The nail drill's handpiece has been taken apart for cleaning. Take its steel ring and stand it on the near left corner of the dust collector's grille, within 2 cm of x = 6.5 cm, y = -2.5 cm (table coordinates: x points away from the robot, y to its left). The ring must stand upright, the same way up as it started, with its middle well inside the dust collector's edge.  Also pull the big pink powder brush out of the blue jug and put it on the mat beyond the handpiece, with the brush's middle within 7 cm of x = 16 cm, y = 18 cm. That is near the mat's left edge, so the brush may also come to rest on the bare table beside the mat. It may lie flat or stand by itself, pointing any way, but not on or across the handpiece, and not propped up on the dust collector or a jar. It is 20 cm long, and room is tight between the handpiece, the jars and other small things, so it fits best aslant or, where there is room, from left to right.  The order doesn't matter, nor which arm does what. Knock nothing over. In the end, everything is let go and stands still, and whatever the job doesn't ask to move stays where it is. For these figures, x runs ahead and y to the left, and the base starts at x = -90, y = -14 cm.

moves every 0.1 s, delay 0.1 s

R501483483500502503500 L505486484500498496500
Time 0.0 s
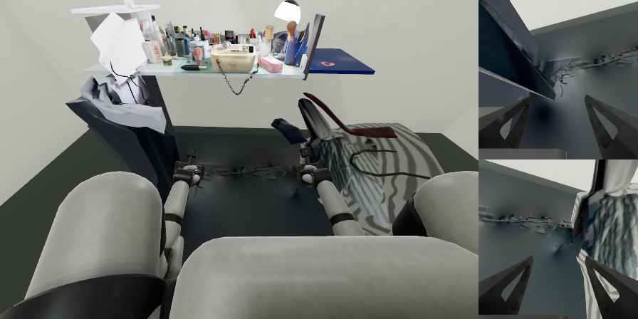C546 R583658387513566574598478503089e574605267 L441658386484566574597524499089e454605267

R502469465500505506500 L509469470501495493500
R505463456500506508500 L510461462502494492500
R506472450498507508500 L507470456500494492500
R504470451498506508500e485512462 L507471457500495492500
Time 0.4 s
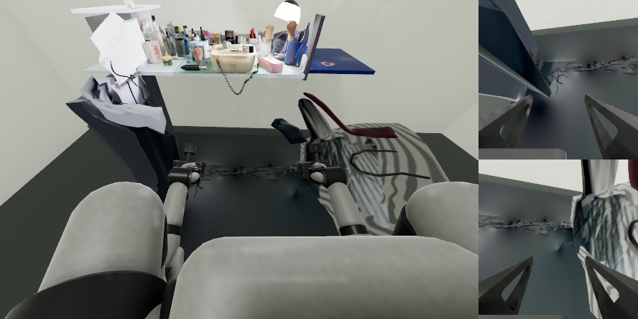C546 R584642373510566574599489496089e574609257 L446643374487566574599513506090e457609257

R503467454499506507500e481510467 L508467461501495492500e523511470
R500468460500506508500 L504462468501495493500e524508481
R498469464499505508500 L504460474501495492500
R499471476499503505500 L497457482501496494500
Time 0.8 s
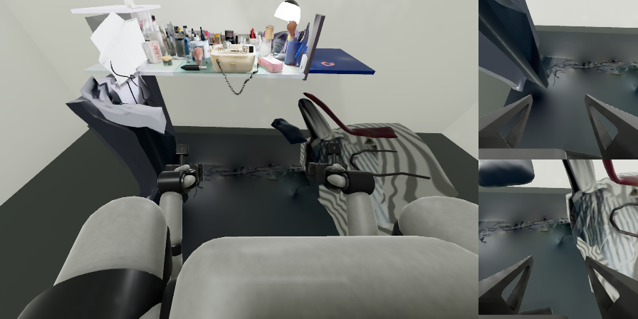C546 R586628359511567574599496489089e571611247 L447631361488567573599505512090e462612248

R499472487 L494452489502496496500
R503474494 L488450495502497498500
R505471499 L481443500501498502500
R502469499 L477439502501498502500
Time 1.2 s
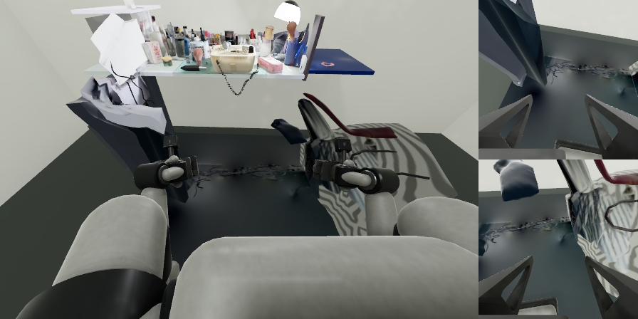C546 R585618354509568573599500488089e577607245 L442614355487569572598499518090e458608251

R500466499 L481438503
R502466500499500501500 L477440502502498501500
R501476498500501500500 L486461501
R500477498 L485463501
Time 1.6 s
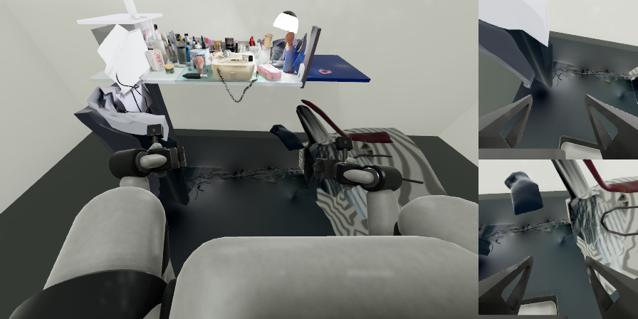C547 R582619350509568573599500488089e574610242 L431607352485567573598500521090e450608252

R500473498 L479459499
R502470499 L467452497e484462508
R501478498 L481465500e491470504
R500478497 L479467499500501501491
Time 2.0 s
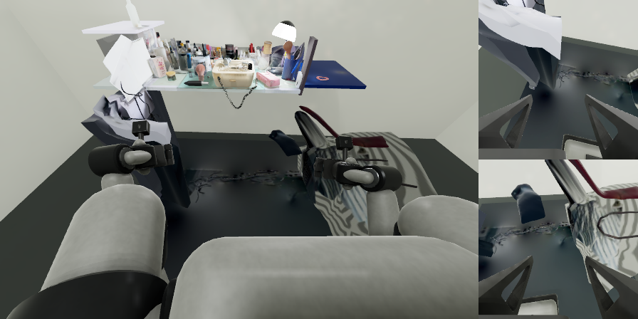C547 R584615351509567573599500488089e576607243 L424601353486567572598499520090e447603253

R501474497 L471465496499501501491
R502469499 L456460493499501501489
R501479497 L477472497500502501494
R500478497 L474471497500502502500
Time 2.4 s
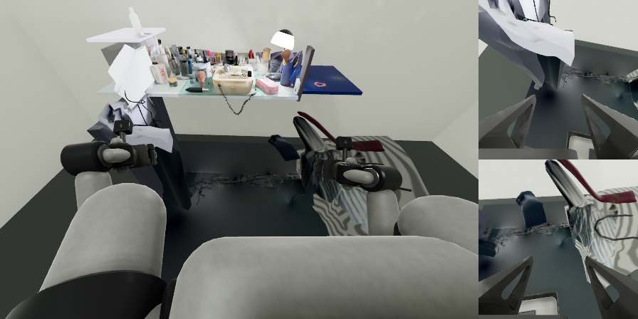C546 R582614355509568573599500488089e574605246 L410598353486568572598499520074e437597254

R501473498 L468470495499503501494
R502469499 L450464491499502502494e459442479
R501479498 L473474496e472454482
R500478497 L473476494499502502494
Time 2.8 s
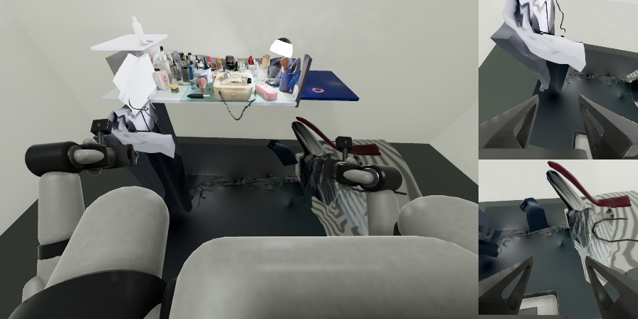C546 R590618350509568573599500488089e582609242 L406601347488569572598499518068e436595245

R501474497 L467473493499503500494
R502469499 L452465491499502501490
R501479498 L473472497499502502494
R500478497 L475474496499503502500
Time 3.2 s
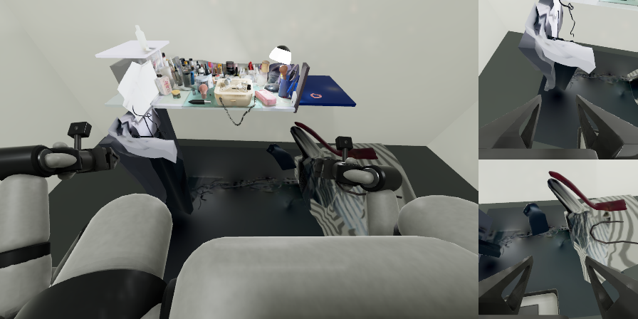C547 R587616347509568573599500488089e579607239 L389600342490569571599499516057e425586237

R501474497 L467472494499504500494
R502469499 L451466490498502501494
R500479497 L472472497499502503500
R501483497 L486479500500502502500
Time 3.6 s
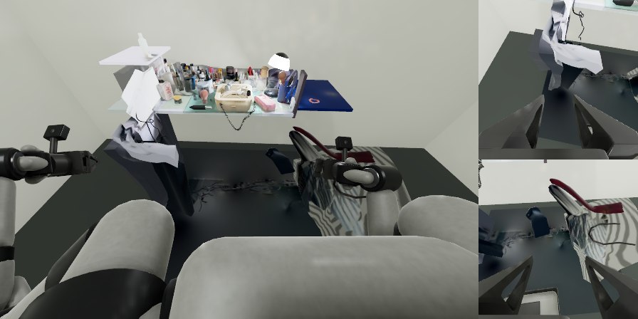C547 R585617351508568573599500488089e577608243 L373601342491570570599498514049e418580239

R502486498 L490485499
R501493498 L490489498
R502498498 L497491501
R501501498 L501494502
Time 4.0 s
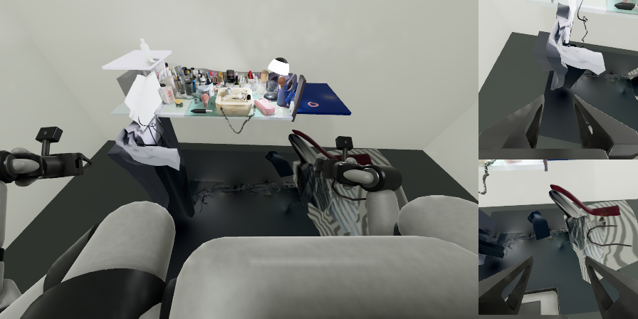C546 R585620354509567573599500488089e577611246 L369605344492571570599498513049e416581241

R501502498 L501495502
R501502498 L501496502
R501502498 L501495502
R501502498 L501495502
R501502498 L501495502
R501503498 L501495502
R501502498 L501495502
R500502498 L501496502
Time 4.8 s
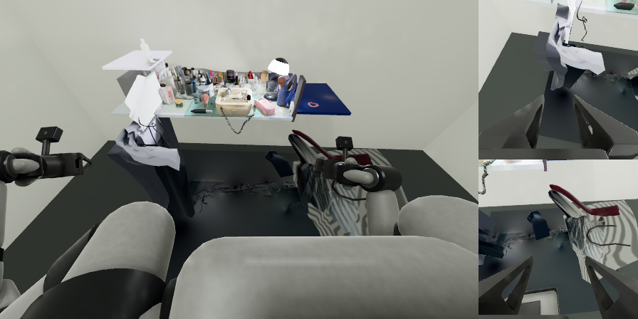C546 R585620354509567573599500488089e577611245 L369605344492571570599498513049e416581240

L501497501
hold
hold
hold
hold
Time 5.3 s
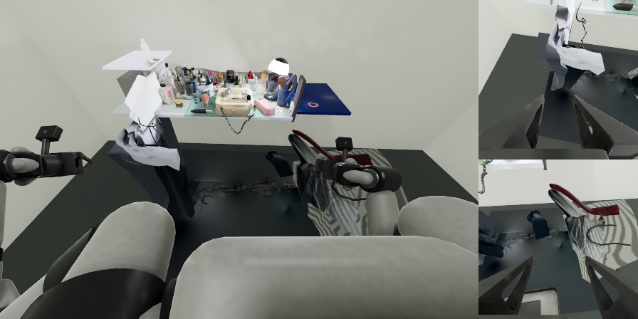C546 R585621353509568573599500487089e577611245 L369605344492571570599499512049e416581241

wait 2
B505501497
B509503493
B514504490
B517505488
B518506487
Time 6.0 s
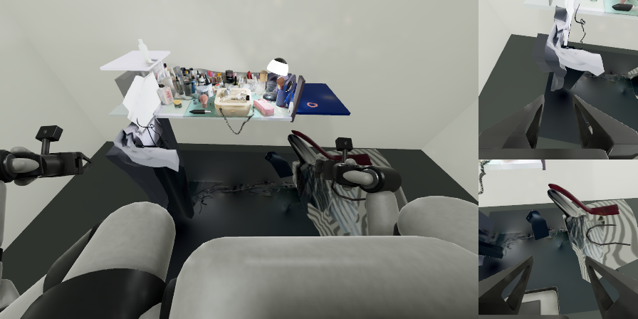C546 R586619353509568573599500487089e578609245 L370603344492571570599499512049e417579240

B519506487
B519506488
B519506488
B518507488
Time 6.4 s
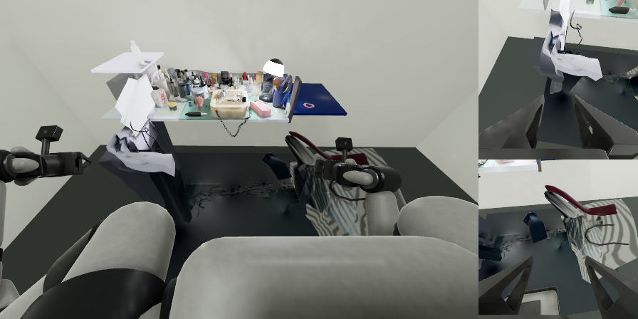C546 R586616353508568573599500489089e580606244 L370600341491571570599499514049e419576238

B518507488
B518507487
B518506487
B518506487
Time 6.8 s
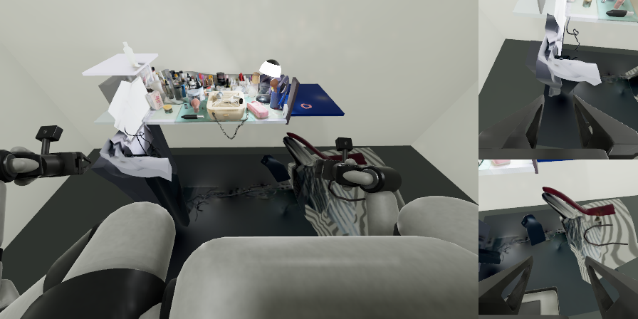C546 R586617352510568573599500486089e577607244 L371600346493571570599499511049e416577242

B518506487
B518506488
B518506488
B519506488
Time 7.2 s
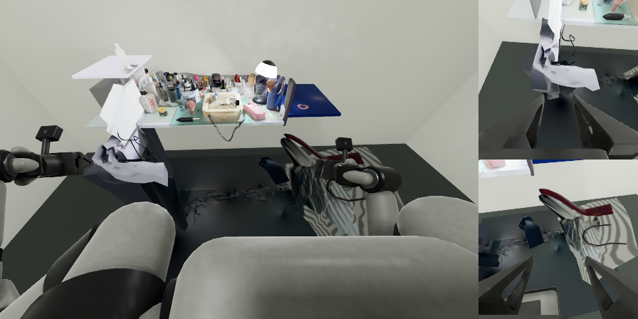C546 R585617357510568573599500487089e577607249 L369601348492571570599499512049e416577245

B519506487
B519507487
B518507487
B518507488
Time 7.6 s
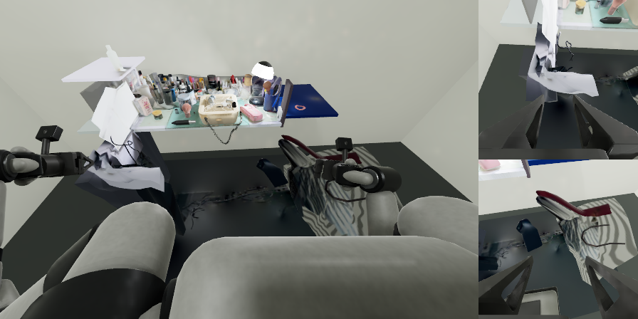C546 R585614353509568573599500488089e578604245 L369598343492571570599499513049e417574239

B518506488
B518506488
B518506487
B518506487
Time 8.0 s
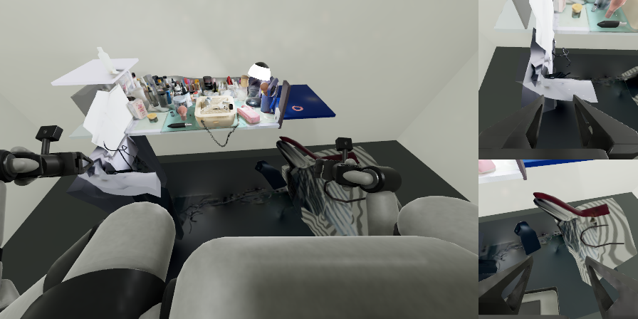C546 R584617354510568573599500487089e575608245 L368601346492571570599499512049e414577242

B518507487
B518507487
B518507487
B519506487
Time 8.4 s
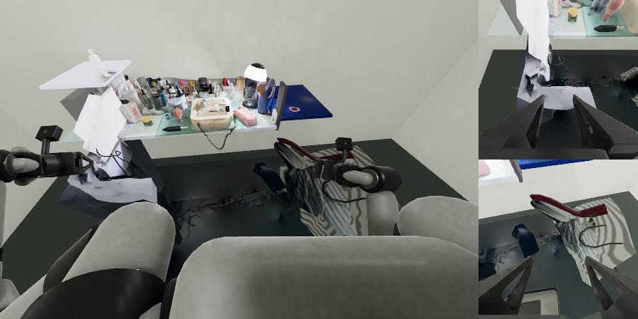C546 R582618356509568573599500488089e574608248 L366602346492571570599499513049e414578243

B519506488
B519506488
B518506488
B518507487
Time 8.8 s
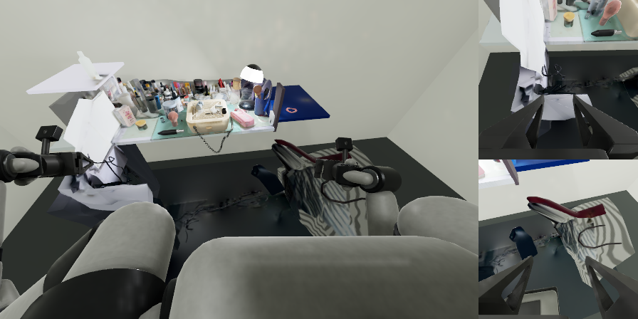C546 R586613352509568573599500487089e578603244 L370597343492571570599499512049e417573239

B518507487
B518507487
B518506487
B518506488
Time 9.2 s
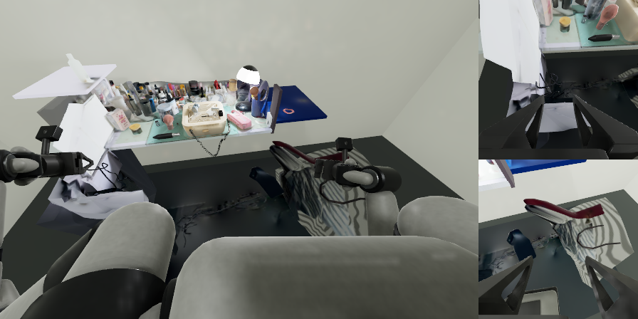C546 R585621352510568573599500486089e576611244 L369605346493571571599499511049e415581242

B518506488
B518506488
B518507487
B518507487
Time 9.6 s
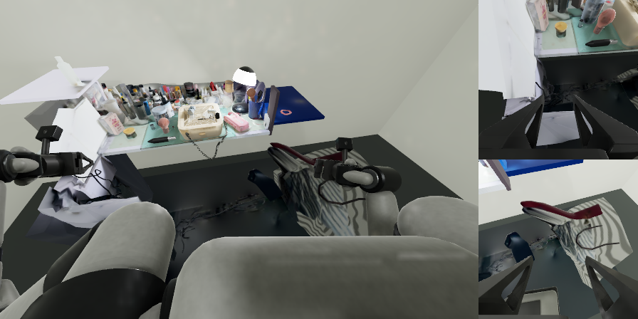C546 R584616353510568573599500487089e576606245 L368600345492571570599499512049e415576241

B518507487
B518506488
B518506488
B518506488
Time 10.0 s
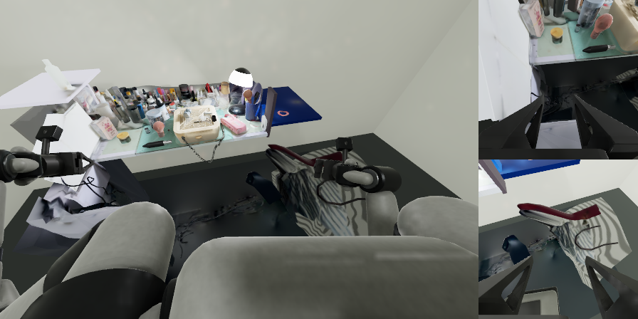C546 R582618353510568573599500486089e573609245 L366602347493571570599499511049e412579243

B518506487
B518507487
B518507487
B518507487
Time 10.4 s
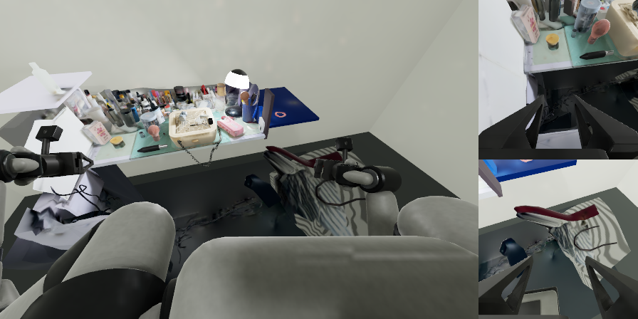C546 R586618350510568573599500487089e577608242 L370602342492571570599499512049e416578238

B518506488
B518506488
B518506488
B518506487
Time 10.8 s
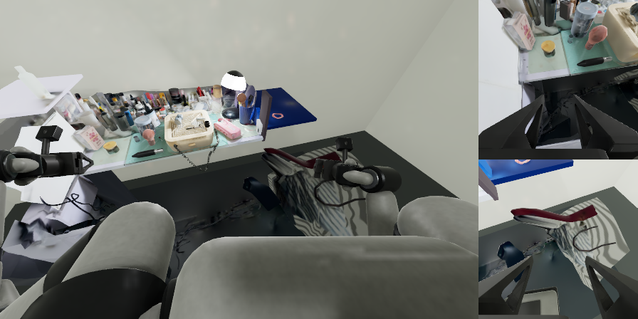C546 R584619350509568573599500487089e576609241 L368603340492571570599499512049e416579237

B519506487
B519506487
B519506488
B518506488
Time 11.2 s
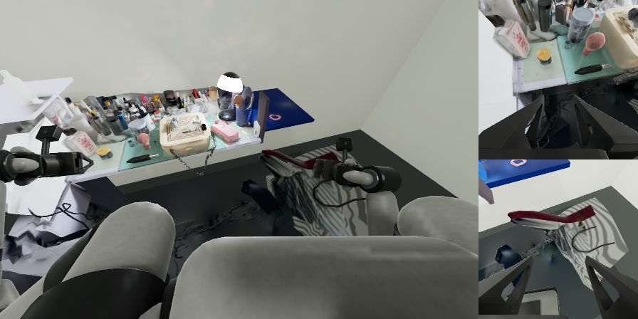C546 R585617353510568573599500487089e577607245 L369601345492571570599499512049e416577241

B518505488
B518505487
B519505487
B519505487
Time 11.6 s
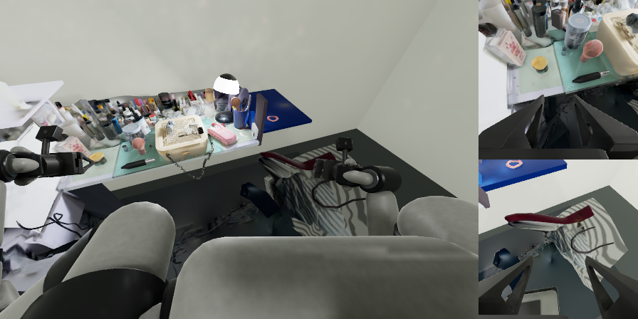C546 R584619351510568573599500487089e575609243 L368603343492571570599499512049e415579239

B519505487
B519505487
B518505488
B518505488
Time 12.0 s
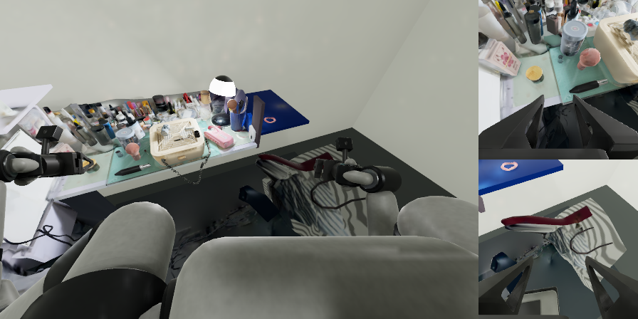C547 R586617358509568573599500488089e579608250 L370601348492571570599499513049e418578244

B518505488
B519505487
B519505487
B519505487
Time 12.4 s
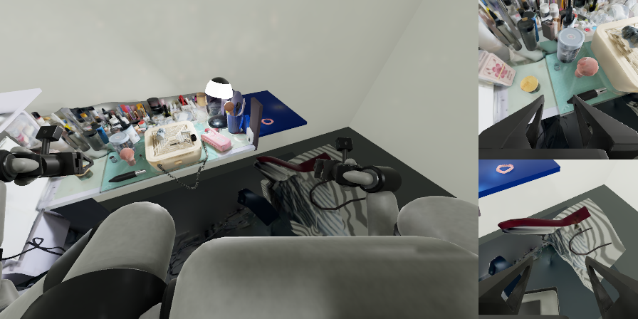C546 R591615354510568573599500487089e582606246 L375599345492571570599499512049e421575241

B519505487
B519505487
B518505488
B518505488
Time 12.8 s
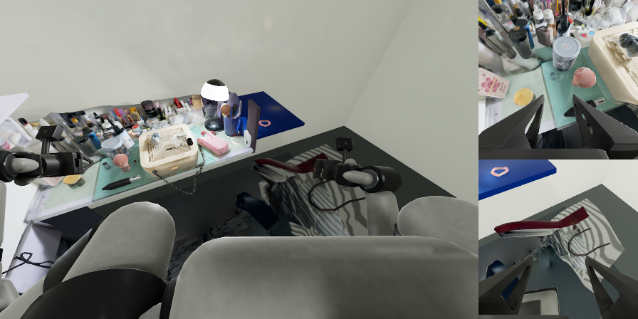C546 R587618353510568573599500486089e578608245 L371601346493571570599499511049e417578241

B518505488
B518505487
B519505487
B514504491
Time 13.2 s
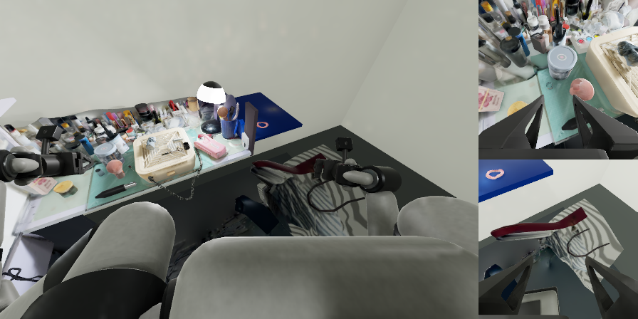C547 R583618355510568573599500487089e575609246 L367602347493571570599499511049e414579242

B509502495
B505501498
hold
hold
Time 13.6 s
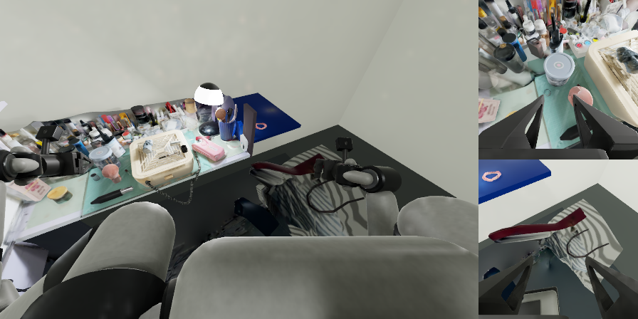C546 R586618355509568573599500487089e578609246 L370602345492571570599499512049e416577242

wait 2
L493504502497508501500
L487509505493515501500
L480513503491516502500
L483513503491517502500
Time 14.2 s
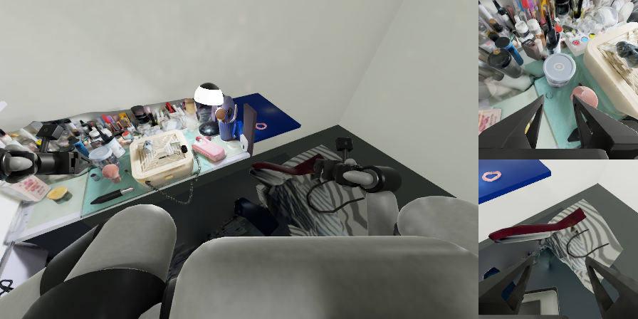C546 R586618354509568573599500487089e578609246 L366605347503574567600500495049e413570244

L484512503492515502494
L484511504493513501494
L489510505496509501500
L492506507499505502500
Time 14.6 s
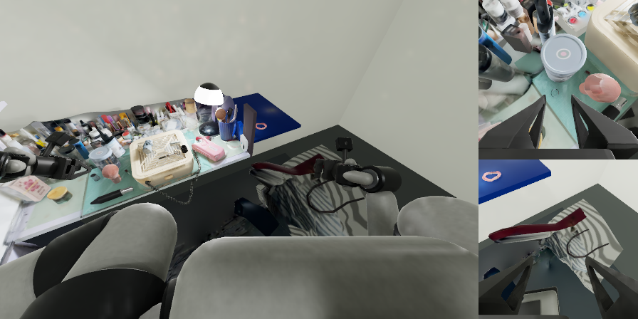C546 R586618354509568573599500487089e578609246 L362613347514581557598499479043e409562249

L497511506
L498516504
L497517503
L499515504
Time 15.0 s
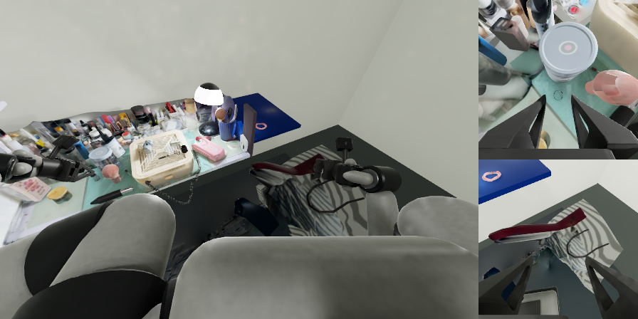C546 R586618354509568573599500487089e578609246 L361619349515582555597500474043e408559254

L500512503
L500511502
L500509503
L500510502
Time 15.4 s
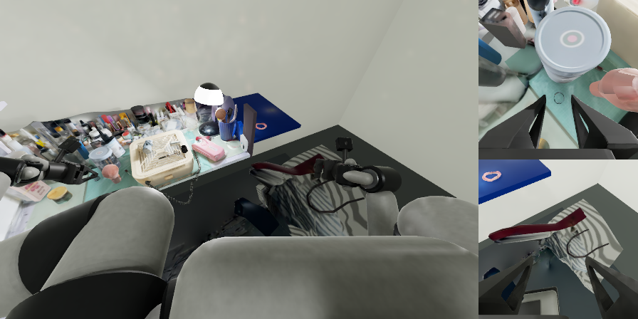C546 R586618354509568573599500487089e578609246 L361623350515582556597500474043e409560255

L501509502
L501509502
L501509502
L501509502
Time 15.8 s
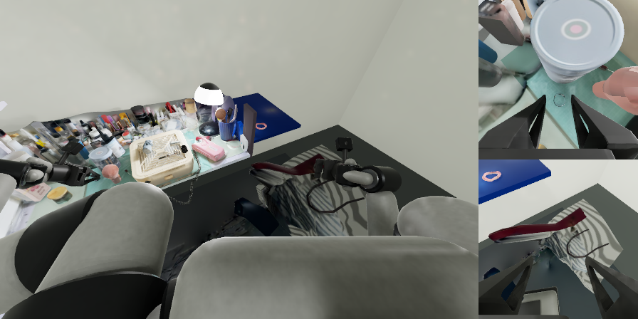C546 R586618354509568573599500487089e578609246 L361626350515582556597500474043e409561257

L501507502
L501504502
L501503501
L501503501
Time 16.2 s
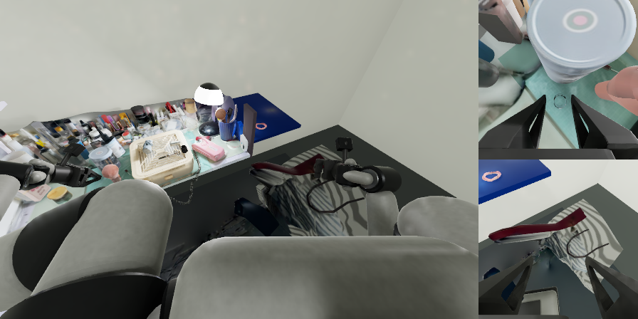C546 R586618354509568573599500487089e578609246 L361627350515582556597500474043e410561257

L501503501
L501503500
L502503500
L502503500
L501502501
L501502501
L501503501
L501503500
L502503500
L502503500
L501502501
L501502501
L502503501
L502503500
L501503500
L501504500
L502503500
L502503500
L501503500
L501502501
L502503500
L502503500
L501502501500499499460
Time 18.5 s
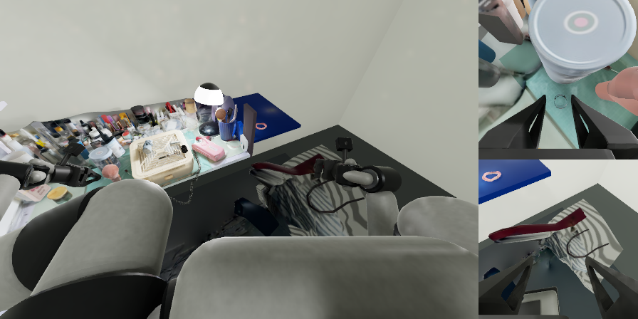C546 R586618354509568573599500487089e578609246 L361627350514581556597501474043e410561258

L501502501500499499460
L502503500500500499472
L502503500501500499480
L501504500501499499480
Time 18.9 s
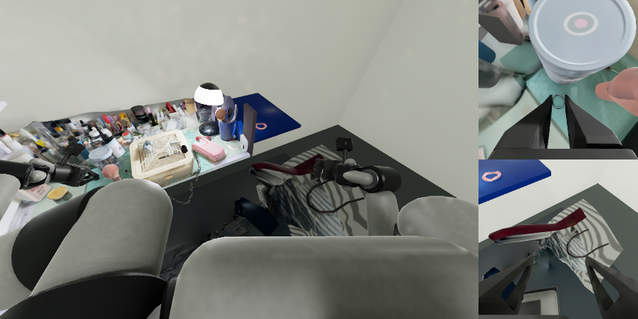C546 R586618354509568573599500487089e578609246 L361627350514582556597501474021e410561257

L502504500500499499480
L504482498
L505461494
L506449489
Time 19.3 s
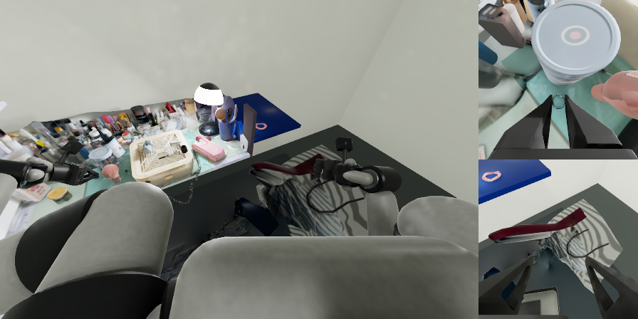C546 R586618354509568573599500487089e578609246 L362618351515580558597500475021e409561254

L510455482
L525477483497501499490
L531497484496499498490
L528501489497498498490
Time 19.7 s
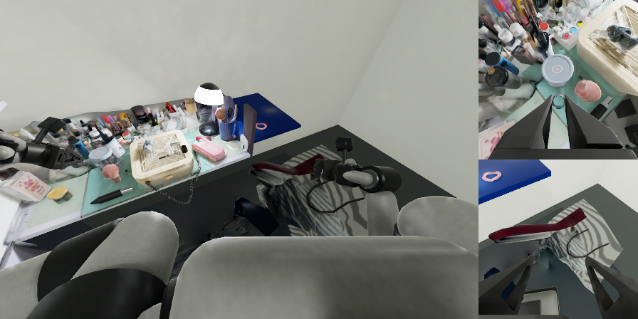C546 R586618354509568573599500487089e578609246 L370601348514581558597502474021e409560246

L526501493499497498490
L529500498
L536502499
L523502497
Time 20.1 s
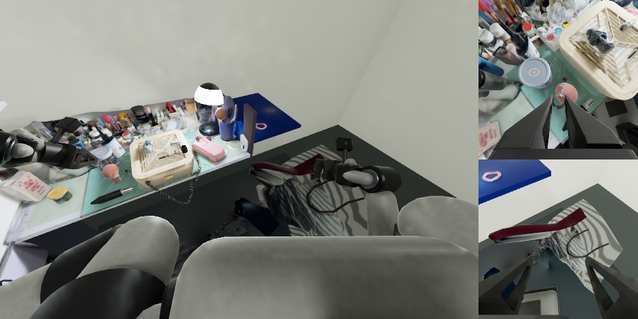C546 R586618354509568573599500487089e578609246 L382600347514581557597501475021e410564243

L522501498
L527501498500496499490
L538500500
L524498501
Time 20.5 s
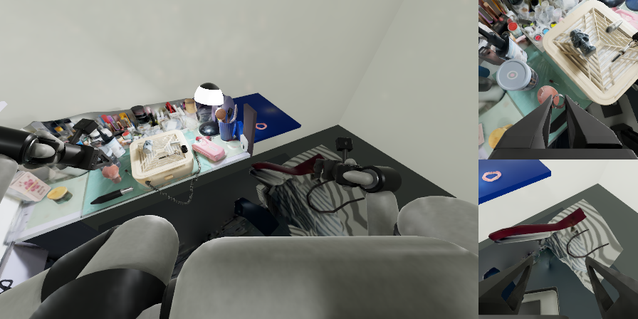C546 R586618354509568573599500487089e578609246 L392601347513582556597501476021e411567241

L522498502
L528502503
L539503504
L524499503
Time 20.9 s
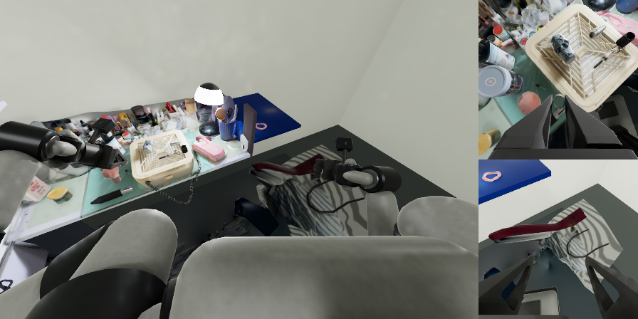C546 R586618354509568573599500487089e578609246 L406602348513582556597501477021e413571243

L520499504
L520503504
L525505503
L518502503
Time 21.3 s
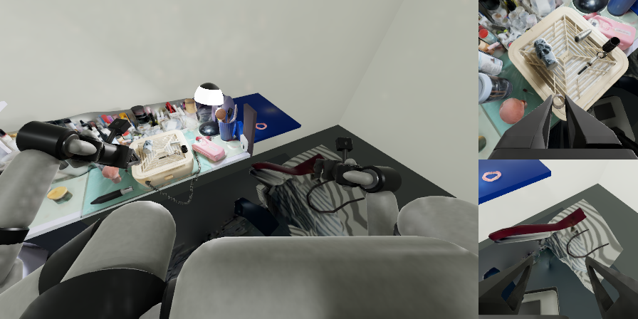C546 R586618354509568573599500487089e578609246 L414603350513582556597501477021e414574245

L514501503
L509500502
L503503501
L502506500e498496496
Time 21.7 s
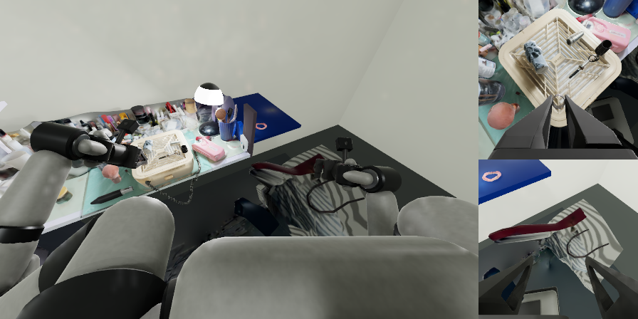C546 R586618354509568573599500487089e578609246 L418604350513582556597501477021e416576246

L502509499e497495495
L499510498
L497509499
L499506500
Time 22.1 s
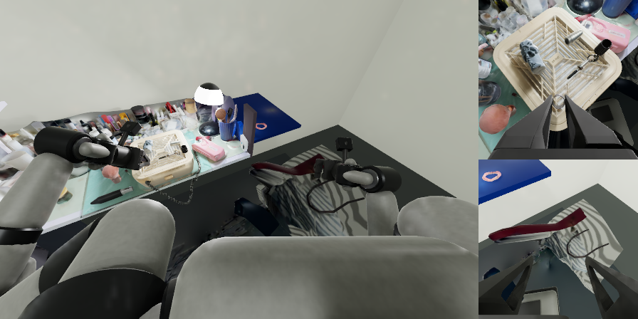C546 R586618354509568573599500487089e578609246 L419606351514581557597500477021e415576245

L499507499
L497505499
L497503499e497495497
L497502499e497495498
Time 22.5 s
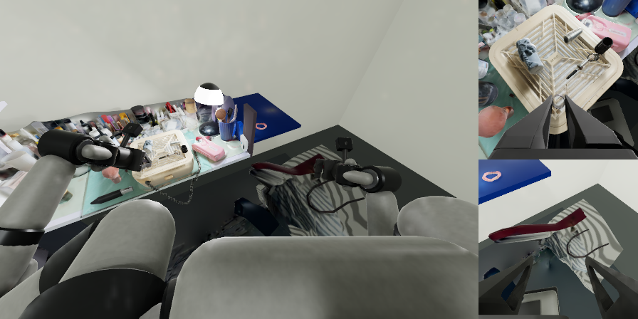C546 R586618354509568573599500487089e578609246 L419608351514581557597500477021e415576245

L498501499
L497500500
L497499500
L498499500
L498500500
L498500500
L498499500
L498499500
L498499500
L498499500
L498500500
hold
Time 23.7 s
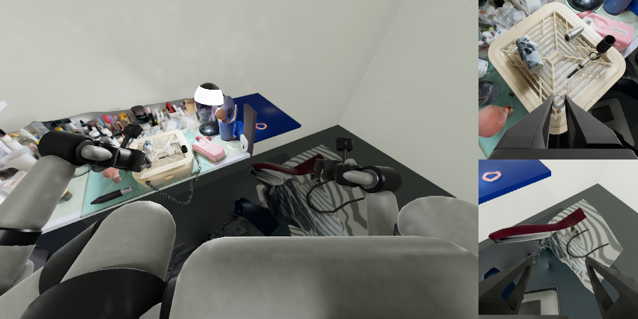C546 R586618354509568573599500487089e578609246 L419608351514581557597500477021e414575244

hold
L499499500500499500526
L499499500500499500526
L500500500500499500523
L500501499500500500506
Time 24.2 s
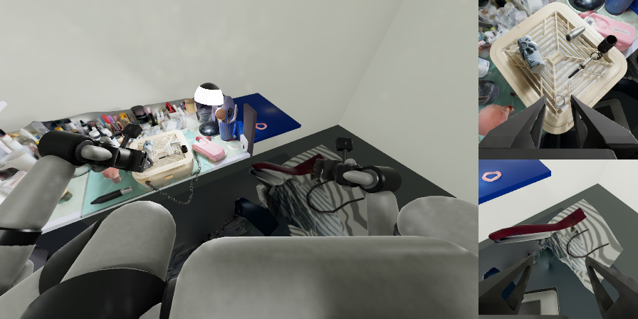C546 R586618354509568573599500487089e578609246 L419608351513581557598501478043e414575244

hold
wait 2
L502484500
L502469500
L510466510505498499500
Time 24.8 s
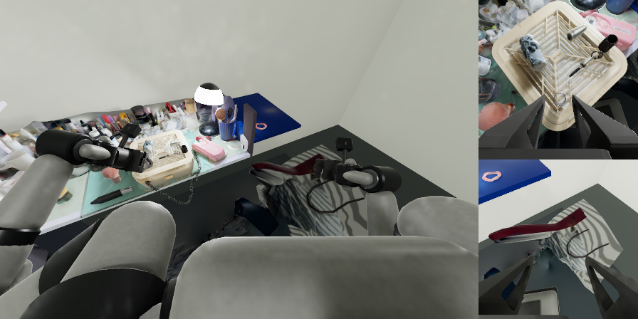C546 R586618354509568573599500487089e578609246 L418604350512582556598500479046e415575246

L519470520510496499500
L527487523512495497500e512520512
L528494525514494497500e515522510
L526495525513494498500
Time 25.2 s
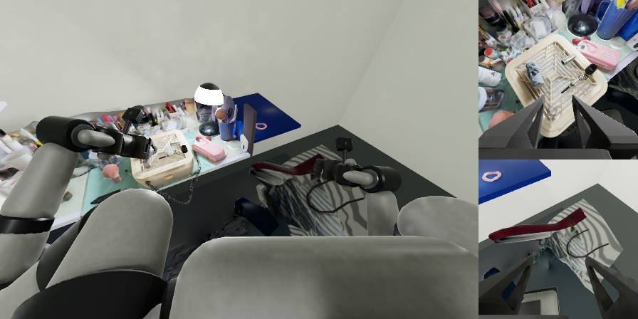C546 R586618354509568573599500487089e578609246 L426597358508573568599503485046e418580251

L527494525513494497500
L525489528515493498500
L526492526514494498500e530529515
L527493524513494498500e534530514
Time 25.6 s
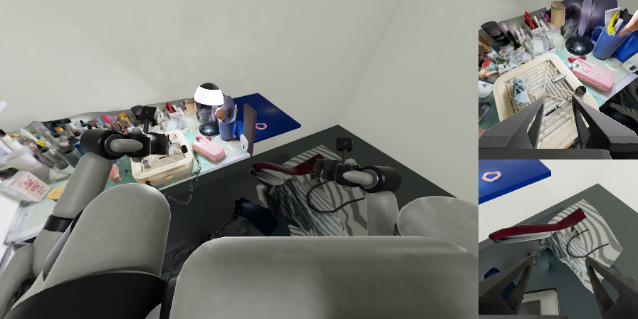C546 R586618354509568573599500487089e578609246 L436597368502561579600504494046e426588255

L529492526514494496500
L528492524514495496500
L526493522513494497500e535522509
L529495521514494496500e543525509
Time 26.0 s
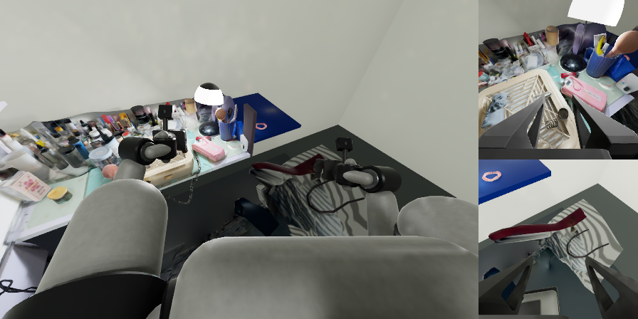C546 R586618354509568573599500487089e578609246 L446596377497546589600503501046e437597259

L531496519513496494500
L529498516512496494500
L530502515512495495500e538516502
L532503512512496494500e541515500
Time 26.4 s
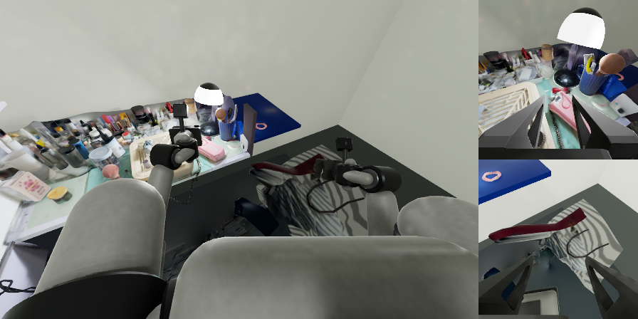C546 R586618354509568573599500487089e578609246 L457594384495530595600498506046e448603261

L532504511512497493500
L533503511512497493500
L533503509511497494500e540509499
L530504511512496494500e545508500
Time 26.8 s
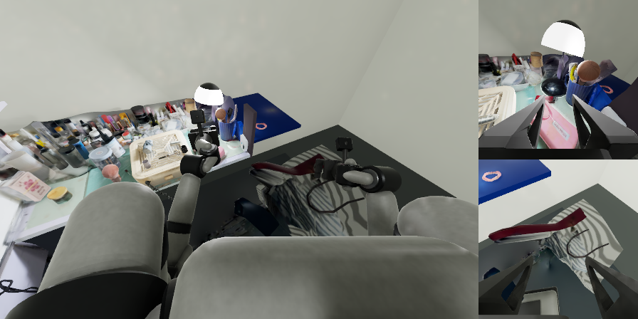C546 R586618354509568573599500487089e578609246 L472596389492512599599490509046e462608261

L531504512512497493500
L529504511510499494500
L517500513509499496500e533499507
L511499515507499498500e535498509
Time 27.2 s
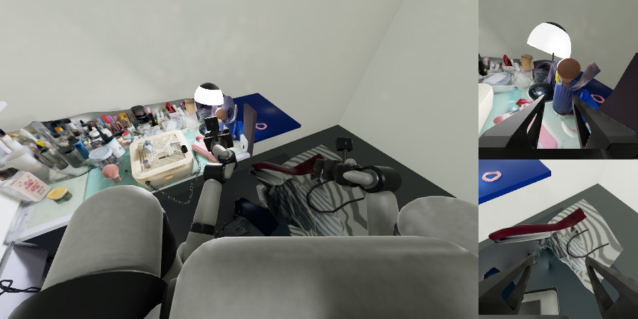C546 R586618354509568573599500487089e578609246 L481598392491499600598483509046e473609262

L509500514505499497500
L508499511505499498500
L505498510504499499500e524496507
L504494508503499499500e522496505
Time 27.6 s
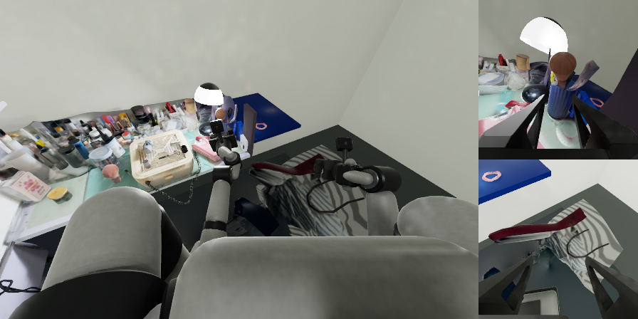C546 R586618354509568573599500487089e578609246 L484601397490494599598482509046e481609264

L503492507503499498500
L502497507503500499500
L503499509
L501494509503500499500
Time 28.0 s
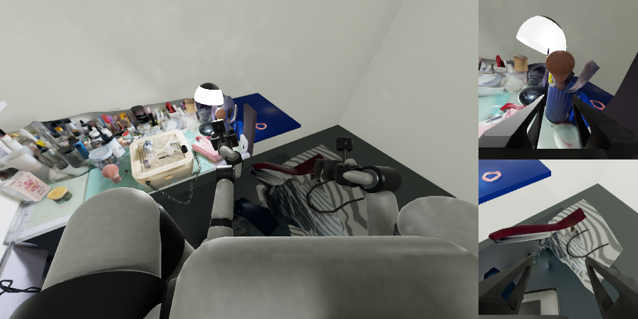C546 R586618354509568573599500487089e578609246 L484602399489492599598481509046e486608266

L502490507503500499500e514495506
L502493504e514497503
L502495502
L502499500
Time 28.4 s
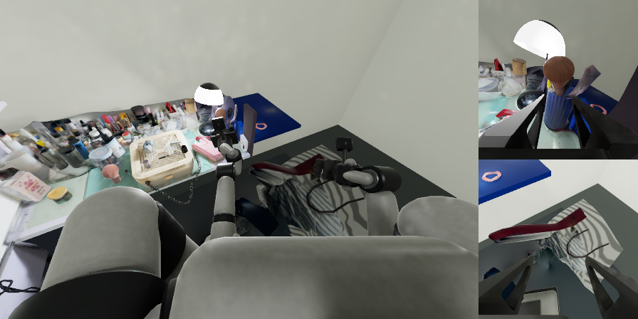C546 R586618354509568573599500487089e578609246 L485599401489488599598481508046e488607268

L502497500
L502496501
L502497501
L502496501
L502496501
L502496501
L502496501
L502497501
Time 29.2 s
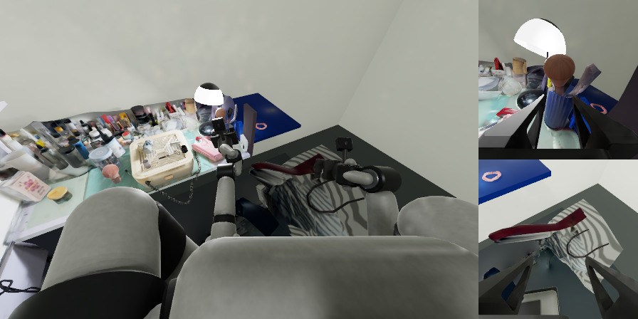C546 R586618354509568573599500487089e578609246 L485600401489489599598481508046e488607268

L501497501
L501498500
L501498500
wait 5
L499498507
L499497512
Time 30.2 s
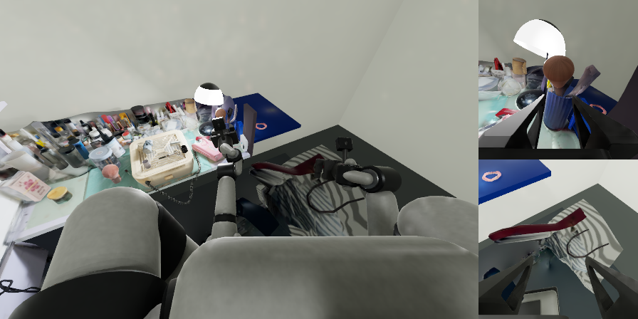C546 R586618354509568573599500487089e578609246 L485600401489489599598480508046e489607269

L499499512
L499492511e514493510
L499493510e516493509
L499496508
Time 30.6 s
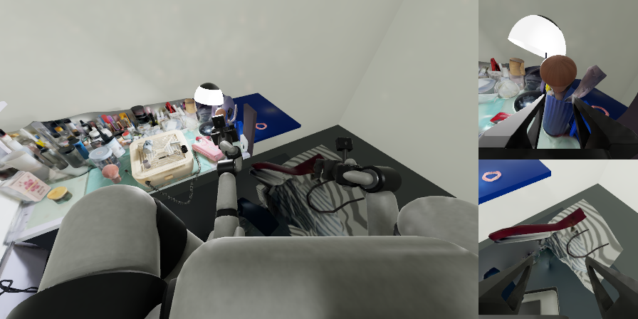C546 R586618354509568573599500487089e578609246 L484599405489489599598481508046e491605272

L500499508
L498500506
L499494507
L500493508e508493508
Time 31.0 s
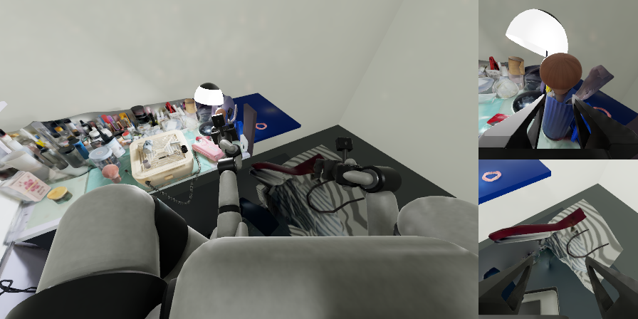C546 R586618354509568573599500487089e578609246 L484600407489490599598480509046e493604274

L499496506501500500460e508495506
L501496503501500499460
L501499501500500500468
L500500500500500500484
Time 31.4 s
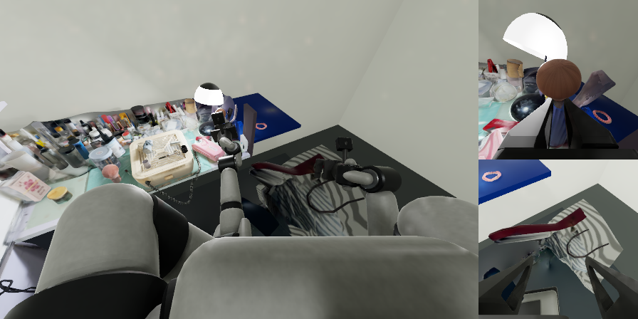C546 R586618354509568573599500487089e578609246 L484598409489488599598480508017e495603275

L500500500500500500484
L501500501500500500484
L500499501
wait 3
L499482492501506504490
L497464484502512507490
L493451478504514510490
L495460477502515511490
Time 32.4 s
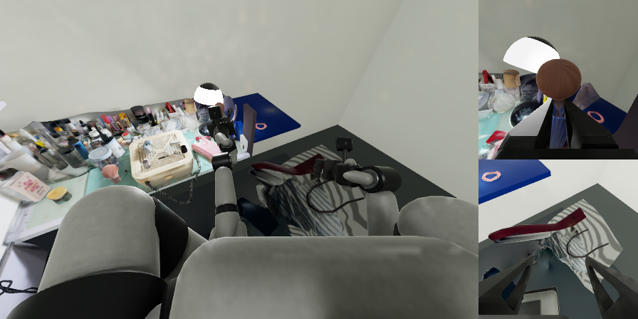C546 R586618354509568573599500487089e578609246 L483588406500485599599485498017e492605272

L498461477501516511490
L497461477501515510490
L490465479501513511490
L486471480499513513490
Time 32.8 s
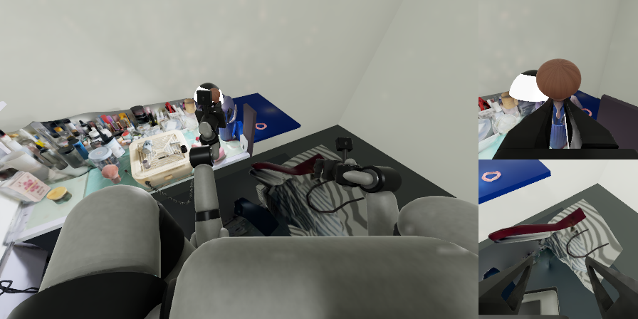C546 R586618354509568573599500487089e578609246 L480570396524485596597499475017e481608268

L477483482496510515490
L472490483495508516490
L481498489495505512490e464496497
L481499489495505512490e462494496
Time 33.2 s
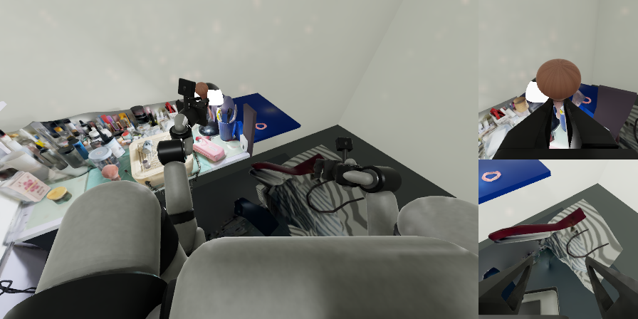C546 R586618355509568573599500487089e578609246 L469567390536497593593514465017e468608267

L477498486494507514490
L475497489496504513490
L481497490495506513490
L477498486493508514490
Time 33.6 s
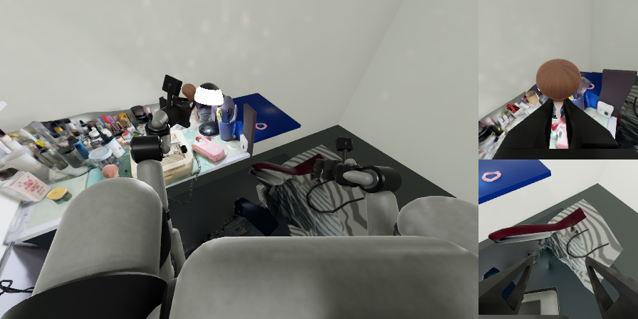C546 R586618354509568573599500487089e578609246 L462567386541508591588524458017e457606265

L474496489496504513490
L481496489496505512490
L477500486493507514490
L474497490495504513490e467483494
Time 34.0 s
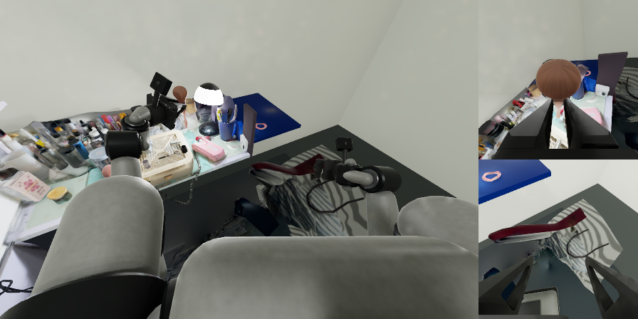C546 R586618354509568573599500487089e578609246 L452567380546523586579533449017e447602264

L478498491495505512490
L475500487494507514490
L474499489495504513490
L478501490495505512490
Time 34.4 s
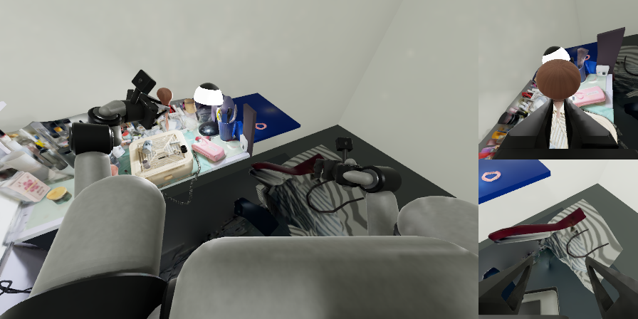C546 R586618354509568573599500487089e578609246 L440567376545536581570541442017e436596261

L475503487493506514490
L472502489494503512490
L476504489494505512490
L473507487494506514490
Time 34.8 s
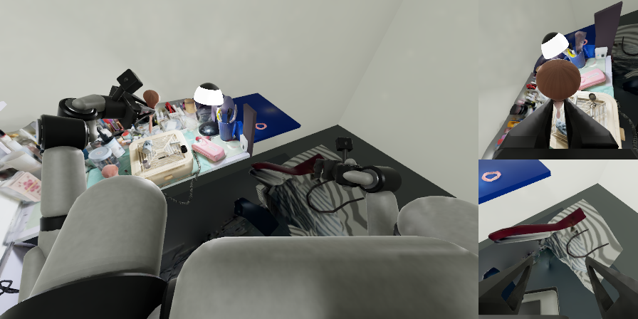C546 R586618354509568573599500487089e578609246 L431568371545550574557547433017e428589258

L470505488495504513490
L473508488494505512490e479478488
L471510487493505514490e478475487
L471508487493504513490
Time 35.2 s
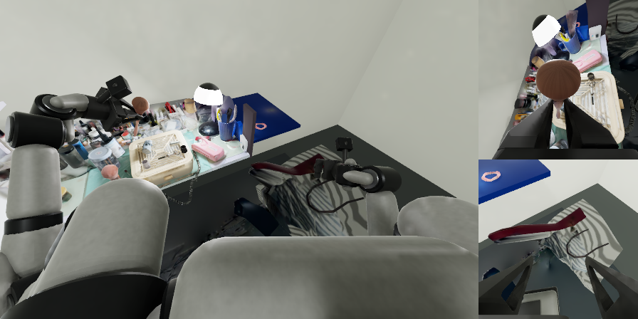C546 R586618354509568573599500487089e578609246 L420570367541560569547551428017e423585256

L474509488493505512490
L470510487493505513490
L469510488494504513490e485477489
L471509487494505513490e484474488
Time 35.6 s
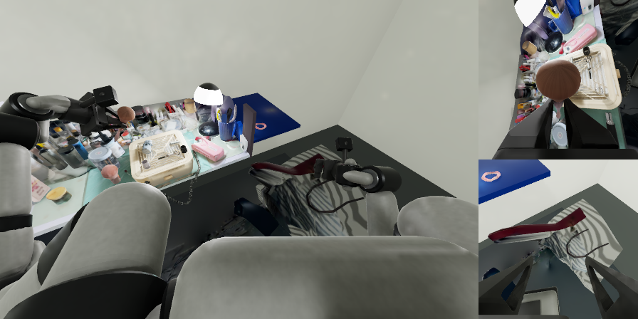C546 R586618354509568573599500487089e578609246 L408574361534572560534551421017e418578252

L470510487494506514490
L471509488494505512490
L472509488493505512490
L469508487493505514490e489476494
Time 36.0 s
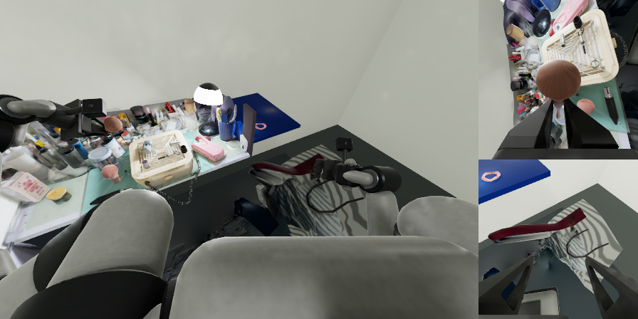C546 R586618354509568573599500487089e578609246 L397579356526581553520549415017e414572249

L470506488494504513490e489475494
L472508489494505513490
L471510488494506513490
L471509489494505512490
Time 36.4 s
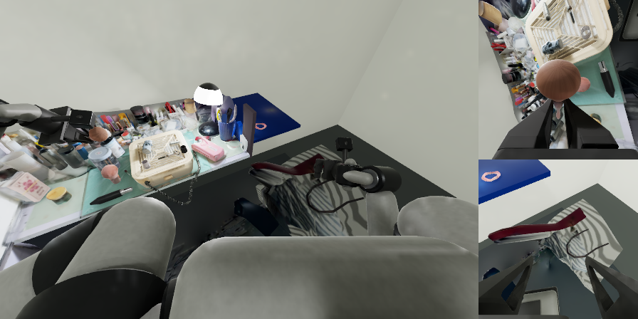C546 R586618354509568573599500487089e578609246 L383583350513589544505544410017e410564248

L471509489494505512490
L470508488493505514490e494480501
L472507489494504512490e494480501
L474511490494505513490
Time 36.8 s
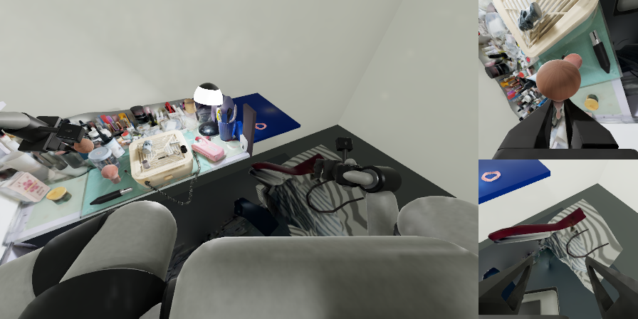C546 R586618354509568573599500487089e578609246 L371588344501593536494536407017e409560249

L473515490493506514490
L478515492494505512490
L484518495495505510490
L490518498496505510490
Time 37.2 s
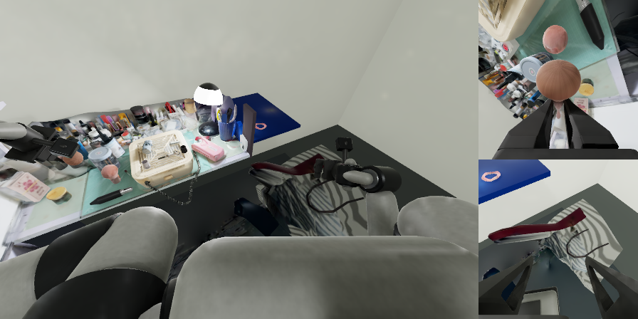C546 R586618354509568573599500487089e578609246 L362594341489595530485528405017e408557249

L491518498495504509490
L494515499496504507490
L496510501497504506490
L498503502499503504490
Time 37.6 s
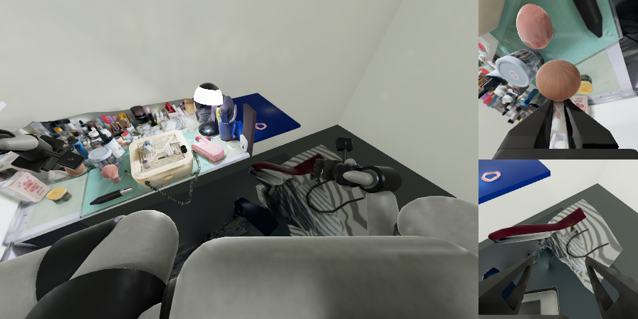C546 R586618354509568573599500487089e578609246 L359602339481595525479521405017e408557249

L499503502499502503490
L499504502499502503490
L500506502498502503490
L500505502498502503490
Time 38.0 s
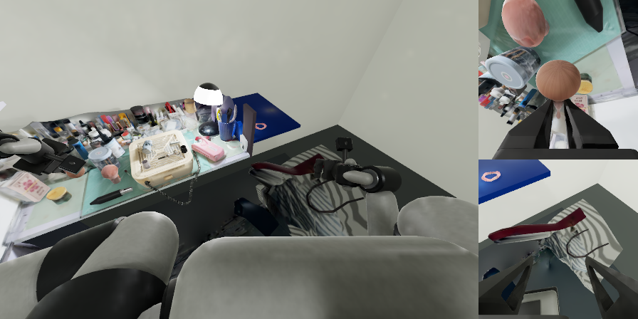C546 R586618354509568573599500487089e578609246 L357605338478595524476518405017e408557249

L500504503499502504490
L499504503499502504490
L500502503499502502490
L500499503
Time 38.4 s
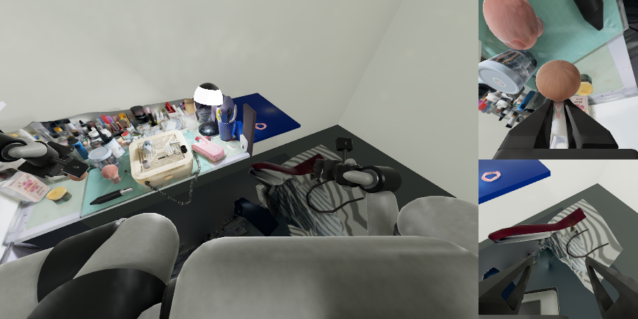C546 R586618354509568573599500487089e578609246 L357608338475594522474516405017e408557249

L501495504
L501495503
L500496503
L500496503
L501496503
L500496503
L500496503
L501496503
L500496503
L500497503
L501496503
L501495504
L501496503
L500497503
L500497503
L501495503
L500496503
L501497503
L501496503
L501496503
L500497503
L500497503
L501496503
L501496503
L501511503
L500524502
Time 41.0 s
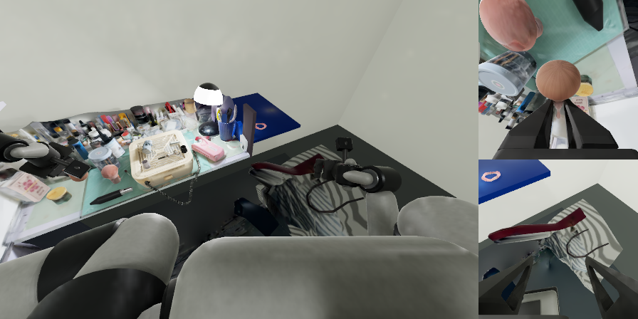C546 R586618354509568573599500487089e578609246 L357608339475594524474517405017e408557249

L500522500
L500517501
L499513505
L500512505
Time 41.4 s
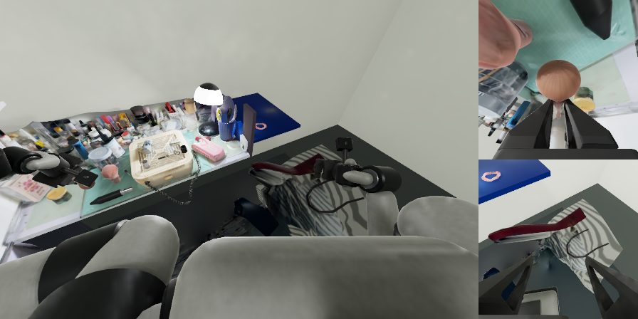C546 R586618354509568573599500487089e578609246 L358619337476595522474515405017e408557250

L499506504
L498503504
L498504504
L498504503
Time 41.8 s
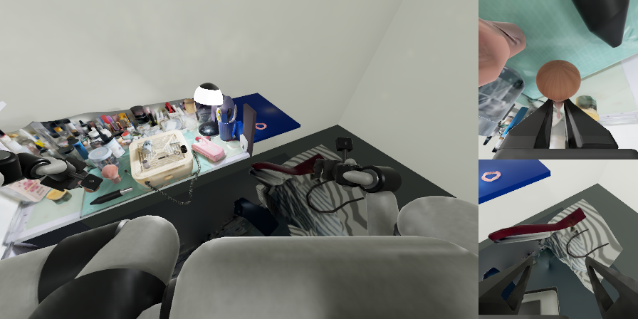C546 R586618354509568573599500487089e578609246 L358624338476595522474515405017e407555251

L498501504
L498499506
L498498505
L498498505
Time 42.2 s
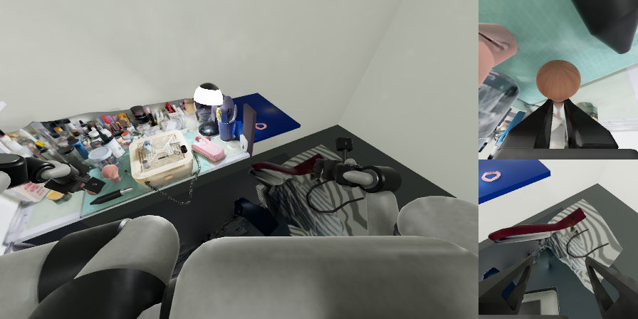C546 R586618354509568573599500487089e578609246 L358627337475595521474515405017e407554252

L498501504
L499500503
L500497503
L500496502
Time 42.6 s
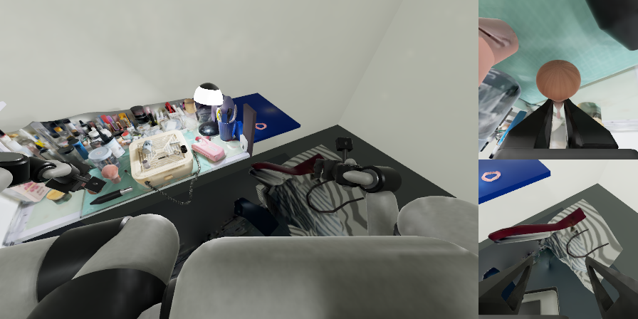C546 R586618354509568573599500487089e578609246 L357628339475594522473515405017e407551254

L500497502
L500497502
hold
hold
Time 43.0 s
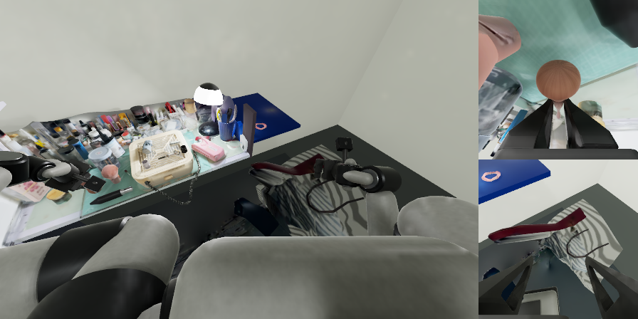C546 R586618354509568573599500487089e578609246 L357627339475594523473516405017e407551254

hold
L500499501500500500519
L500499500500500500519
L500498501500501501517
L500497502
hold
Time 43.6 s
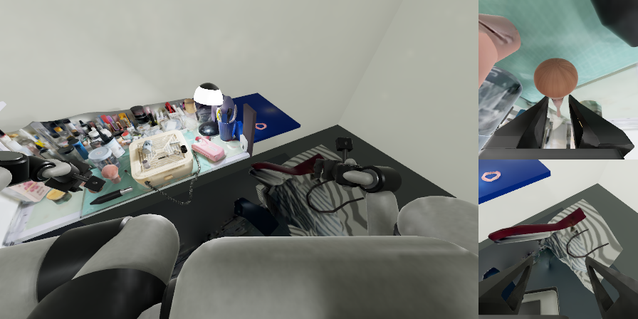C546 R586618354509568573599500487089e578609246 L357627339474594523473516405034e407552254

hold
hold
L501485499
L501468499
L501462496
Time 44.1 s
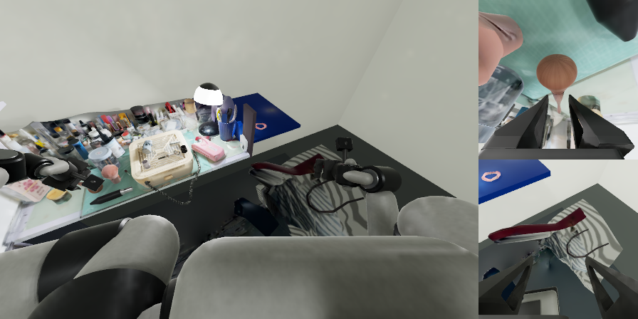C546 R586618354509568573599500487089e578609246 L357620339473594523473515405034e407554252

L502463493
L505463490500499498520
L506463487500499498520
L505473488500500498519
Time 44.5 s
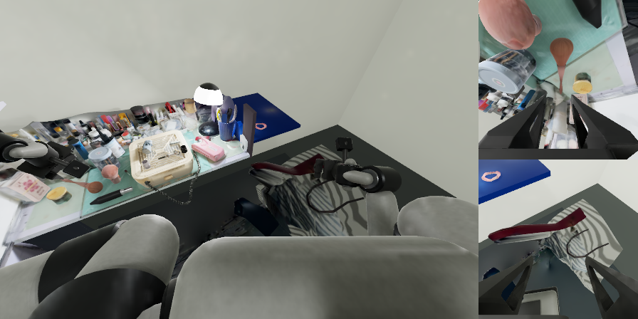C546 R586618354509568573599500487089e578609246 L358602336473594523473516405052e408558247

L504482491500500499509
L503495494499500499505
L502499497
L501501499
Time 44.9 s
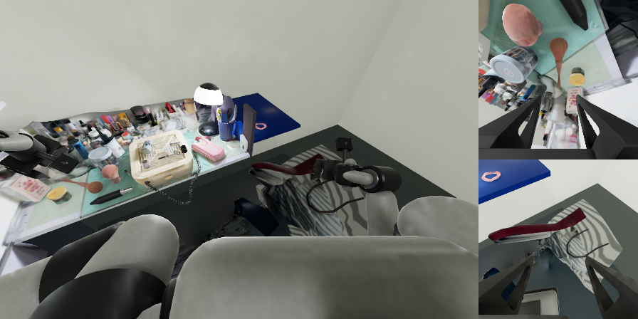C546 R586618354509568573599500487089e578609246 L358598334473594523473516405060e409560246

hold
hold
hold
hold
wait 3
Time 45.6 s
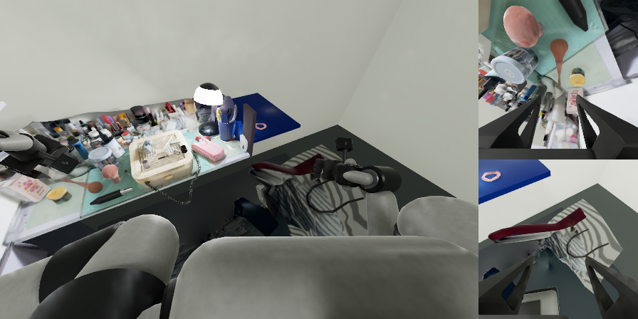C546 R586618354509568573599500487089e578609246 L359598335474594523473516405060e409560246

hold
hold
hold
hold
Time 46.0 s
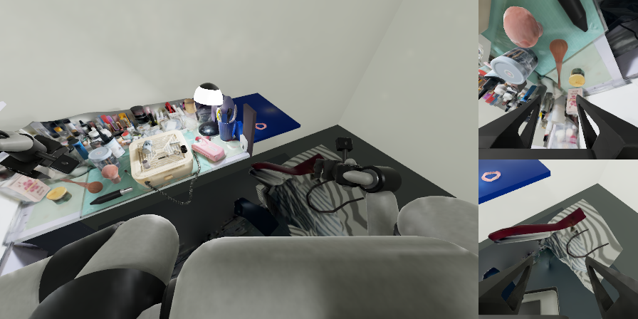C546 R586618354509568573599500487089e578609246 L359598334474594523473516405060e409560246

done
